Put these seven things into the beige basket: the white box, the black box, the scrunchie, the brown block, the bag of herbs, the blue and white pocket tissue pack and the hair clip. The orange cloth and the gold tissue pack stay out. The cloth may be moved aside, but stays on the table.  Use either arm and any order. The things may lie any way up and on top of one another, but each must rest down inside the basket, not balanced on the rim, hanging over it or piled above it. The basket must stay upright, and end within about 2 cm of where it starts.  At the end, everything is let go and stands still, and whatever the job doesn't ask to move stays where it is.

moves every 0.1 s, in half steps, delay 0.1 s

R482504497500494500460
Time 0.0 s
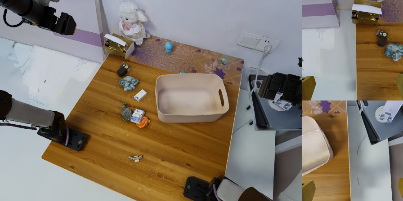C561 R592607309521588542593496462094 L425604375516585549594502466094

R464506491498488501460
R438510485496478500475
R419508480495470499495
R410512472493464500500
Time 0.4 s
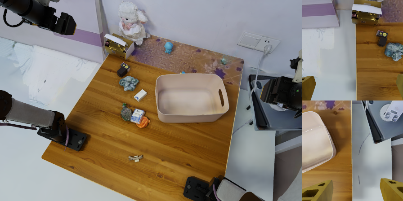C561 R587609309518589543595496468052 L425604375516585549594502466094

R411516466488462500500
R413522465486460499500
R413526465485456497500
R414530464485454497500
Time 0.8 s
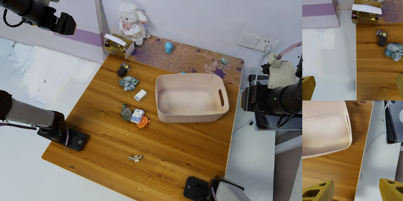C561 R572611306509590543599495489051 L425604375516585549594502466094

R419530464485454497500
R422530465486452496500
R424530465485450495500
R426532464485450495500
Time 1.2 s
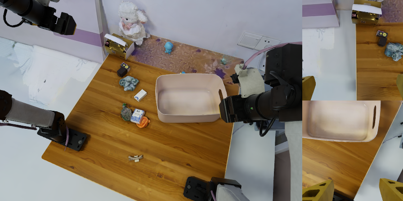C561 R558616303499592538599495515051 L425604375516585549594502466094

R429530465487450494500
R432532466487450494500
R434532466489450493500
R436534470491450492500
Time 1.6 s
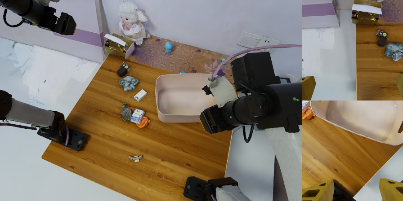C561 R545621299491595531590494543051 L425604375516585549594502466094

R436534473493450492500
R436536477493450492500
R433536481495452491500
R432540482494452490500
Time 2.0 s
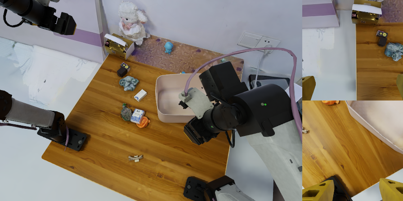C561 R534627295487596523575494566051 L425604375516585549594502466094

R432542482494452490500
R433544484495454491500
R435546484495456491500
R433548484497456490500
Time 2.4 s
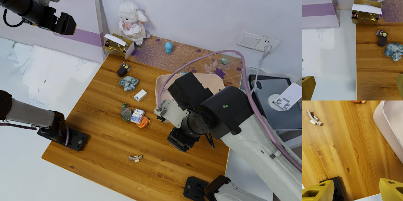C561 R522634292486598516555495583051 L425604375516585549594502466094

R433548484497458490500
R434548485497460490500
R436550486497462490500
R438552485497464490500
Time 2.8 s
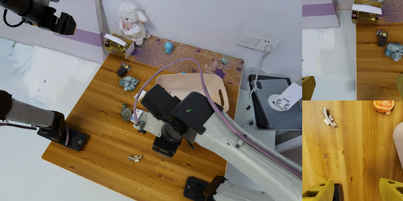C561 R511642289488599510535495593051 L425604375516585549594502466094

R437552483497464490500
R437554483498466489500
R440556484498468489500
R442558483498470489500
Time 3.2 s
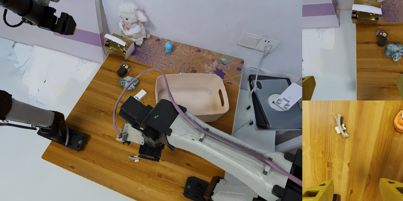C561 R500651287491599506518496598051 L425604375516585549594502466094

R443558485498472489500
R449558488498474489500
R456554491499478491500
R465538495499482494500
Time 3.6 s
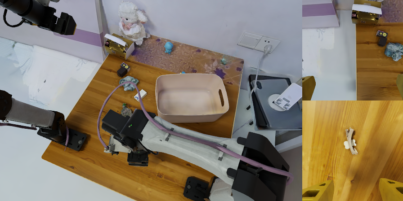C561 R491662284497600503504497600051 L425604375516585549594502466094

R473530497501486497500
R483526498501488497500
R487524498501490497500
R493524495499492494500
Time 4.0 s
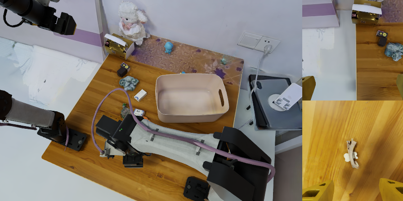C561 R487668284497600503499497600051 L425604375516585549594502466094

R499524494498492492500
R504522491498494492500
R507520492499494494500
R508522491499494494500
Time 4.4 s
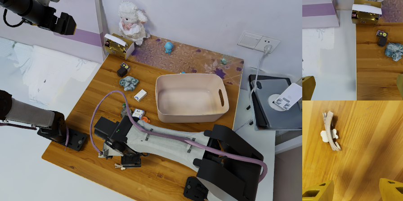C561 R485671285497600503497497600051 L425604375516585549594502466094

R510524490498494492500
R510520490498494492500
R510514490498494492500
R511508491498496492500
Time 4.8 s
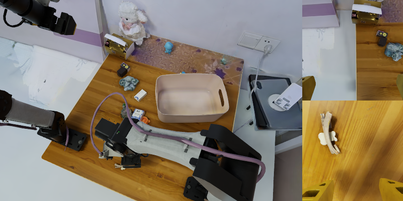C561 R485673285497600503497497600051 L425604375516585549594502466094

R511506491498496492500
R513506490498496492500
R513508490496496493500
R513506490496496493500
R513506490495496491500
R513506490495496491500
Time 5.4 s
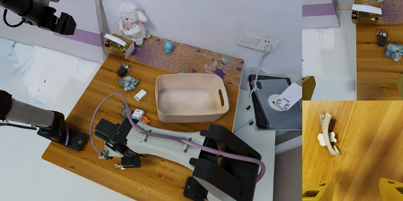C561 R485673285497600504497496600051 L425604375516585549594502466094

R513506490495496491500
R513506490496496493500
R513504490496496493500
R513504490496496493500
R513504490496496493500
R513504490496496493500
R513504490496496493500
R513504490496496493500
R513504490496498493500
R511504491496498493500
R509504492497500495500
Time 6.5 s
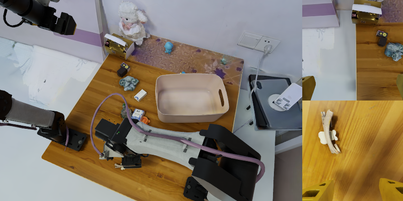C561 R485673285498600503495497600051 L425604375516585549594502466094

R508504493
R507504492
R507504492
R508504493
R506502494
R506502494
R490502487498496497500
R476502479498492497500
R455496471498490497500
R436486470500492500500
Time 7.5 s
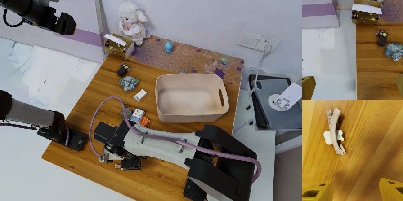C561 R484675282500600502492498600051 L425604375516585549594502466094

R448482482
R458468483
R467458482499506498500
R470472485499508498500
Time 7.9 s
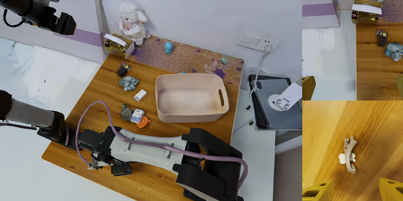C561 R476673279499600502487498599051 L425604375516585549594502466094

R479492487499508498500
R495512491499510494500
R497514495499510494500
R495512496499508498500
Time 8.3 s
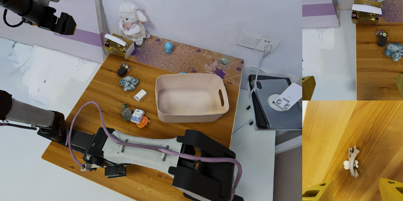C561 R473672277500600502488498599051 L425604375516585549594502466094

R494510497
R495512499
R495514499
R496512498
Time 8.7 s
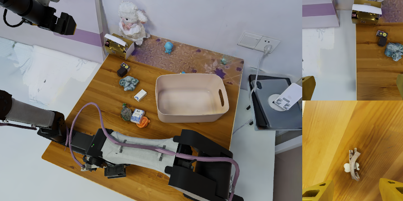C561 R473673277500600502489498599051 L425604375516585549594502466094

R496510498
R498506497
R498506497
R498504497
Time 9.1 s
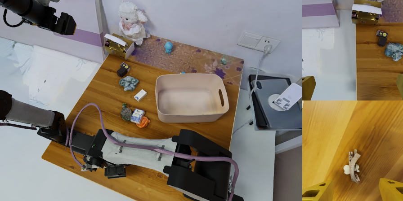C561 R473674277500600502490498599051 L425604375516585549594502466094

R498504497
R498504497
R498504497
R498504497
R499504498
R499504498
hold
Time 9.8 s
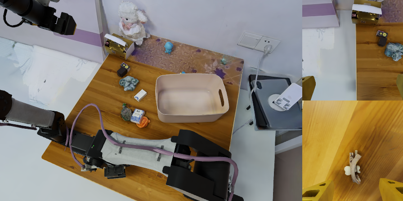C561 R472674277500600502491498600051 L425604375516585549594502466094

hold
hold
R502506499500504500500
R506512499499508498500
R509516499499510498500
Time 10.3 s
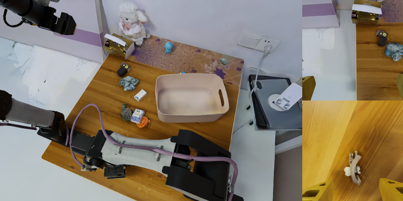C561 R472675276500600502492498600051 L425604375516585549594502466094

R507516500500512500500
R504512500501510502500
R501512502501508502500
R498512504
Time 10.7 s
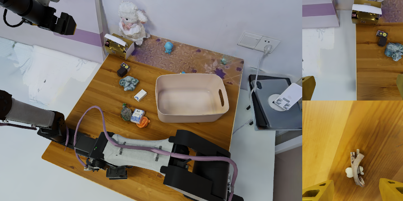C561 R474678276501600502497498600051 L425604375516585549594502466094

R498514504
R499516503
R502518503500504500500
R499514503
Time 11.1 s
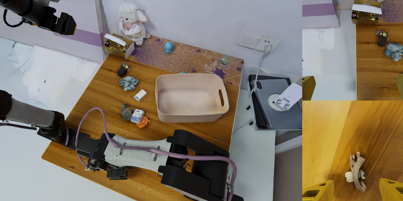C561 R474680276501600502498498600051 L425604375516585549594502466094

R498514504
R498514504
R499516503
R500516504
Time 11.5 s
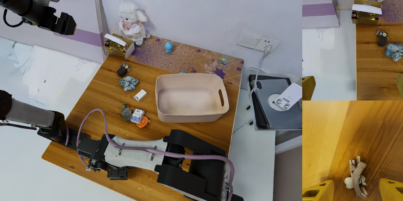C561 R474682276501600502499498600051 L425604375516585549594502466094

R499516503
R498516504
R498516504
R500500500
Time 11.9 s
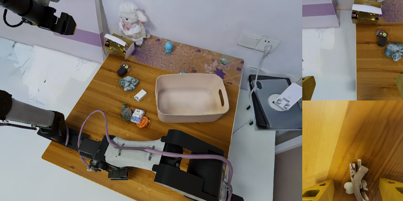C561 R475684276501600502500498600051 L425604375516585549594502466094

hold
R500498500
hold
R498498501500500500460
R498498501500500500460
R498498501500500500468
R498498501500500500485
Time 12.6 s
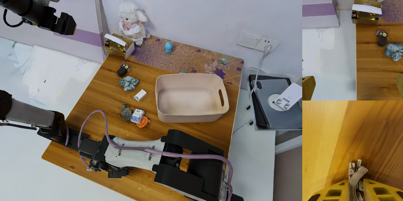C561 R475684276501600502500498600014 L425604375516585549594502466094

R498498501500500500486
R498498501500500500486
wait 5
R498470501500496500490
R498442501500492500490
R502416503500486500490
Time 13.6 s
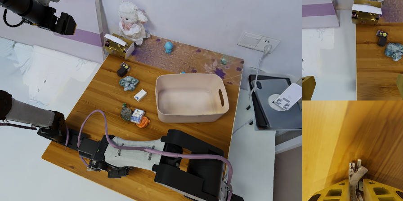C561 R474683276502600502500498600014 L425604375516585549594502466094

R507400505501478502490
R520390511499476503490
R532388519498476501490
R544398528500480500490
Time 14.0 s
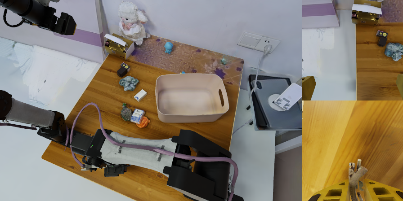C561 R474671277502600502492499600014 L425604375516585549594502466094

R553406536499484498490
R563416540498488497490
R565420544499488498490
R567426547498490501490
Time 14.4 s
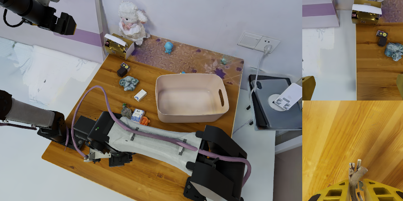C561 R479659283503600501487499599014 L425604375516585549594502466094

R569428548498492501490
R569432550498494501490
R568436549498494501490
R569442548499494503490
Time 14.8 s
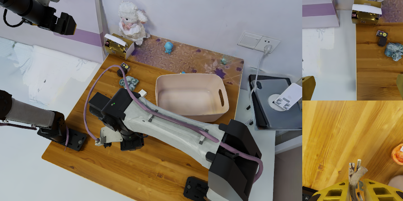C561 R489651292504600500488501599014 L425604375516585549594502466094

R571444547499496503490
R572446548499496503490
R570448549499498503490
R572454548
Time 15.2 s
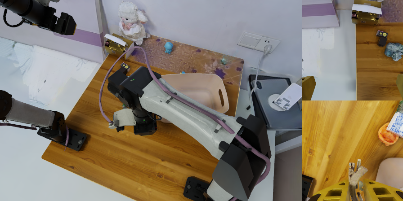C561 R499646302504600498492502600014 L425604375516585549594502466094

R571460547499498503490
R571468547499498503490
R570472549498498501490
R571480551497498502490
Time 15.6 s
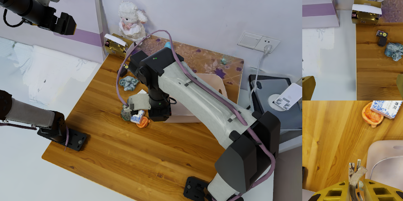C561 R509641312503600498496502600014 L425604375516585549594502466094

R570490552
R569500550496496500490
R566504550496496500490
R564508551496494500490
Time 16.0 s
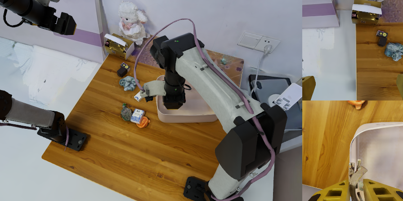C561 R521640322502600497500503600014 L425604375516585549594502466094

R564514551497494502490
R563524549497490502490
R560530548497490502490
R551542549499486503490
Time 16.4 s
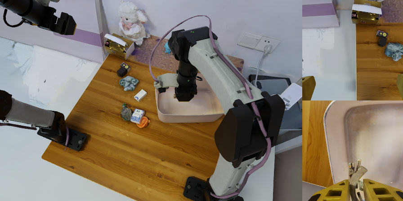C561 R531644330503600494501506600014 L425604375516585549594502466094

R545552550502484503490
R536564542503478505490
R530576531502476503490
R520588518500474504490
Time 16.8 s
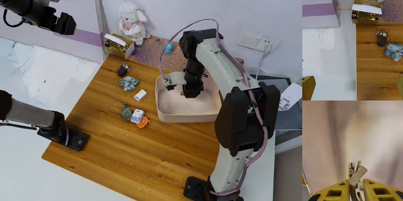C561 R538652337502600493497507600014 L425604375516585549594502466094

R514594517500476504490
R509590516502480503490
R506582515504486502490
R506564510504490502490
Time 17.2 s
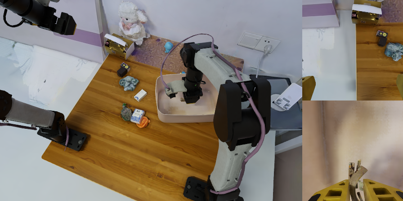C561 R540667339502600491487509599014 L425604375516585549594502466094

R505554509505494501490
R506546506504496502490
R505542501
R507538500
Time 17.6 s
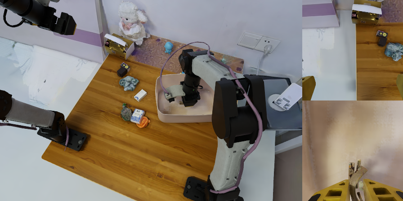C561 R540675340501600493485507599014 L425604375516585549594502466094

R508530498
R507526496
R508524493
R507526492
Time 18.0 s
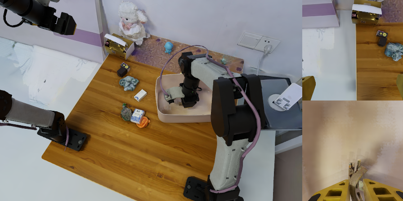C561 R540678341501600494485506599014 L425604375516585549594502466094

R507528492
R507524492
R507518492
R507512492
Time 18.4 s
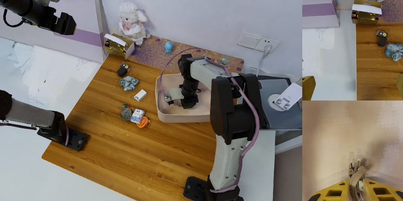C561 R540681341501600494485506599014 L425604375516585549594502466094

R507508489
R507508489
R506508487
R506508487
R506508487
R506508487
R506508487
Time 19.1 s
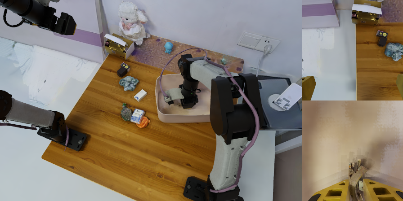C561 R540681341501600494485506599014 L425604375516585549594502466094

R507506489
R504502495
hold
hold
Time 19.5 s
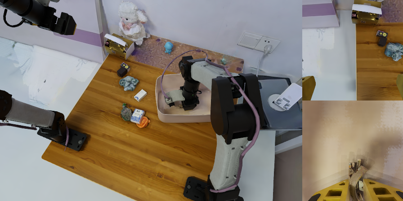C561 R541683339501600493484508598014 L425604375516585549594502466094

hold
R498498501501500502525
R498498501501500502525
R500498500501500502520
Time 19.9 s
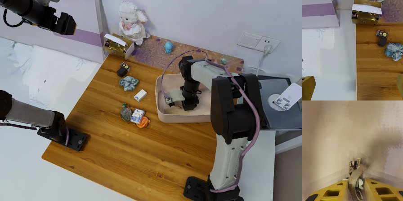C561 R541683340501600493484507598027 L425604375516585549594502466094

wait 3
R497470499
R497444499
R497416499
R495392503
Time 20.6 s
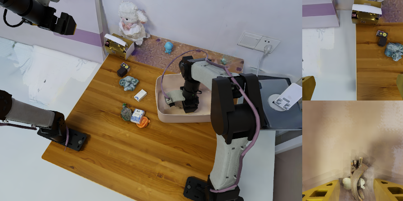C561 R541681339501600491484509598038 L425604375516585549594502466094

R488378503
R483380494504504500500
R474390483501512497500
R463396475499518498500
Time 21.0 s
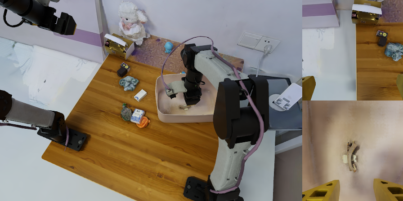C561 R540667342500600495484505599038 L425604375516585549594502466094

R450402474501520497540
R445404472501520497540
R439408471503520498526
R437412472503520498506
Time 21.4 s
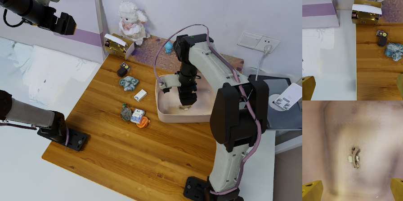C561 R532656340501600495490505599078 L425604375516585549594502466094

R432420470509520499500
R430424471513520502500
R427434470515520505500
R425436474517520506500
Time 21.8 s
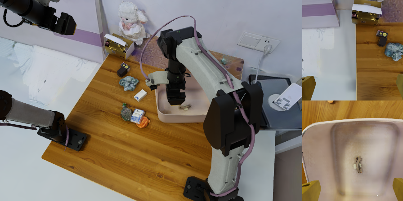C561 R521648337501600497495503600082 L425604375516585549594502466094

R421444479516520507500
R415452480514518508500
R415466480511518507500
R415480480507520505500
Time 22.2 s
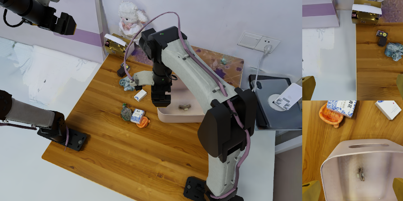C561 R508643333499600503500497600082 L425604375516585549594502466094

R418502483502522503500
R418518485498522501500
R427540487494524497500
R432550491493528495500
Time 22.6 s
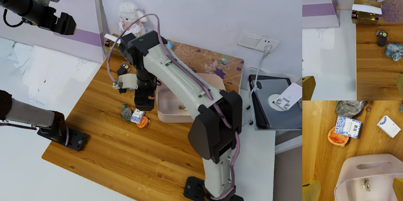C561 R496644329499600503506497600082 L425604375516585549594502466094

R446558494495532496500
R455564498502534499500
R467566503505536501500
R476568502506534503500
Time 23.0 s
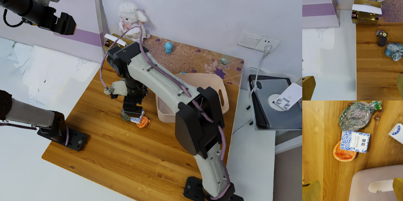C561 R489655327503600498518501598082 L425604375516585549594502466094

R477554509507530505500
R478544513510526506500
R476534514511520507500
R479532512508516507500
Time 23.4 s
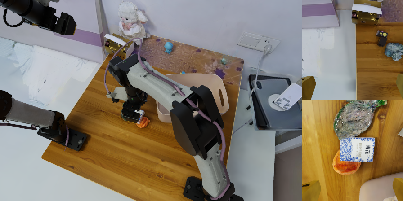C561 R489664326503600498530501595082 L425604375516585549594502466094

R480526509507514505500
R480516509507512505500
R483516507506510503500
R486520504504508502500
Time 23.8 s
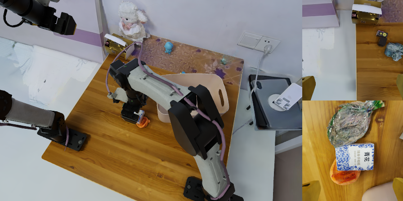C561 R488668327502600500536499593082 L425604375516585549594502466094

R488522503503506501500
R488522503503506501500
R488518503
R487514501
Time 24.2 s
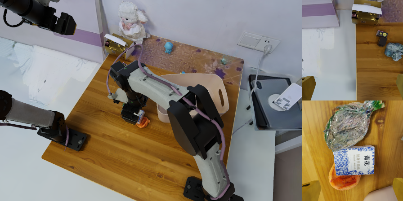C561 R488670327501600500537499593082 L425604375516585549594502466094

R487510501
R488508500
R489506502
R490508499
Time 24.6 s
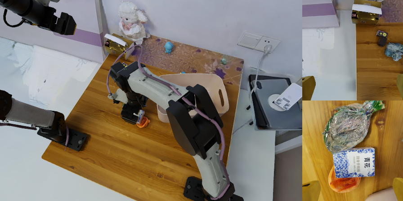C561 R487671328501600501538499593082 L425604375516585549594502466094

R490506499
R490506499
R490506499
R491506501
R490506499
R491506501
R494506501
R494506501
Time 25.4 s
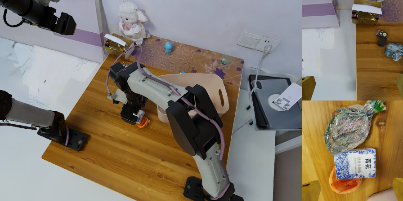C561 R487671327501600501538499592082 L425604375516585549594502466094

R494504501
R494504501
R494504501
R494504501
R494504501
R494504501
R495500503
R498498504
R500498504
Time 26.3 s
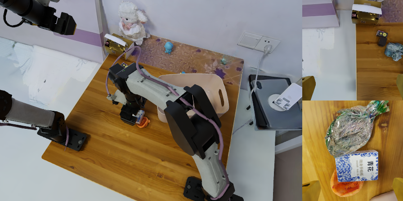C561 R486672327501600501539499592082 L425604375516585549594502466094

R500498504
R500498504
R500504504503498501500
R502510503503496501500
R502516503502494499500
R504518502500492500500
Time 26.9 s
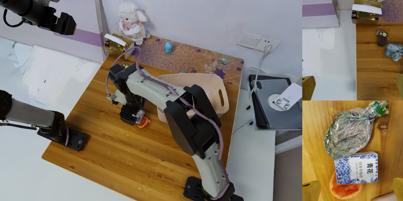C561 R486673327501600501539499592082 L425604375516585549594502466094

R502518503502490499500
R504520502502490499500
R504520502500492500500
R505520504500494500500
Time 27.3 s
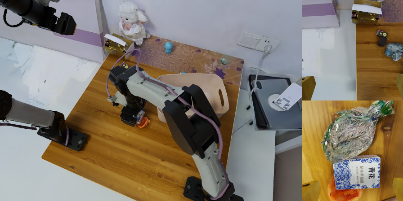C561 R486675327501600501537499593082 L425604375516585549594502466094

R505520504500494500500
R505522504
R504522502
R505518504
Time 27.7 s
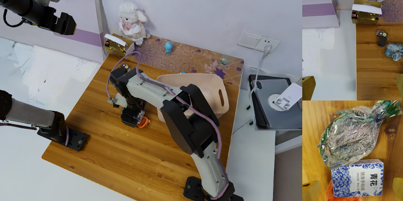C561 R486678327501600501536499593082 L425604375516585549594502466094

R505518504
R505518504
R505520504
R505522501
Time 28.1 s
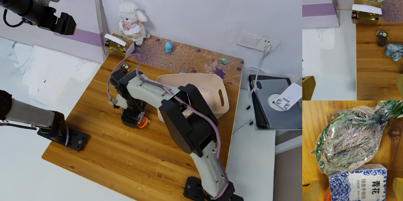C561 R486681327501600501536499593082 L425604375516585549594502466094

R505518501
R504518502
R505518504
R505518504
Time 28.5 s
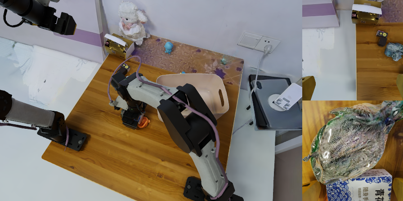C561 R486683327501600501536499593082 L425604375516585549594502466094

R505520501
R500500500500500500500
hold
R500498500
hold
R500498500500500500495
R500498500500500500495
R500498500500500500491
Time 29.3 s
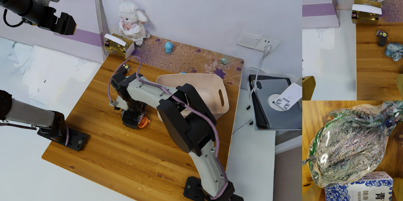C561 R486684327501600501536498593079 L425604375516585549594502466094

R500498500500500500491
R500498500500500500491
R500498500500500500491
R500498500500500500491
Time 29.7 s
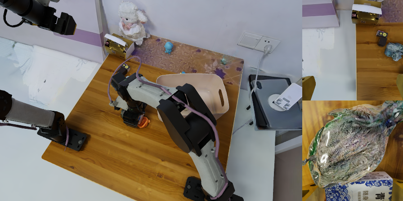C561 R486684327501600501536498593066 L425604375516585549594502466094

R500498500500500500491
R500498500500500500491
R500498500500500500491
R500498500500500500491
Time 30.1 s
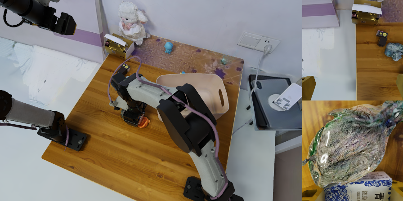C561 R486684327501600501536498593054 L425604375516585549594502466094

R500498500500500500491
R500498500500500500495
R500498500500500500495
R500498500500500500495
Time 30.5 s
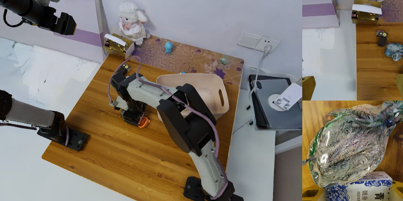C561 R486684327501600501536498593052 L425604375516585549594502466094

R500500500500500500506
hold
hold
R500472500500496500500
R500444500500492500500
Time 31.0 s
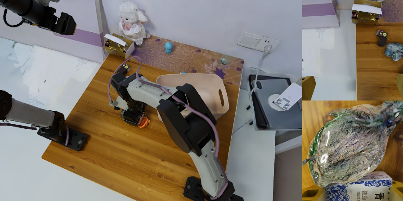C561 R486684327501600501536499593052 L425604375516585549594502466094

R499416503500486500500
R499396503501480502500
R504386500501474502500
R509380495500470500500
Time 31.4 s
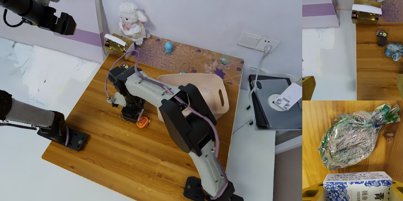C561 R485676328501600500531499595052 L425604375516585549594502466094

R514378492500468500500
R518378492500468500500
R527382491500470500500
R534384492504470502500
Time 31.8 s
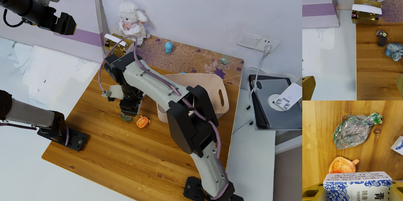C561 R485661329501600501519499598052 L425604375516585549594502466094

R548390495507474505500
R562394499511478507500
R576406507511482507500
R585422511511486507500
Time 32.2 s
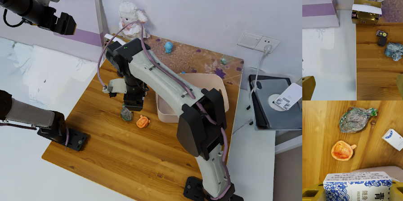C561 R490647329499600503508497600052 L425604375516585549594502466094

R592450511505488501500
R596472507501490497500
R595490508497490495500
R595496508495490496500
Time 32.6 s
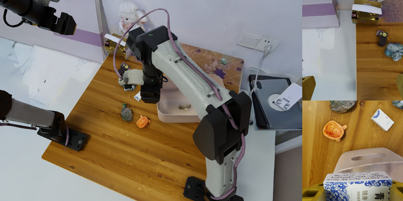C561 R503640332497600506507495600052 L425604375516585549594502466094

R595498508495490496500
R594500506495492496500
R590504503493492495500
R590508503491492496500
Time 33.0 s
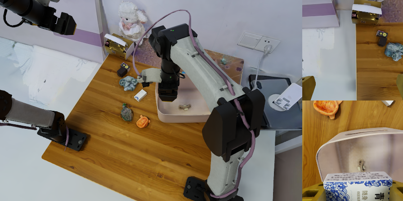C561 R518643335500600501507499600052 L425604375516585549594502466094

R590512503492492498500
R590522503492492498500
R587528503493490500500
R581530508498490501500
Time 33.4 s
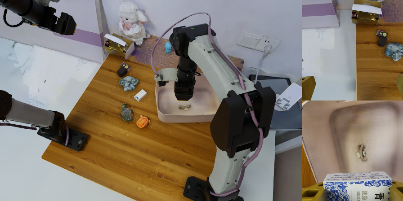C561 R532647336501600495508505600052 L425604375516585549594502466094

R579536512501490502500
R575540514502490503500
R570546517504488502500
R566552517504486502500
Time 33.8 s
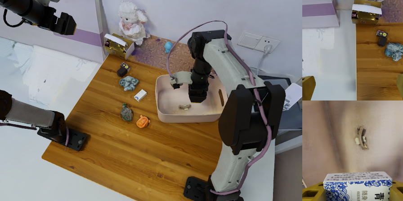C561 R545653337501600492508508599052 L425604375516585549594502466094

R556566516504484502500
R549578513501484502500
R535588512501486502500
R525584511503490501500
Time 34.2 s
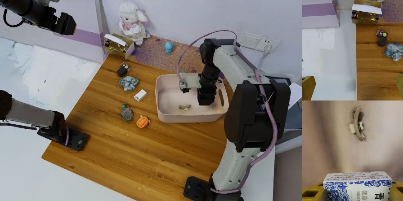C561 R553663339500600492504508600052 L425604375516585549594502466094

R516566512504492500500
R511554512504494500500
R509546511504496500500
R509544504
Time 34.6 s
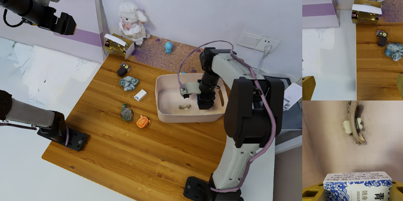C561 R555672340499600493502507600052 L425604375516585549594502466094

R509540499
R509532499
R509528499
R510528497
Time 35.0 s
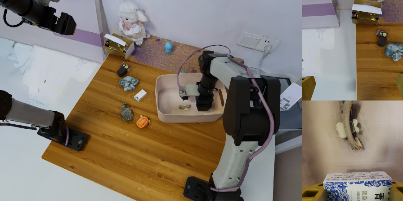C561 R555677340499600494502506600052 L425604375516585549594502466094

R509530495
R509530492
R509524492
R509518492
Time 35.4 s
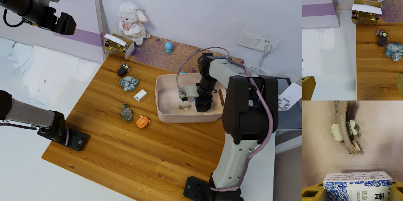C561 R555680341499600494502506600052 L425604375516585549594502466094

R509512492
R509512492
R508512491
R508512491
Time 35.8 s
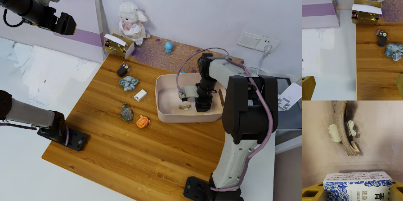C561 R555680341499600495501505600052 L425604375516585549594502466094

R508512491
R508512491
R508510491
R508510491
R508510491
R508510491
R508510491
R508510491
R505508493
R502504496
hold
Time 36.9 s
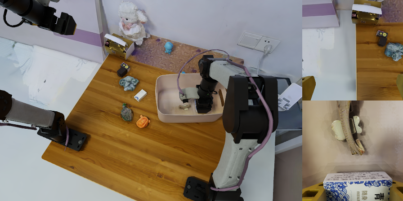C561 R556682340499600493501507600052 L425604375516585549594502466094

hold
R502500499499498498519 L517506497500506500500
R502500499499500498519 L534514494500512500500
R501472502500500500512 L555524491496516498500
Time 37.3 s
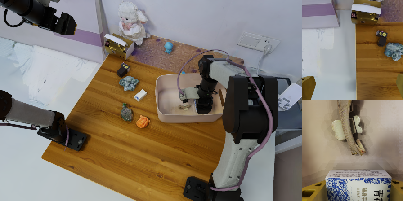C561 R556682340500600493500507600064 L426604375517586549593502464094

R500444504 L567528489496516498500
R501416506 L571530487495512496500
R503394510 L571534487495510496500
R505384501504510500500 L564540486495506496500
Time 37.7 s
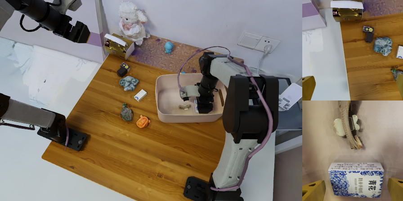C561 R556677341500600492500508600070 L438610372523588542588499453094

R508378491509520499500 L559542486495504496500
R512378484513534499524 L555548487497502495500
R514382480516546500524 L553548488497500495500
R517390481517554502512 L549552488497498495500
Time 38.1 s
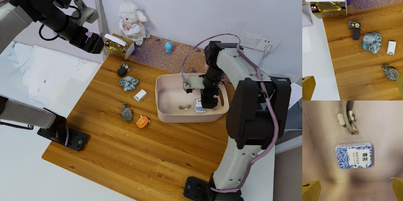C561 R557664341500600496508504600087 L448619368526590535585496447094

R518396480520558502500 L547552489500496496500
R519400477521558504500 L544558493500494496500
R518400476522558506500 L543560494500492496500
R517404474523560508500 L540560498500490496500
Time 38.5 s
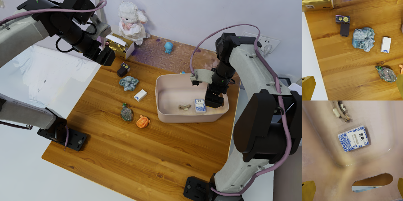C561 R562651338501600504533496594093 L456630364527592530584493446094

R517410474521560509500 L539562500500490496500
R518414471522560510500 L537566504500488496500
R518416471520558511500 L536572507499488498500
R520416470523558512500 L535578512497486499500
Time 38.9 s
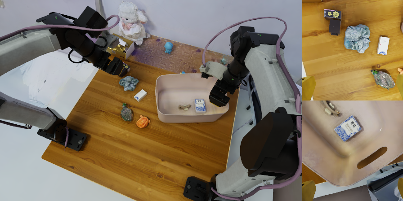C561 R566641334501599513557489581093 L461641362527592528585491447094

R520418470523558512500 L534578515497484499500
R521418472525558511500 L531580521497482499500
R521420472525558511500 L530578524499480498500
R521422472526558513500 L528572528499480498500
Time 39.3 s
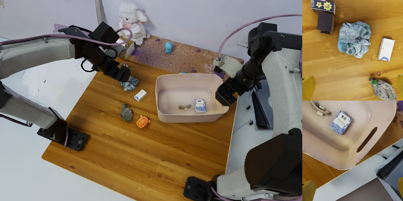C561 R571632329503598519577486562093 L466654362525594525587490452094

R523422473528558512500 L523568528502482499500
R525422472528558512500 L518554527503486498500
R525424472529558511500 L513544522503490498500
R526426473529556511500 L509526516504492500500
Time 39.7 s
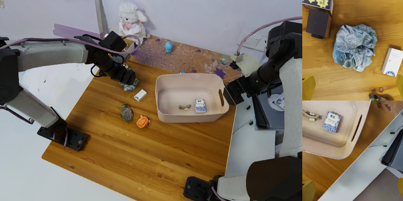C561 R576625324505597525592485537093 L469664365523594525590489458094

R525430472529556511500 L504514511503494501500
R526432473529556511500 L499508505
R526434473531556510500 L497510502
R529434474531556510500 L496510500
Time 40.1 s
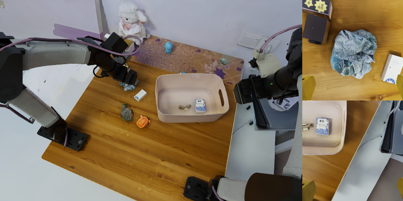C561 R582619318510595531599487509093 L471665367524593527591488460094

R527438475533554509500 L496510500
R519446485527540507500 L496510500
R514450488525534504500 L496510500
R513454490523528503500 L496510500
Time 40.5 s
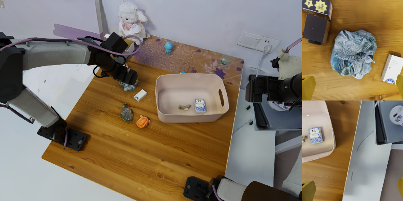C561 R587614313514593535598491484093 L471665367524593527591488460094

R513454490523528503500 L496510500
R513454490523526500500 L496510500
R507456496522518499500 L496508500
R505456497520514498500 L496506500
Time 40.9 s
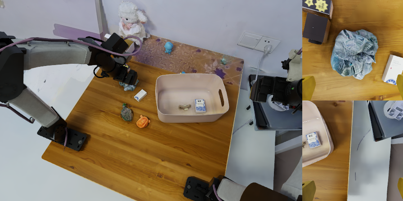C561 R590613311517592536596494472093 L470666367523594527591489460094

R508456498520512498500 L497502499
R510456497520514498500
R509456495517514497500
R503460498517510497500
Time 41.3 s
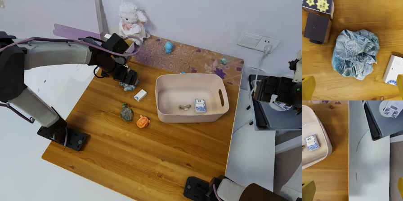C561 R592612309518591536594495466093 L470666367523594527591489461094

R501462502516506495500
R499466503516504495500
R498466504516504495500
R498466504516504495500
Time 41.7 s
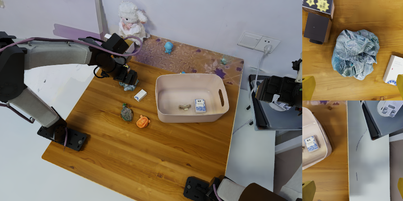C561 R592611309519591537593495465093 L470666367522594527591489461094

R498466504516504495500
R498466504516504495500
R498466504516504495500
R499468505514502496500
R501476506511502496500
R502490508506500499500
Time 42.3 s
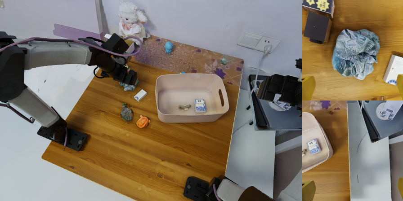C561 R591608308520589541593496463093 L470666367522594527592490461094

R502498508
R504498507
R504498507
R504498507
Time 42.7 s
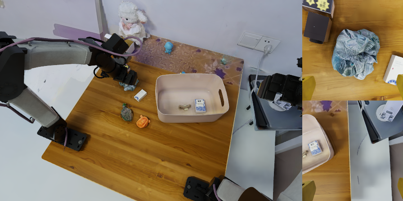C561 R591607309520589542593496463093 L470666367522594527592490461094

R504498507
R504498507
R504498507
R504498507
R504498507
R504498507
R504498507
R503500505
R502500503
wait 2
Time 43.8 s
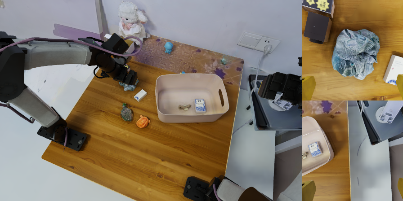C561 R592607309521588543593496463093 L470666367522594527592490461094

hold
L501506502
L502512503500502500500
L505518504
L507520508502504499500
L509518511
L511514512502506496500
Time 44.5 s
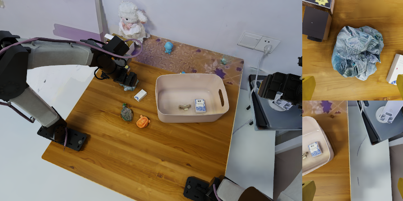C561 R592607309521588542593496463093 L470669366521594526592490461094

L512512514502506496500
L514514513502506496500
L513516511502506496500
L513516511502506496500
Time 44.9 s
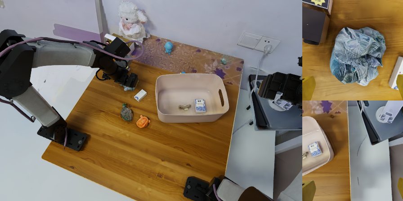C561 R592607309521588542593496463093 L470672367521594526591491460094

L513516511502506496500
L514516513502506496500
L513516511502506496500
L513516511502506496500
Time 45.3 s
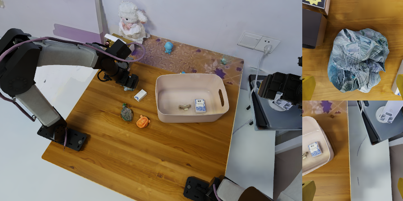C561 R592607309521588542593496463093 L471675368521594526591491460094

L513516511502504496500
L513516511501504495500
L513516511501504495500
L513516511501504495500
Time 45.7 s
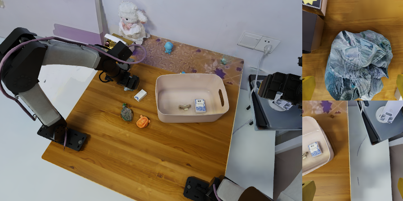C561 R592607309521588542593496463093 L472677368521594526591491460094

L514516513502504496500
L514516513502504496500
L513516511502504496500
L513514511501504495500
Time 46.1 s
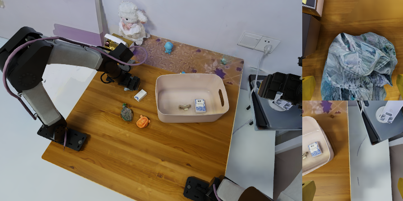C561 R592607309521588542593496463093 L473680369521594526591491460094

L512514509502504496500
L511516507502504496500
L508516507502504496500
L506520506
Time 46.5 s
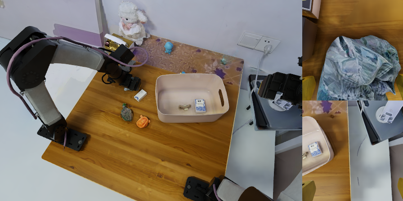C561 R592607309521588542593496463093 L473682370521594527591491460094

L504526502
L500500500500500500500
L500500500500500500500
hold
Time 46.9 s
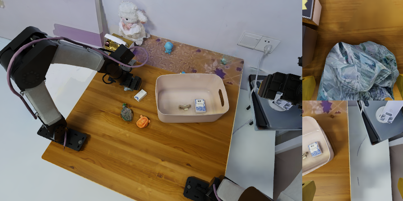C561 R592607309521588542593496463093 L474682371523593529591490459094

hold
L497502499498500501495
L497502499498500501495
L497502499498500501491
L500500500500500500491
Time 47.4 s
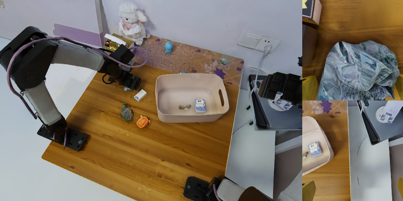C561 R592607309521588542593496463093 L474682371522593529591491459089

L500500500500500500491
L500500500500500500491
L501500502500500500491
L501500502500500500491
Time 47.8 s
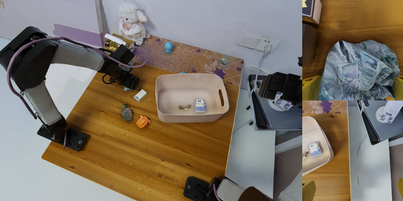C561 R592607309521588542593496463093 L474682371522593528591491459076

L499500503500500500491
L499500503500500500491
L501500502500500500491
L501500502500500500495
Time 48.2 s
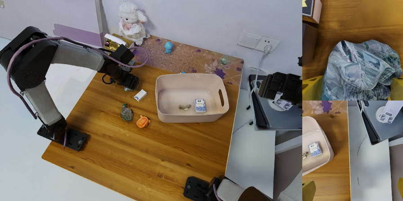C561 R592607309521588542593496463093 L474682371522593528591491460070

L501500502500500500495
L501500502500500500495
L501500502500500500506
hold
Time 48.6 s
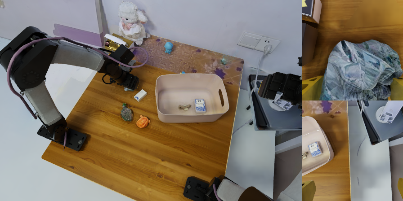C561 R592607309521588542593496463093 L474682371522593528591491460070

hold
L501472502499498498500
L501446502500496496500
L503418501499490494500
L508394502500486488500
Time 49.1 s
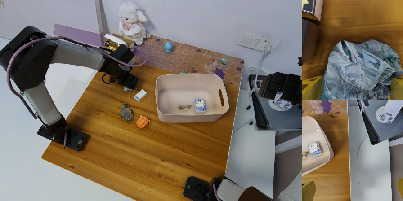C561 R592607309521588542593496463093 L473681370520594527591491460070

L514382504501482486500
L515386498499482487500
L516396488496484489500
L518402480496486489500
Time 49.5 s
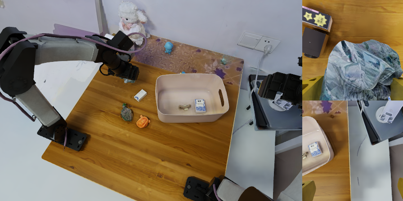C561 R592607309521588542593496463093 L475665372523593529594487468070

L530406471495490487500
L539406468495492487500
L549412465495494487500
L554418462495496487500
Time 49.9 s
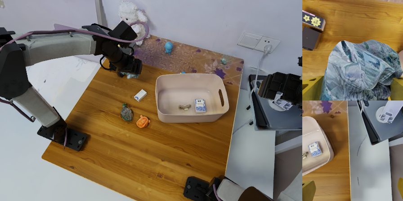C561 R592607309521588542593496463093 L480653369525593528594483472070

L558430457495496487500
L561440458493498488500
L565452457491498489500
L568460458490498490500
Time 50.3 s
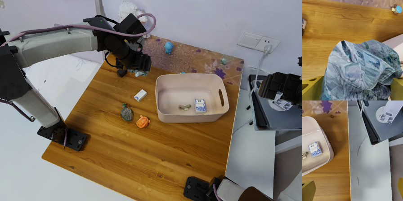C561 R592607309521588542593496463093 L490643363531591527593477472070

L570468457490498490500
L572470456490498490500
L573474455489498488500
L576478456489498488500
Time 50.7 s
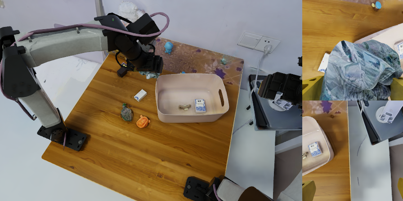C561 R592607309521588542593496463093 L502639356534591523592473472070

L578486455489498488500
L578490455490496487500
L580496454490496487500
L582498457490494487500
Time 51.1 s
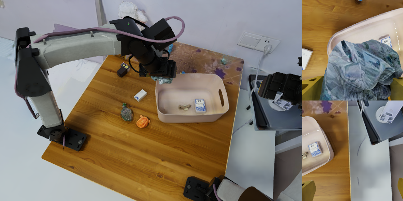C561 R592607309521588542593496463093 L513638349537591519591468473070

L585502463490494487500
L586504464489492485500
L584512465489492485500
L587516466489492485500
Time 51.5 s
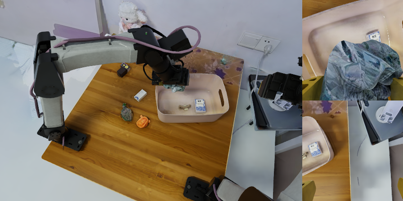C561 R592607309521588542593496463093 L525642342538591516591466477070

L587522470490490483500
L586526473490490483500
L583532480490488483500
L584536486490486483500
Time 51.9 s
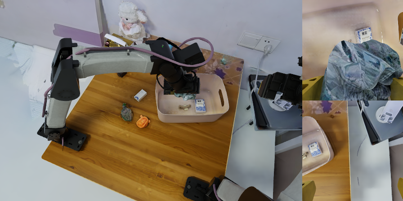C561 R592607309521588542593496463093 L535649337540591513591463482070

L581542492490486483500
L577546497490486483500
L572546500493490483500
L565540501495494484500
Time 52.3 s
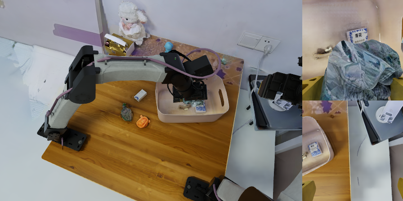C561 R592607309521588542593496463093 L544659336541590512591460490070

L556526500496498486500
L551516500499500487500
L547508501499500487500
L542508501500500488500
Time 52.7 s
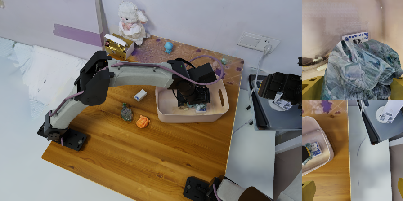C561 R592607309521588542593496463093 L550667337542590512591459493070

L537508500498502489500
L531506498499502491500
L530504496499502491500
L530502499499502491500
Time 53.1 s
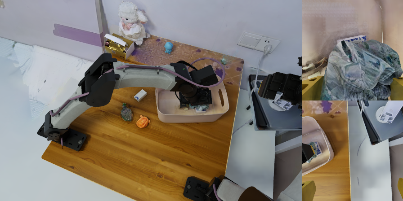C561 R592607309521588542593496463093 L552671337543590512590458493070

L531502498499502491500
L531504498499502491500
L526500497499502491500
L521496497499502491500
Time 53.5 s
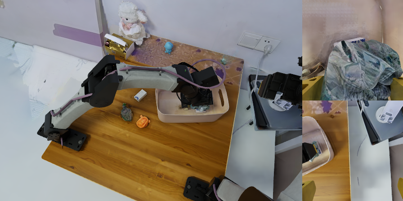C561 R592607309521588542593496463093 L554673338543589512590458493070

L520490495499502491500
L519492496499502491500
L518492494499502494500
L518492494499502494500
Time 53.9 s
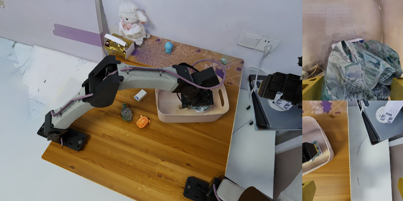C561 R592607309521588542593496463093 L554673338544589512590457493070

L516492495499502494500
L513494495499502494500
L513494495499502494500
L513494495
L513494495499502494500
L513494495
L513494495
L511496496
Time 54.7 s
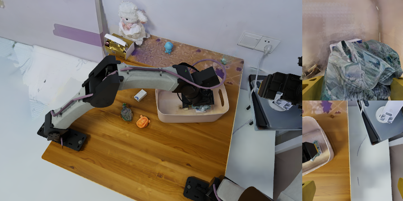C561 R592607309521588542593496463093 L555672338545589512589456493070

L509496495
L505498497
L503500498
hold
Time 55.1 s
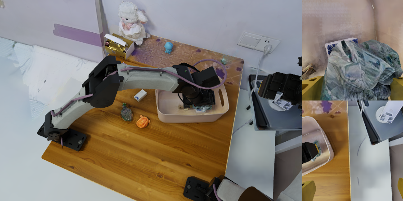C561 R592607309521588542593496463093 L556672337546588512589454492070

hold
L502500499500500500525
L502500499500500500525
L502500499500500500515
hold
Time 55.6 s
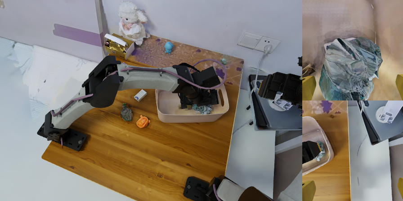C561 R592607309521588542593496463093 L556672337546588512589454492093

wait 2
L487476498
L474452494
L460428491
L447402489
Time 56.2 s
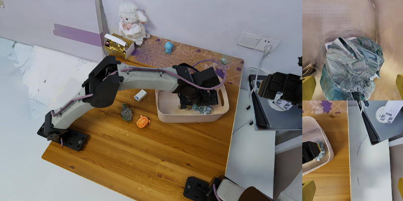C561 R592607309521588542593496463093 L555672337545588511589455492093

L446378490503504498500
L446374490504508500500
L439386491507516505500
L430402492509522511500
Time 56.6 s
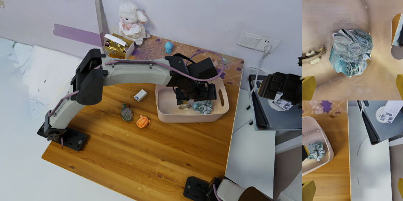C561 R592607309521588542593496463093 L549658336546588512589455491093

L425406495510526513495
L422400497511528512495
L415398505512528509491
L409402514512528509491
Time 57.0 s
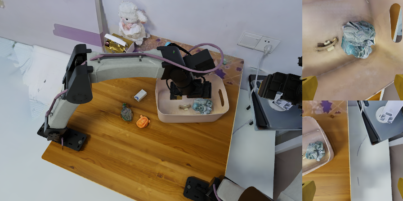C561 R592607309521588542593496463093 L541649333541591510590461480088

L402414522512526509491
L397432525511524512491
L390454525511522515491
L388470526509522516491
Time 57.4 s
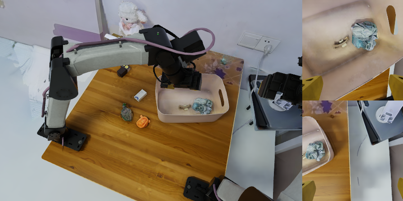C561 R592607309521588542593496463093 L530638337540591510588465469075

L388482526509520516491
L392488528508520514491
L396498528507520512491
L399504526506520510493
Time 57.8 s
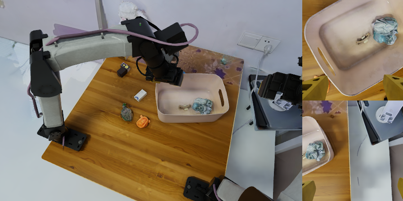C561 R592607309521588542593496463093 L515637342533594510588473462062

L406514525508520509500
L413520525507520508500
L422526525507520505500
L427530526508520502500
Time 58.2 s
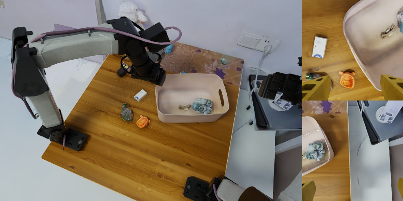C561 R592607309521588542593496463093 L501643346526596509587480456057

L433534525508520502500
L438538524508520502500
L450544525507522500500
L455552522507522500500
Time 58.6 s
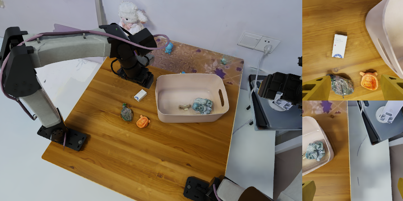C561 R592607309521588542593496463093 L490652350521597508585486450057

L472554519506526499500
L486550515506526499500
L497538511505524497500
L501540509503522498500
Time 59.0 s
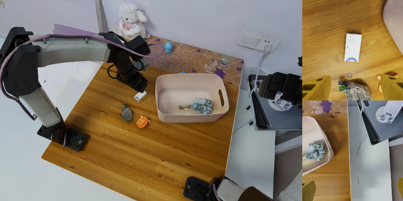C561 R592607309521588542593496463093 L486662352520598507580488442057

L499542505501518502500
L497538502499516503500
L497532502499512503500
L493524500501510502500
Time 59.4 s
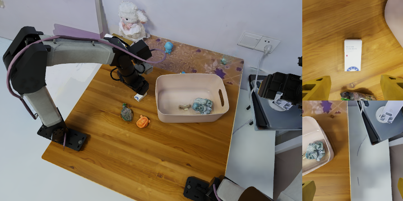C561 R592607309521588542593496463093 L487668353520598507576489436057

L493522500501508502500
L492522498498508501500
L492524498499506503500
L491526496498506504500
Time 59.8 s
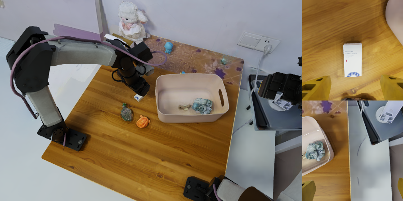C561 R592607309521588542593496463093 L488670354521598507574489433057

L488520495
L488514495
L488508495
L487506494
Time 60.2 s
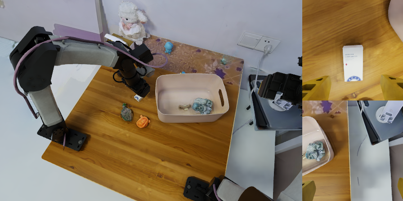C561 R592607309521588542593496463093 L488672354520598506573489433057

L487508494
L487506494
L487506494
L485508495
L485508495
L487508494
L485508495
L484508493
L484506493
L485506495
L484506493
L485506495
L484506493
L484506493
L484506493
L485506495
L484506493
L488504495
L488504495
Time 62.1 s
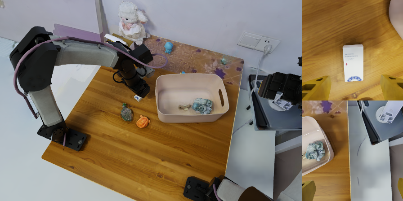C561 R592607309521588542593496463093 L488673354520598506573490432057

L491502496
L491502496
L491502496
L491508496
L492514498
L494520497
L497522499
L498522501
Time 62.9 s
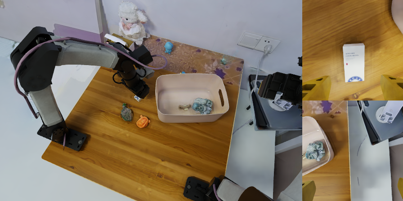C561 R592607309521588542593496463093 L487674353519598506573490432057

L501522502
L501520502
L500520500
L500520500
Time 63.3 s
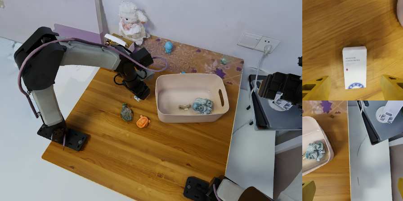C561 R592607309521588542593496463093 L488677354519598506573490432057

L500522500
L502522499
L502522499
L502520499
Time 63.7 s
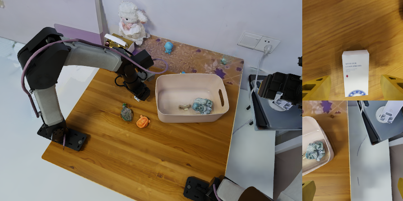C561 R592607309521588542593496463093 L488680354519598506573490432057

L501520497
L498522497
L496520498
L496522498
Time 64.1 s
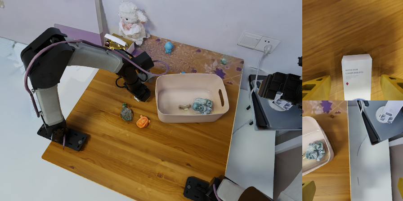C561 R592607309521588542593496463093 L489682354519598506573490432057

L500500500
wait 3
L500500500500500500460
L500500500500500500460
L500500500500500500461
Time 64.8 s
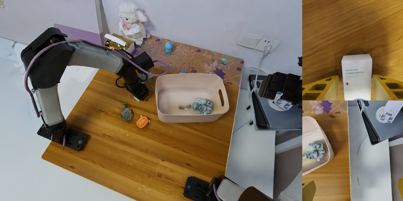C561 R592607309521588542593496463093 L489683354519598506573490432032

L500500500500500500476
L500500500500500500476
L500500500500500500476
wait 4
L497472499
L495446499
L492418498501502502490
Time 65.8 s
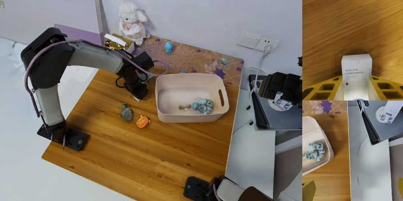C561 R592607309521588542593496463093 L488682354518598505573490432025

L493394500
L490382499504504500490
L485384497504506502490
L479392491501506506490
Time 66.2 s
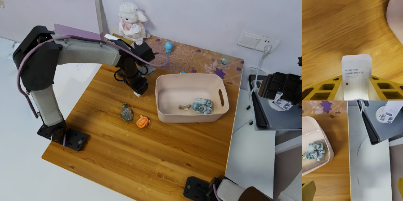C561 R592607309521588542593496463093 L489670355519598506572490431025

L475396489500506507490
L474394487500506507490
L474390487501508506490
L476390486502508508490
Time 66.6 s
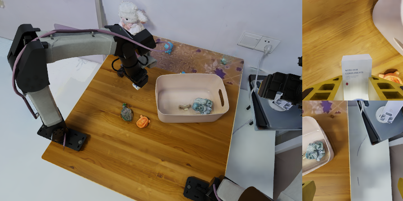C561 R592607309521588542593496463093 L489656355518598505570491429025

L477390484502508508490
L485394481502510508490
L490400478502512511490
L507418473502518508490
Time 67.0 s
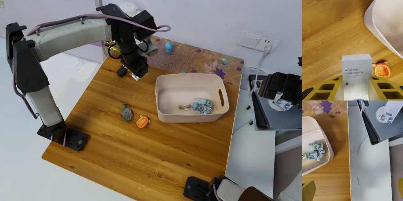C561 R592607309521588542593496463093 L490639355519598506568491427025

L520438470503520510490
L535464468504522507490
L547474470508524502490
L558484473510524497490
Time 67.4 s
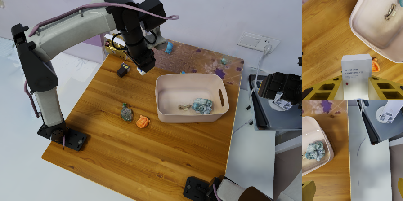C561 R592607309521588542593496463093 L498628351521598506559492420025

L565486476511522496490
L571490479512520493490
L575494482512520493490
L573508483511520496490
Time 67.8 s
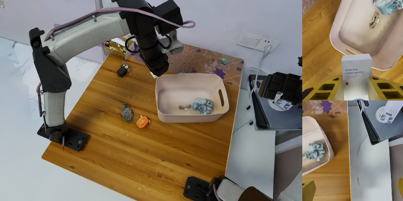C561 R592607309521588542593496463093 L510627346526596507549493413025

L573518486510518497490
L560540488506516503490
L551554492507514508490
L535566496504512511490
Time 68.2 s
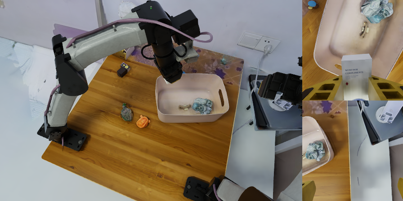C561 R592607309521588542593496463093 L521632343526596506540495409025

L527570498504510514490
L518572503503508517490
L514578504501508518490
L509578504501508518490
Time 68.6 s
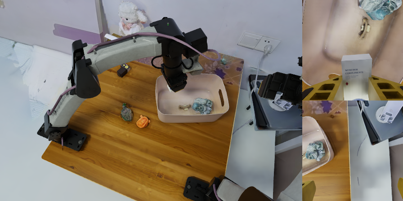C561 R592607309521588542593496463093 L525645342517598503536497407025

L505578501501508518490
L503578501504508514490
L503582501504508511490
L501584502504506507490
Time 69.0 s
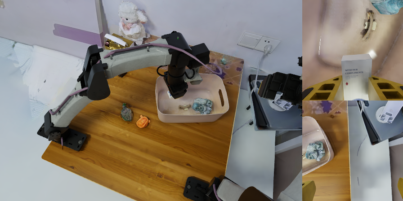C561 R592607309521588542593496463093 L525659342508600501533498406025

L505578504504504502490
L507562505504504500490
L510548506505504497490
L510540506505502497490
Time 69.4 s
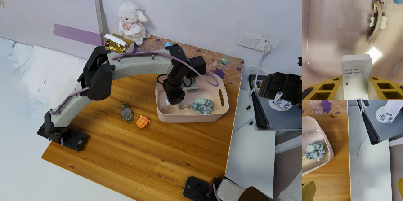C561 R592607309521588542593496463093 L524670342505600500532499405025

L505538504
L502534503
L501528502
L499526503
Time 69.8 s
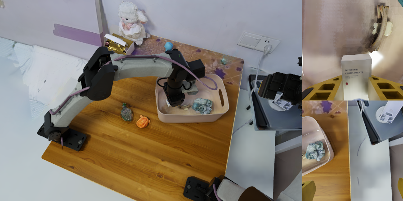C561 R592607309521588542593496463093 L525675342507600501531499405025

L498526501
L496528500
L494530501
L494526501
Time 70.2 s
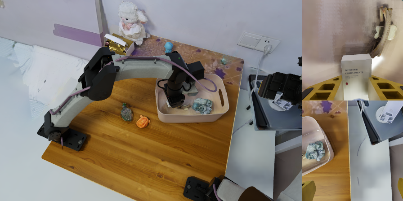C561 R592607309521588542593496463093 L526678342508600501531499405025

L494518501
L494514501
L494510501
L493510500
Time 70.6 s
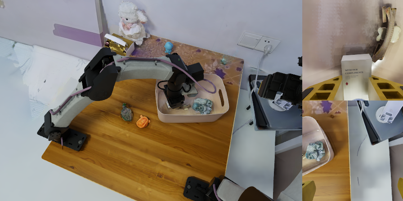C561 R592607309521588542593496463093 L526679342508600501531499405025

L491510501503502505490
L491510501503502505490
L491510501503502505490
L491510501503502505490
L491510501503500505490
L493508500
L495508499
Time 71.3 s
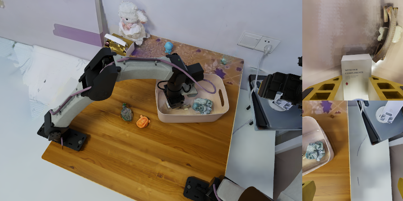C561 R592607309521588542593496463093 L526679342507600502531500405025

L494508497
L494506497
L495506499
L495506499
L495506499
L495506499
L495506499
L495506499
L495506499
L495506499
L495504499
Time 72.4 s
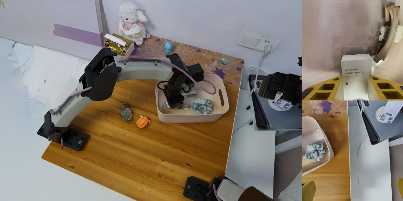C561 R592607309521588542593496463093 L526680343507600503531500405025

L496502498
hold
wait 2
L500500500500500500520
L500500500500500500520
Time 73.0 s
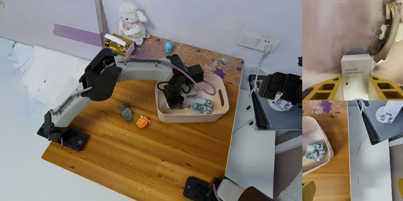C561 R592607309521588542593496463093 L525680342506600503531501405025

L500500500500500500518
hold
hold
hold
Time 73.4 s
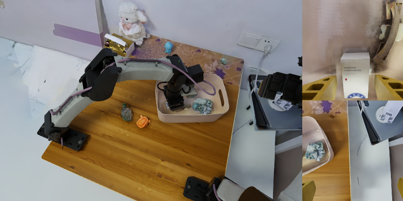C561 R592607309521588542593496463093 L525680342506600503531501405043

L499472498
L497446499
L495418499
L497396499
L491386501
L486380499501500495500
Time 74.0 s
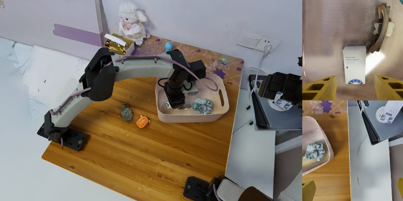C561 R592607309521588542593496463093 L526673342505600503531501405043

L477380500501500495513
L469376502501498495513
L465368511503498489507
L461364516504496486500
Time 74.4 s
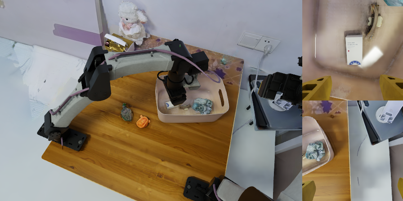C561 R592607309521588542593496463093 L524662342505600503531501405056

L445372525504492486500
L437384534505490485500
L428404539505488485500
L420420542504488486500
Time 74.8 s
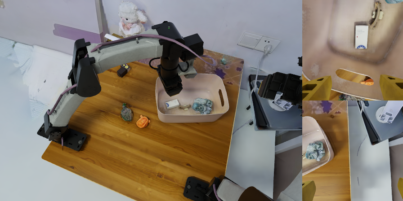C561 R592607309521588542593496463093 L517648345509600504535501406056

L425438546505486485500
L431448549506484483500
L434458550508484482500
L437462550509484479500
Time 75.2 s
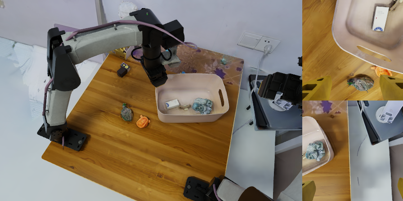C561 R592607309521588542593496463093 L503644352508600505543501410056

L440468551510484478500
L441474553510482478500
L445480553511482480500
L445486553513482479500
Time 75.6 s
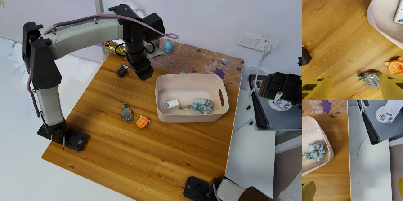C561 R592607309521588542593496463093 L490645359510599508553501415056

L447494552513482479500
L447496552513482479500
L452500553516482479500
L457502553516484479500
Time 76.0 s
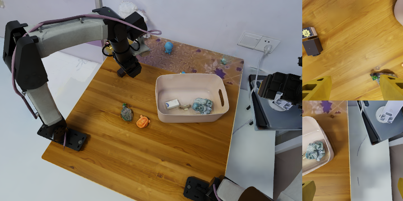C561 R592607309521588542593496463093 L478649366511599511563502423056

L457508550516484479500
L459508554517484478500
L462512554518484480500
L466514557520484479500
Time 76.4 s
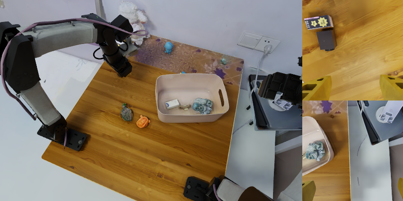C561 R592607309521588542593496463093 L468657371512598515572502430056

L475516556520486479500
L482516552519490482500
L495504547519494482500
L506500543518498483500
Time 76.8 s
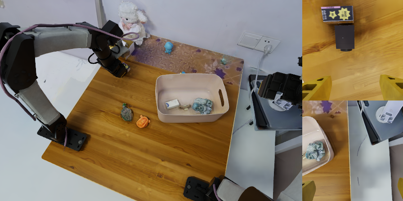C561 R592607309521588542593496463093 L461665376513597519578502437056

L513500539516500484500
L515504533513500486500
L513506527512502489500
L511508523508502491500
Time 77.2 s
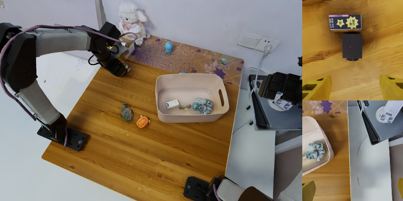C561 R592607309521588542593496463093 L461668380516596524579502439056

L510504522507502492500
L512504521507502492500
L511504519507502492500
L510504517507502492500
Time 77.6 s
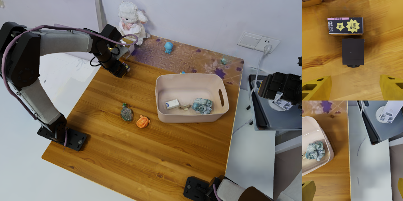C561 R592607309521588542593496463093 L461671381516595525579503438056

L509500516505502493500
L509494516505500493500
L508490514505500493500
L508488514505500493500
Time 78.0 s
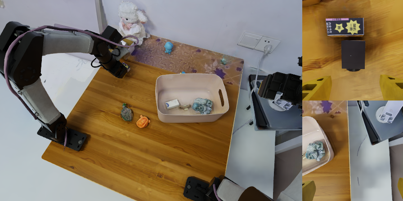C561 R592607309521588542593496463093 L461673382517595526579503438056

L507488512505500493500
L507488512505500493500
L507488512505500493500
L506488510503500494500
L506488510503500494500
L506488510503500494500
L506488510503500494500
L506488510503500494500
L506488510503500494500
L506488510503500494500
L506490510503502494500
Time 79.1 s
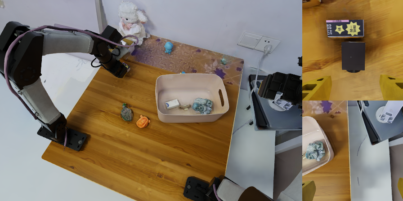C561 R592607309521588542593496463093 L462673382518595526579502439056

L505490509504502495500
L507490508
L506490506
L505490504
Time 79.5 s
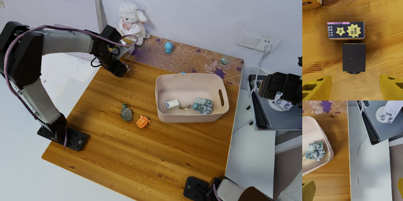C561 R592607309521588542593496463093 L462672383519595526579501439056

L505490504
L505492504
L505492504
L505490504
L505492504
L505492504
L506496506
L507502508503504498500
L508508509503506498500
L508514509502506499500
L505518509502506499500
L505518509
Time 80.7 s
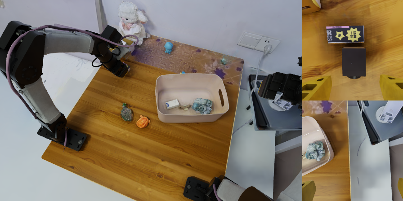C561 R592607309521588542593496463093 L463674384520594527578502437056

L505516509
L507518508
L506520506
L506520506
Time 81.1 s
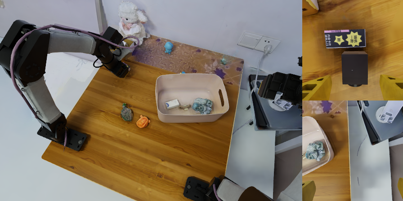C561 R592607309521588542593496463093 L463676385520594527577502437056

L505520504
L505516504
L505516504
L505518504
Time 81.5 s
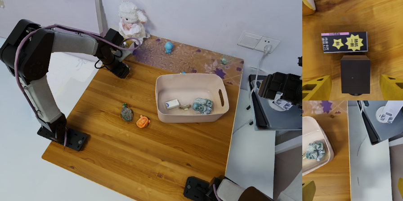C561 R592607309521588542593496463093 L464679386520594527577502437056

L505520504
L505520504
L504516502
L503516501
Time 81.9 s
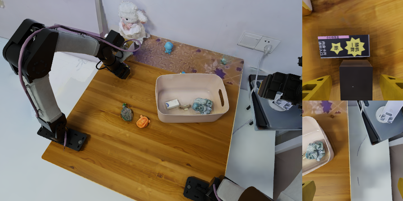C561 R592607309521588542593496463093 L464681387520594527577502437056

L502518499
L501520497
L501522497
L502520499
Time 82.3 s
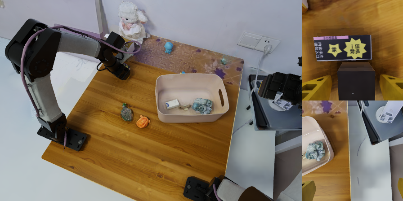C561 R592607309521588542593496463093 L465683387520594527577502437056

L501524497
L499530494
L500500500500500500500
L500500500
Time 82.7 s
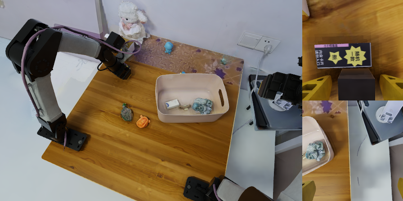C561 R592607309521588542593496463093 L466683388522593529577501437056

hold
hold
L499502498498500501460
L499502498498500501460
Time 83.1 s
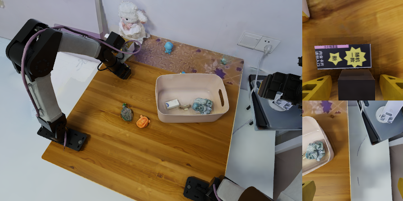C561 R592607309521588542593496463093 L466683388523593529577501437047

L497502499498500501462
L497502499501500502471
L497502499499500503471
L497502499499500503471
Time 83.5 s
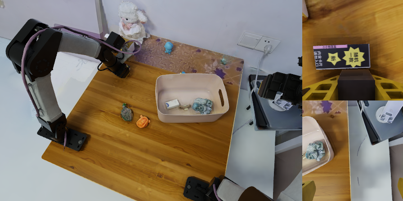C561 R592607309521588542593496463093 L466683388523593529577501436030

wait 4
L494474494498496501490
L492446491496492500490
L492420486495484499490
L495394487494476494490
L504380484495472491490
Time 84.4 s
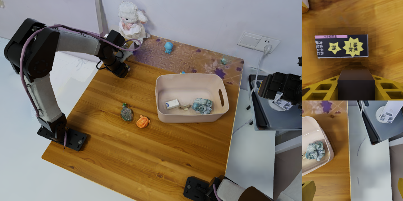C561 R592607309521588542593496463093 L465679386520595525579499439030

L511384475493472492490
L519398461490474494490
L528408449488478495490
L535416445486480496490
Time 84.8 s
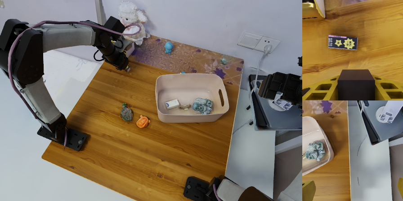C561 R592607309521588542593496463093 L468664384520595524585495448030

L538418446489480497490
L542420445489482497490
L543426443489482497490
L546432443490484499490
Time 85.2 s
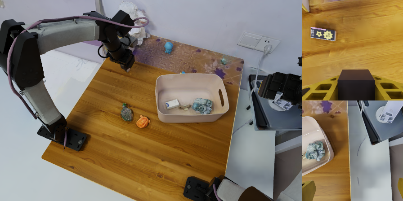C561 R592607309521588542593496463093 L476654376520596519588491453030

L547440441488484500490
L549450441488484503490
L549462441486484504490
L549470441487484505490
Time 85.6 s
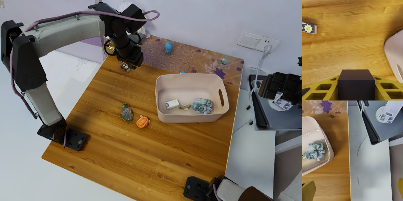C561 R592607309521588542593496463093 L486644368521597515589488457030

L548474440488484507490
L553476439490484506490
L554478441490484506490
L552484442491484508490
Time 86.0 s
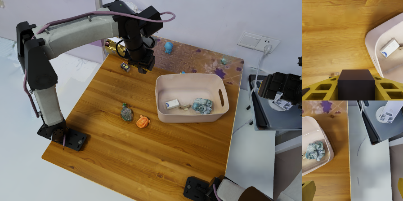C561 R592607309521588542593496463093 L497640359519598510591487460030

L552488442491482508490
L552496442492482509490
L552500442492482509490
L552508442493480508490
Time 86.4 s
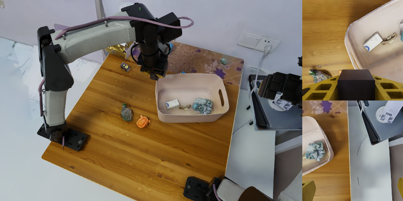C561 R592607309520588542593496463093 L508639350516599506593487464030

L550514443494480510490
L547526445494478510490
L547532450494476510490
L539548459495474512490
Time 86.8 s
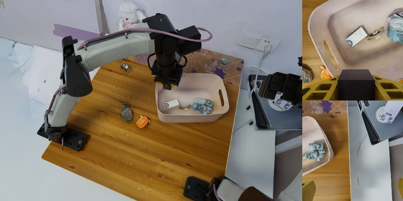C561 R592607309520588542593496463093 L519642340513599503595488470030

L535556464497472511490
L524568474497470511490
L521572481498468508490
L522578490500468504490
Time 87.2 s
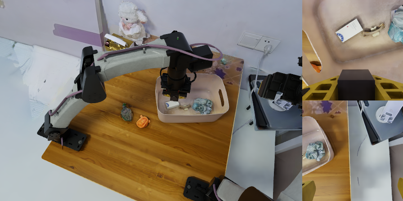C561 R592607309520588542593496463093 L525652334507600501598493481030

L518586494500468504490
L517590497502476503490
L516582500503482501490
L514564501503488498490
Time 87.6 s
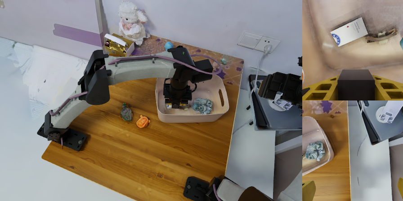C561 R592607309520588542593496463093 L526665333503600500600497493030

L513552502505492497490
L513542502505496497490
L510540501505496497490
L504538500
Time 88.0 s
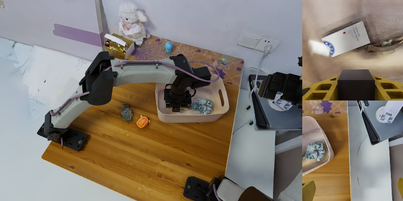C561 R592607309520588542593496463093 L528673333504600500600496496030

L502532499
L502526499
L504522500
L499526498
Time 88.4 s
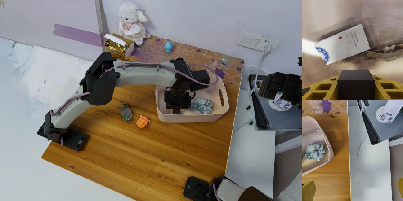C561 R592607309520588542593496463093 L529676333505600501600495496030

L496530498
L494528497
L496520498
L496514498
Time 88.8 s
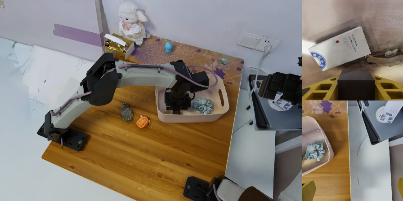C561 R592607309520588542593496463093 L529679334505600501600495496030

L496510498
L495510499
L494510497
L494510497
L494510497
L492510498
L494510497
L492510498
L494510497
L494510497
L492510498
L494510497
L492510498
L492508498
L494508497
L494508497
L494510497
L492510498
L494508497
L494508497
L492508498
L492510498
L494510497
L492510498503498505515
L492508498503498505515
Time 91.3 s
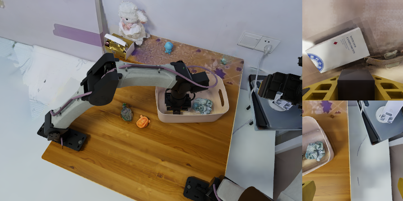C561 R592607309520588542593496463093 L529679334506600501600494496030

L494508497503498505514
L494508497
L493508495
L494506497
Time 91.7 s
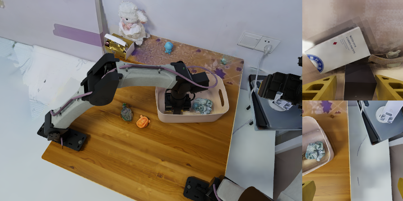C561 R592607309520588542593496463093 L529680334505600501600495496044

L491478496
L489448497
L488422495
L486404496
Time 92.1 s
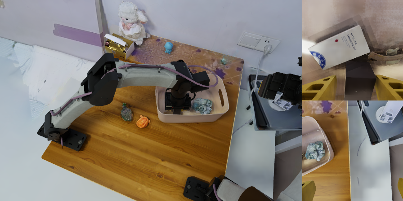C561 R592607309520588542593496463093 L529677334505600501600495496044

L478396494
L473392493502494503500
L465392492503492501528
L461390493503488498528
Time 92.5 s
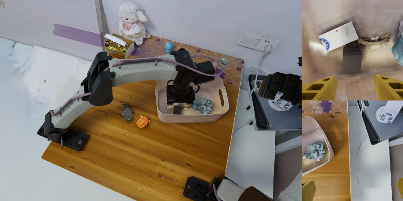C561 R592607309520588542593496463093 L530664334506600501600494497050

L454386492503486494515
L453376495505486488500
L441380495505484488500
L427396494505484493500
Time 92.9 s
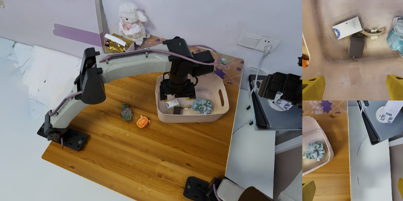C561 R592607309520588542593496463093 L526651333509600502600491501071

L413422493501482502500
L406440497500482504500
L400456498499480510500
L393466499499478510500
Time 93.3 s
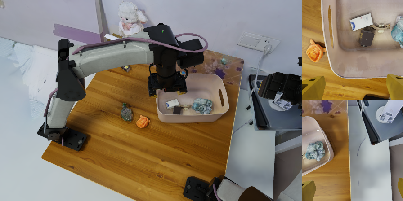C561 R592607309520588542593496463093 L515641331509600502599490507071

L395474498498478513500
L394480497499478514500
L397490497500478512500
L394498497501478509500
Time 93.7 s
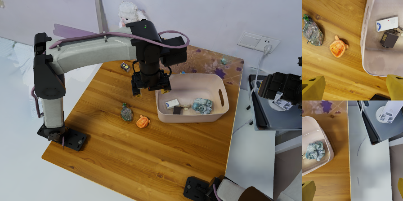C561 R592607309520588542593496463093 L500639330502600500599498516071

L398508499502478503500
L410512501503476498500
L425528502504476495500
L437540502506478494500
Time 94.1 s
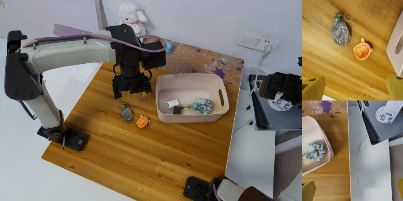C561 R592607309520588542593496463093 L483643329496600498597504525071

L454556504506480494500
L466564506506480494500
L484566509508482493500
L494562510507484492500
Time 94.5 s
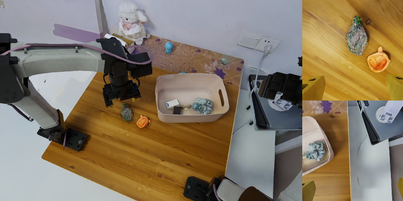C561 R592607309520588542593496463093 L474654328494600497594507533071

L502546511508486491500
L504536511507488492500
L503530510508490493500
L501528509506490494500
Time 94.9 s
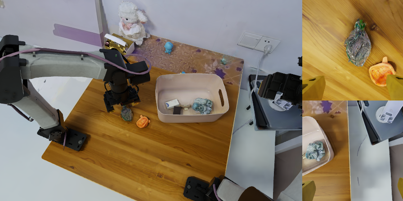C561 R592607309520588542593496463093 L474663328496600498593505537071

L497528506503492498500
L494524506504492500500
L494522506503494501500
L490522503504494502500
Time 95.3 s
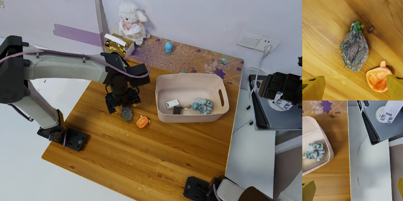C561 R592607309520588542593496463093 L475666329498600499592502539071

L490524503502494503500
L490524503502494503500
L490518503502494503500
L489512502504494502500
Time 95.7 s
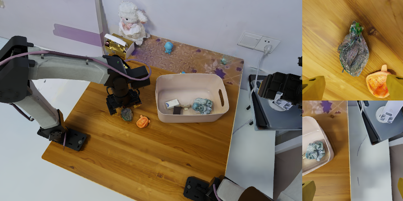C561 R592607309520588542593496463093 L475669329498600499592502539071

L488506503
L487506501
L487504501
L487504501
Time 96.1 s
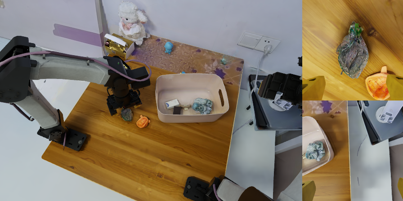C561 R592607309520588542593496463093 L475670329498600499592502540071

L487504501
L487504501
L489500502
L494498501
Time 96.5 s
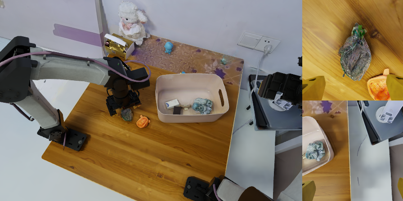C561 R592607309520588542593496463093 L474671329497600500591503541071

L496496500
L497496499
L497496499
L497494499
L497494499
L497496499
L497496499
L497494499
L500494500
L500494500
L500494500
L500494500
L500494500
L500494500
L500494500
L500494500
L500496500
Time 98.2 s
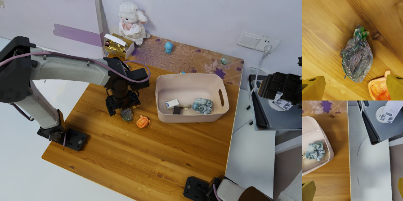C561 R592607309520588542593496463093 L474671329496600500591503542071

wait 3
L499504498498502501500
L500510500498504501500
L500516500498506501500
L500522500498508501500
L502528499498510501500
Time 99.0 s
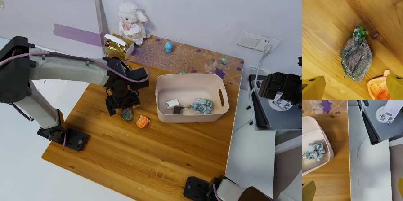C561 R592607309520588542593496463093 L474671329497600501591502542071

L503526501498510501500
L503528501498508501500
L503532501498506501500
L502536499498506501500
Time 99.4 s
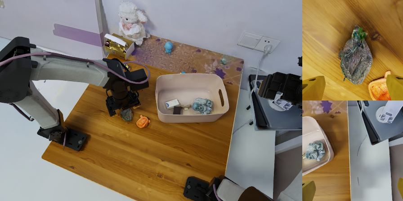C561 R592607309520588542593496463093 L474672329498600501592501540071

L502536499497506502500
L503534501498506501500
L503534501498506501500
L503536501498506501500
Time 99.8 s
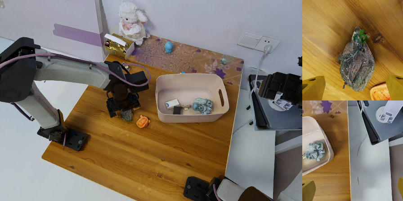C561 R592607309520588542593496463093 L474675329498600501592501539071

L503536501498506504500
L503536501
L503534501
L500534500
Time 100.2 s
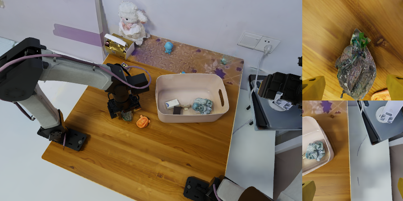C561 R592607309520588542593496463093 L474678330498600501592502538071

L500532500
L499532498
L500534500
L500532500
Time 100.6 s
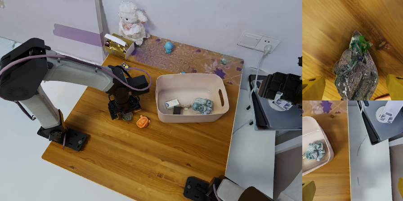C561 R592607309520588542593496463093 L474681330498600501592502538071

L499534498
L499534498
L499534498
L499534498
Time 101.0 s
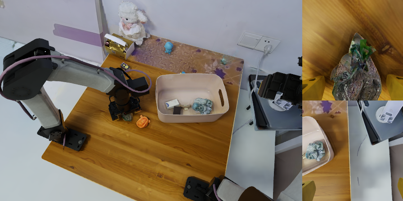C561 R592607309520588542593496463093 L474683330498600501592502538071

L500500500500500500500
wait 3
L500502500500500500495
L500502500500500500495
L500502500500500500492
L500502500500500500492
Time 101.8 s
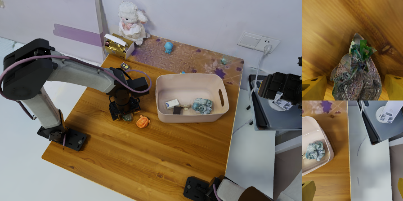C561 R592607309520588542593496463093 L474683330498600501592502538066

L500502500500500500492
L500502500500500500492
L500502500500500500492
L500502500500500500492
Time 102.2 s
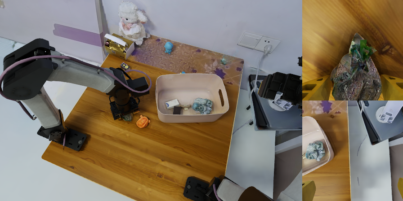C561 R592607309520588542593496463093 L474683330498600501592502538054

L500502500500500500492
L500502500500500500492
L500502500500500500492
L500502500500500500492
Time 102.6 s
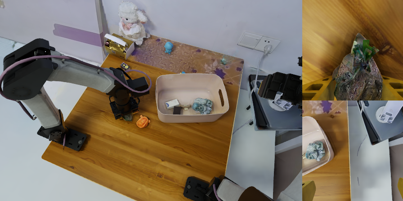C561 R592607309520588542593496463093 L474683330498600501592502538044

L500502500500500500492
L500500500500500500495
L500500500500500500495
L500500500500500500506
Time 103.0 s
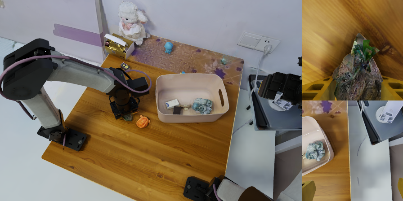C561 R592607309520588542593496463093 L474683330498600501592502538043

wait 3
L500474500500502500500
L500446500
L503418501500506500500
L508400502501508497500
L509398499500512500500
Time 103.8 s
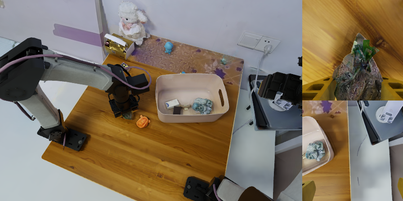C561 R592607309520588542593496463093 L475677330499600501592500538043

L504404495499514503500
L509408495499516505500
L516410495499518505500
L528414493499520505500
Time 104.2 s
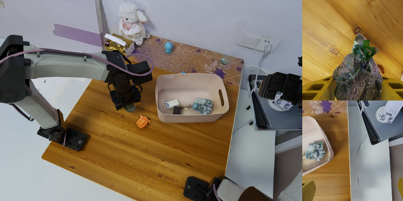C561 R592607309520588542593496463093 L479662331502600503594497535043

L533422493497522506500
L538438494496522509500
L540446493495522512500
L547452494497522511500
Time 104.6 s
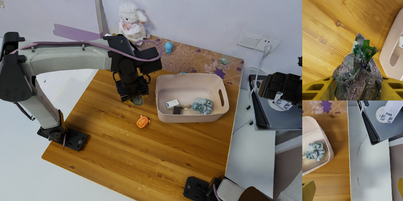C561 R592607309520588542593496463093 L488649332505600504596494527043

L553452492496522509500
L557460495497520506500
L560466495497520506500
L563480493499520503500
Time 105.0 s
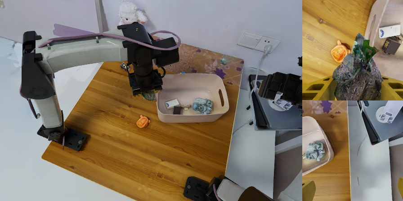C561 R592607309520588542593496463093 L500641333506600504598493519043

L568488493501522497500
L570504494501522495500
L575514498501520495500
L578532499501520497500
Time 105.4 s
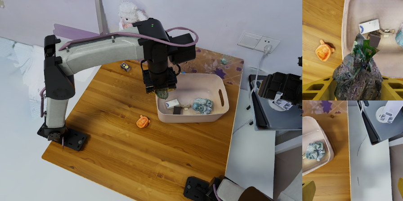C561 R592607309520588542593496463093 L512638333510599505599489511043

L575546498500520500500
L562564496500518504500
L551572496499518505500
L540580498498516508500
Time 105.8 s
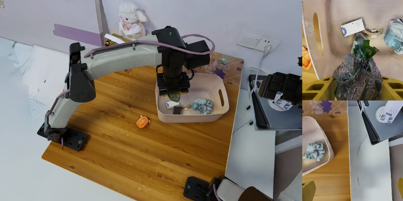C561 R592607309520588542593496463093 L523646333510599505599489504043

L537582500496514509500
L532582500497512506500
L527578498498510504500
L519562496498508501500
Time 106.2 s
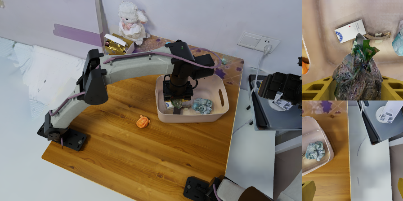C561 R592607309520588542593496463093 L526658334504600503600496500043

L516556495498508501500
L516554495497506499500
L515554494497506499500
L512550493498506501500
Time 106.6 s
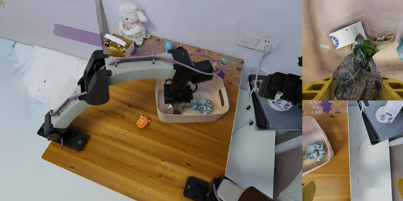C561 R592607309520588542593496463093 L527664334504600503600496499043

L513542495498506501500
L513536495497506499500
L509538495
L506540494498506501500
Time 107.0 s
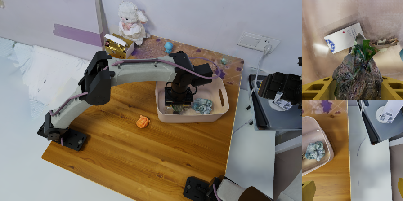C561 R592607309520588542593496463093 L528668334505600503600495499043

L506538494
L506530494
L509522495
L506518494
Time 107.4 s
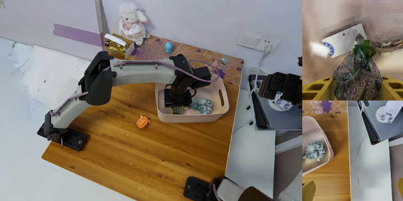C561 R592607309520588542593496463093 L528671334505600503600495499043

L506516494
L503516494498506501500
L503516494498506504500
L503516494498506504500
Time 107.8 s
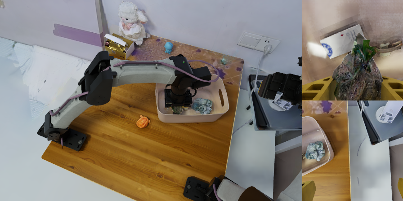C561 R592607309520588542593496463093 L528672334505600503600495499043

L503514494498506504500
L503514494497506502500
L503512494
L503512494
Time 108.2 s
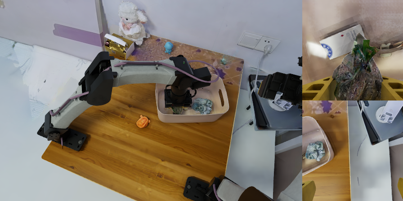C561 R592607309520588542593496463093 L528672334505600503600495499043

L503512494
L503510494
L503512494
L503510494
L503510494
L503512494
L503512494
L503512494
L503510494
L503510494
L503510494
L503510494
L503510494
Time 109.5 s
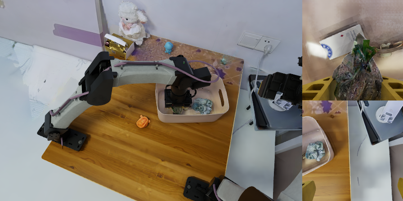C561 R592607309520588542593496463093 L528672334505600503600495498043

L503508494
L504504495
L504498495
L505498497
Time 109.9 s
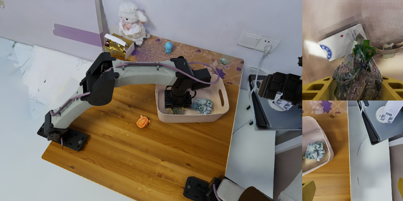C561 R592607309520588542593496463093 L528674334504600502600496497043

L504498495
L505498497500500500517
L502500496500500500517
L502500496500500500511
hold
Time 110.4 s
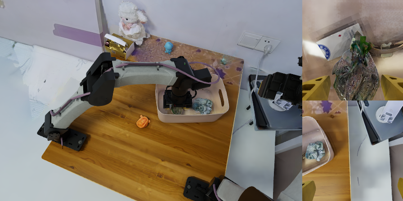C561 R592607309520588542593496463093 L529674334504600502600496497059

hold
hold
L499472498
L499444498
L497418499
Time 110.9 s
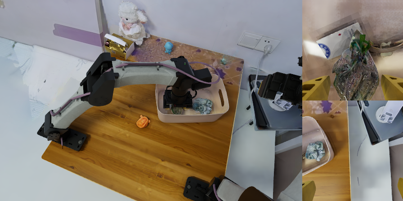C561 R592607309520588542593496463093 L529672333505600503600495497059

L490410499500500500500
L477416500503512501500
L466424501505522501500
L466426508511536498500
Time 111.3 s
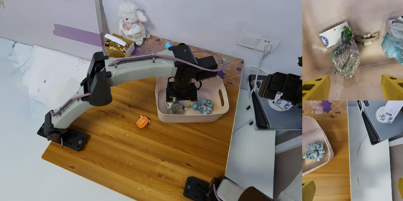C561 R592607309520588542593496463093 L531659334508600503600492494059

L470408515516544491500
L469396527521552488495
L463398535522554490495
L452416549523554496492
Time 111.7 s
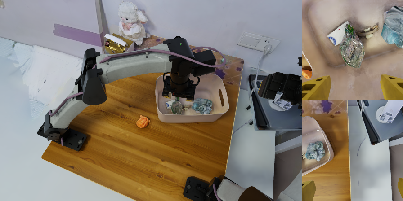C561 R592607309520588542593496463093 L528651334511599506596491473056

L444430558524554502494
L438442564525556507500
L439444566526556508500
L435450568524556509500
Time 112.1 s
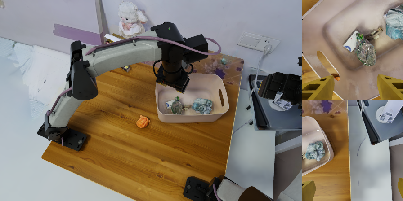C561 R592607309520588542593496463093 L521644341512599511586495449050

L433452569523556512500
L431460568521558513500
L433464569521558516500
L432472567517558518500
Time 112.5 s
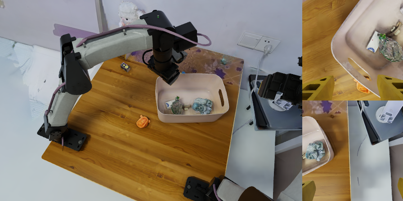C561 R592607309520588542593496463093 L512641351508599515569506428050

L437476567517556518500
L433484564514556520500
L434488561512556521500
L437490559510556522500
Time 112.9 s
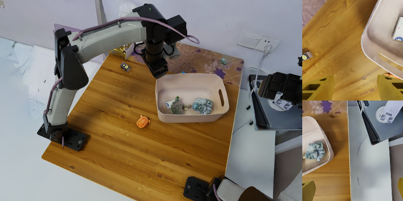C561 R592607309520588542593496463093 L503643361501598518547515413050

L441492557509556523500
L443496556504554523500
L443504554501554525500
L441516553497554527500
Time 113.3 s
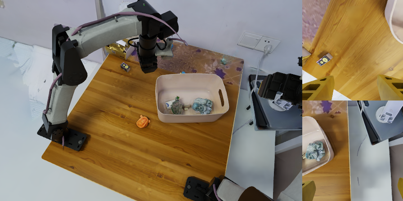C561 R592607309520588542593496463093 L495644370494598519522520405050

L442528552495554528500
L444542551495556528500
L447548552494556526500
L454552552495558524500
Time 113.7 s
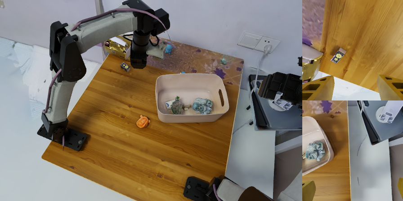C561 R592607309520588542593496463093 L486648377486597519495518402050

L460550555496558521500
L466554552497558518500
L468556549495558519500
L472560544495558519500
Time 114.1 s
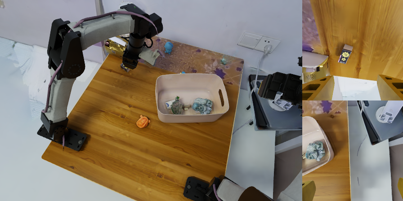C561 R592607309520588542593496463093 L479656383481596519467511406050

L476556539496554516500
L485542530498542513500
L487536526499534510500
L491532524500528507500
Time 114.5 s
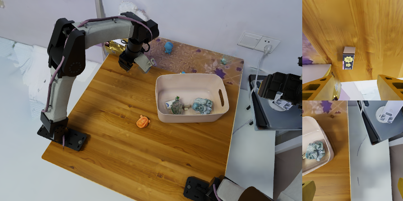C561 R592607309520588542593496463093 L476664387477595520445504417050

L489534520498524508500
L487532517497520506500
L488526516499514505500
L488522511498510504500
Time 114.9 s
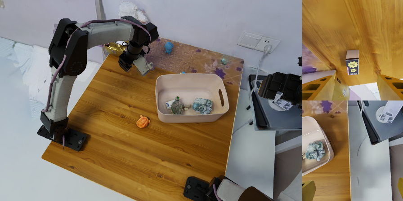C561 R592607309520588542593496463093 L475669389477595521435501424050

L489520513499506503500
L485522511
L484524509
L486520508499502503500
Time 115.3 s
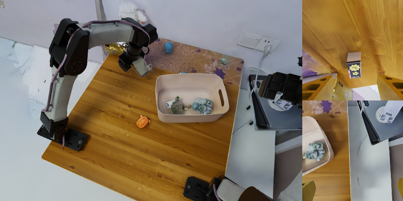C561 R592607309520588542593496463093 L475671390477595522432500426050

L491514508
L492510507
L491508505
L490506503
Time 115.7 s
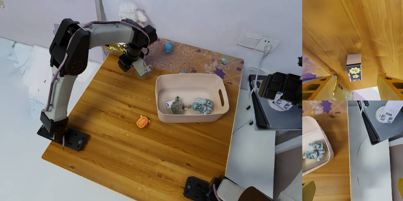C561 R592607309520588542593496463093 L474672390477595522432500427050

L490506503
L489506504
L489506504
L489506504
L489506504
L489506504
L489506504
L490506503
L494504501
hold
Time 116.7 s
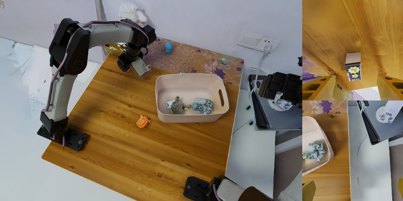C561 R592607309520588542593496463093 L473673391476595522432500427050

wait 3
L498504501500498500500
L496510505500496500500
L495514507500494500500
L493516511500492500500
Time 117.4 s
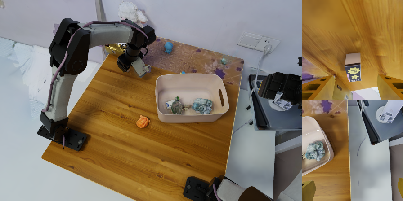C561 R592607309520588542593496463093 L473674391476595522432499427050

L494514510500492500500
L496512509502492499500
L499510510503494498500
L499510510503494498500
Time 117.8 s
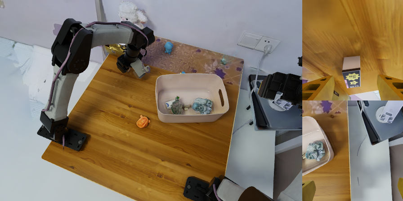C561 R592607309520588542593496463093 L471677392474595520433498425050

L496514509503494498500
L495518507
L495518507
L497514506
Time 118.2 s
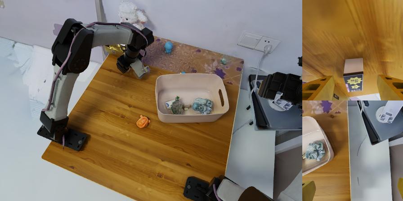C561 R592607309520588542593496463093 L471679393474594520434498425050

L497514506
L497514506
L497516506
L497518506
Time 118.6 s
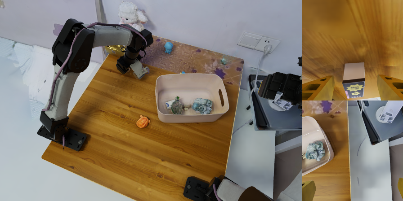C561 R592607309520588542593496463093 L470681394474594521435499424050

L499512505
L500512504
L501514502
L501516502
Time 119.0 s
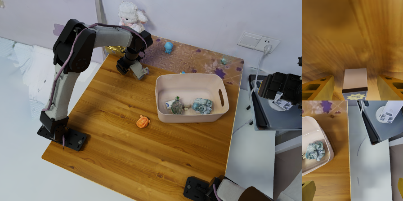C561 R592607309520588542593496463093 L470683395474594521435499424050

L500500500
L500500500
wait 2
L500500500500500500495
L500500500500500500495
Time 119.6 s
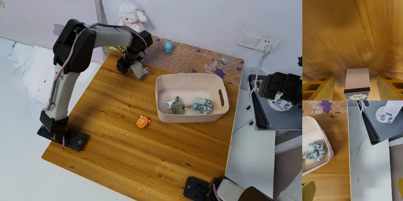C561 R592607309520588542593496463093 L470683395474594522435500424049

L499500498500500500491
L500500500500500500491
L499500498500500500491
L499500498498500501491
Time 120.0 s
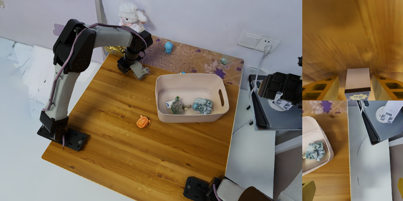C561 R592607309520588542593496463093 L470683395474594522435500424037

L499500498498500501491
L499500498498500501491
L499500498498500501491
L501500497498500501491
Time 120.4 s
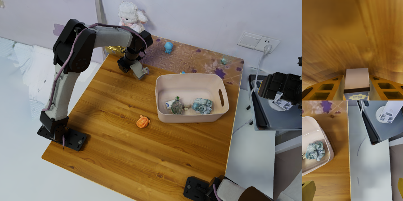C561 R592607309520588542593496463093 L470683395474594522435500424024

L501500497498500501491
L501500497498500501491
L501500497498500501495
L501500497498500501495
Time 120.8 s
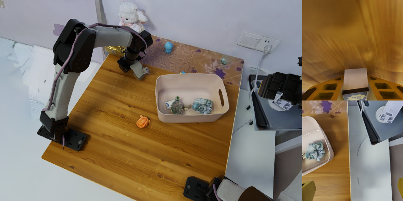C561 R592607309520588542593496463093 L470683395474594522435500424020

L501500497498500501495
L501500497499500498506
hold
hold
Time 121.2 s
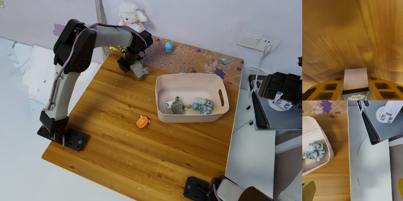C561 R592607309520588542593496463093 L470683395474594522435500424021

hold
L503474494499502498500
L508448491498504497500
L513420486495506496500
L521394488498510492500
L530378485498512489500
L534372478499514487500
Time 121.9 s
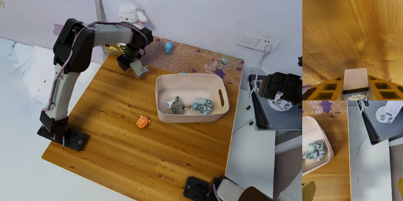C561 R592607309521588542593496463093 L470677394473595519434496425021

L541376467497518488500
L543384459496520489500
L545392453494522490500
L546398448494522490500
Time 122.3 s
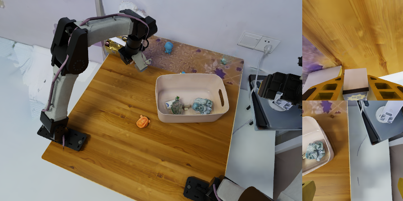C561 R592607309521588542593496463093 L476664391478596519428497430021

L549402444495522487500
L550404443496524486500
L554408441499526482500
L555410440502526480500
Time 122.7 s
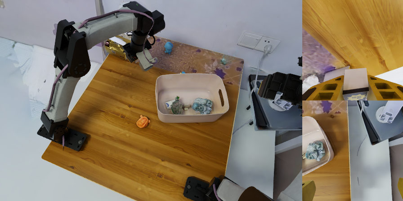C561 R592607309521588542593496463093 L484654385484597517421498439021

L557414439505526476500
L563414441506526474500
L567418440505528472500
L571420443505528472500
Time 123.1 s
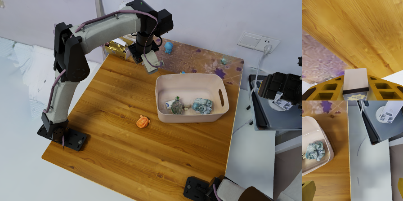C561 R592607309521588542593496463093 L493647376492598518414503450021

L572428440505528472500
L572434437503528473500
L571446436502528476500
L577450437501528474500
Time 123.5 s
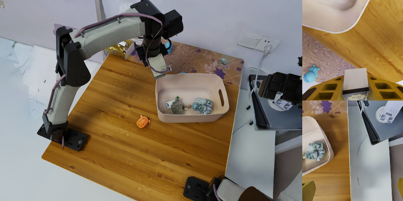C561 R592607309521588542593496463093 L503643367502598518408509462021

L578464439499528478500
L579480440497528479500
L579504445495528484500
L575528445492526491500
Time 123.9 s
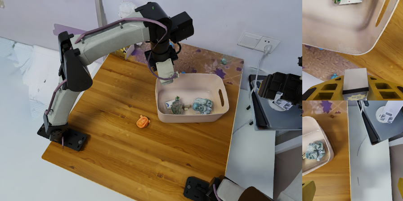C561 R592607309521588542593496463093 L513639358512598517404516475021

L572544453492524493500
L566550459490520494500
L556556470488516495500
L550560478488514495500
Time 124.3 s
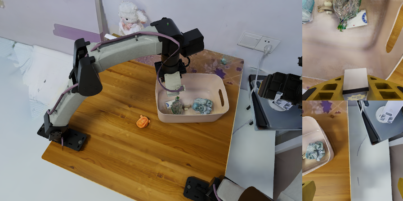C561 R592607309521588542593496463093 L521649351511599510402512485021

L541564483489512497500
L538568485488510500500
L532570488491508501500
L530566487493508500500
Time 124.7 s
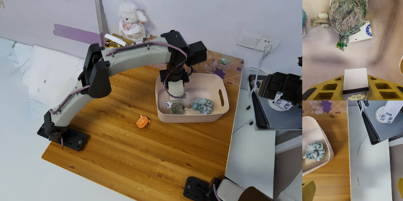C561 R592607309521588542593496463093 L524662349506600504401506489021

L526546489495506496500
L525534490496504493500
L523532491498504492500
L522532490498504492500
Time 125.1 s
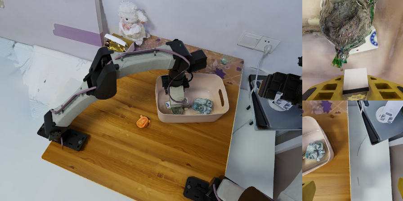C561 R592607309521588542593496463093 L526670349504600502401504490021

L520530491499504494500
L520522491498504492500
L520518491498504492500
L517518490499502494500
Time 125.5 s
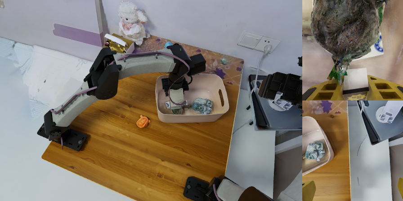C561 R592607309521588542593496463093 L526675349504600501401504490021

L520516491499502494500
L518518492499502494500
L515516489499502494500
L515510489497502495500
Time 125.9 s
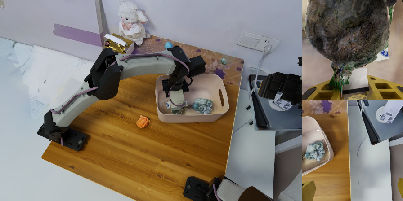C561 R592607309521588542593496463093 L527677350504600502401504490021

L515504489499502494500
L517496490498502492500
L517496490498502492500
L516496491499502494500
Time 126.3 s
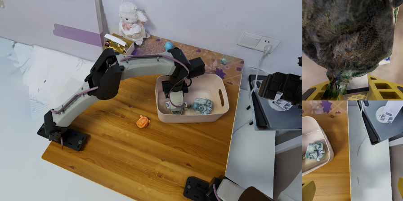C561 R592607309521588542593496463093 L526679350504600501401504490021

L515496489499502494500
L515496489499502494500
L515496489499502494500
L515496489499502494500
L515496489499502494500
L511496491
L508496493
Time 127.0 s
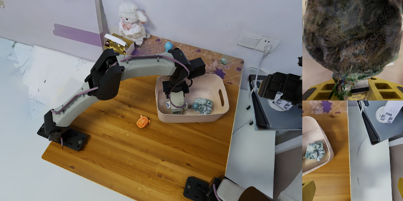C561 R592607309521588542593496463093 L528679349505600501401505491021

L503494498
L503494501
L502494499
L501494502
L500494500
L500494500
L500494500
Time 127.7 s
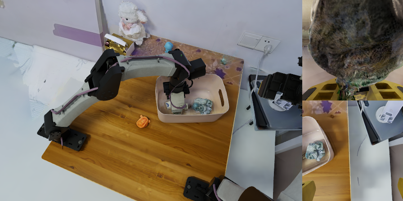C561 R592607309521588542593496463093 L528679348506600501401506491021

L503492501
L503492501
L503492501
L503490501
L503490501
L503492501
L503492501499500498516
L503490501499500498516
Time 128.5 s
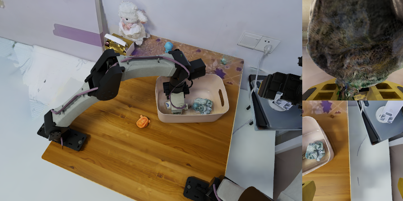C561 R592607309521588542593496463093 L528679348506600501401506491023

L503492501499500498511
L501490502
L501490502
L501492502
L499464503
L498438501
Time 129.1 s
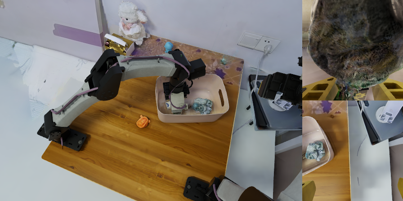C561 R592607309521588542593496463093 L528679348506600500401506491036

L496414500
L492402498
L484404496500492500500
L477408492499482498500
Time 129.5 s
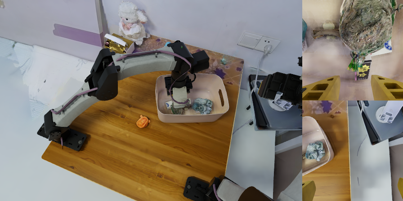C561 R592607309521588542593496463093 L530668349510600502401510491036

L476424491497470495500
L478422490498458489500
L488408491500452479540
L497400490502448471540
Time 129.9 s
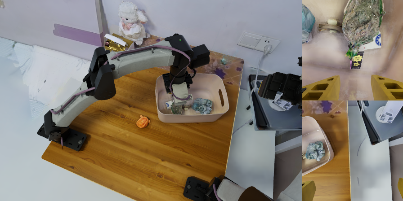C561 R592607309521588542593496463093 L527661347509600501403509479045

L507404489502448467539
L513412486501448465520
L516432477498450464510
L519448468496452465500
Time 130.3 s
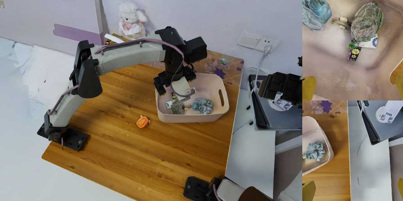C561 R592607309521588542593496463093 L526652345518598505411518458093

L516458477497464471500
L522442483497464467500
L521426488496462465500
L514418488498468469500
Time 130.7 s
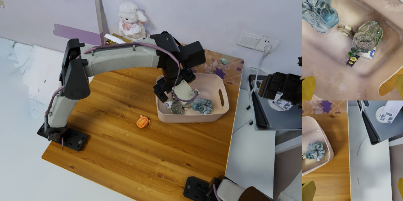C561 R592607309521588542593496463093 L526650339525597506421524443093

L514416488498478473500
L512434493500486479500
L509452499501490486500
L507456505502494487500
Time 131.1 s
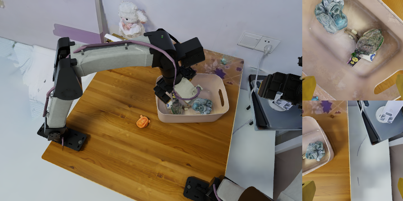C561 R592607309521588542593496463093 L527645337531595507429528436093

L507456505504494486500
L507456505504496486500
L506458503502496487500
L507458505504496486500
L506458503502496487500
L507458505504496486500
L506458503502496487500
L506458503502496487500
L506458503504496486500
L507458505504496486500
L506458506505496488500
L507458505504496486500
L507458505504496486500
L507458505504496486500
L507458505504496486500
L507458505504496486500
L506460503503496489500
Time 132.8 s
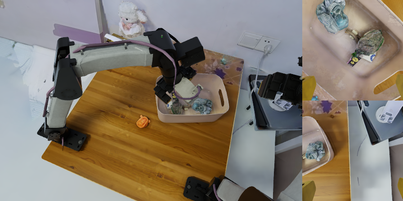C561 R592607309521588542593496463093 L527644337532595507430529435093

L505468504504498491500
L505482504501498495500
L502494503
L502496503
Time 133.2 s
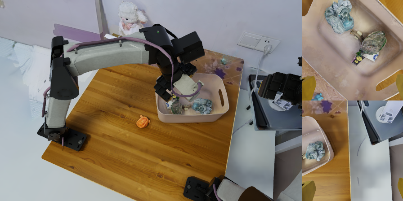C561 R592607309521588542593496463093 L527640337535593508431532435093

L502496503
L502496503
L502496503
L502496503
L502496503
L502496503
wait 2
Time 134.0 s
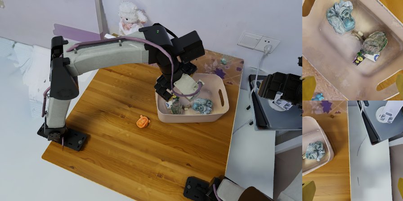C561 R592607309521588542593496463093 L528639337536593509432533435093

hold
L500504500
hold
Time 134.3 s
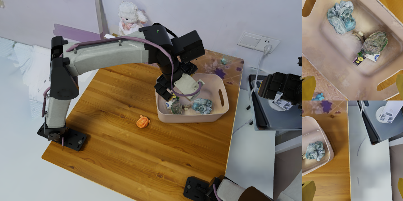C561 R592607309521588542593496463093 L528639337536593509432533435093

done
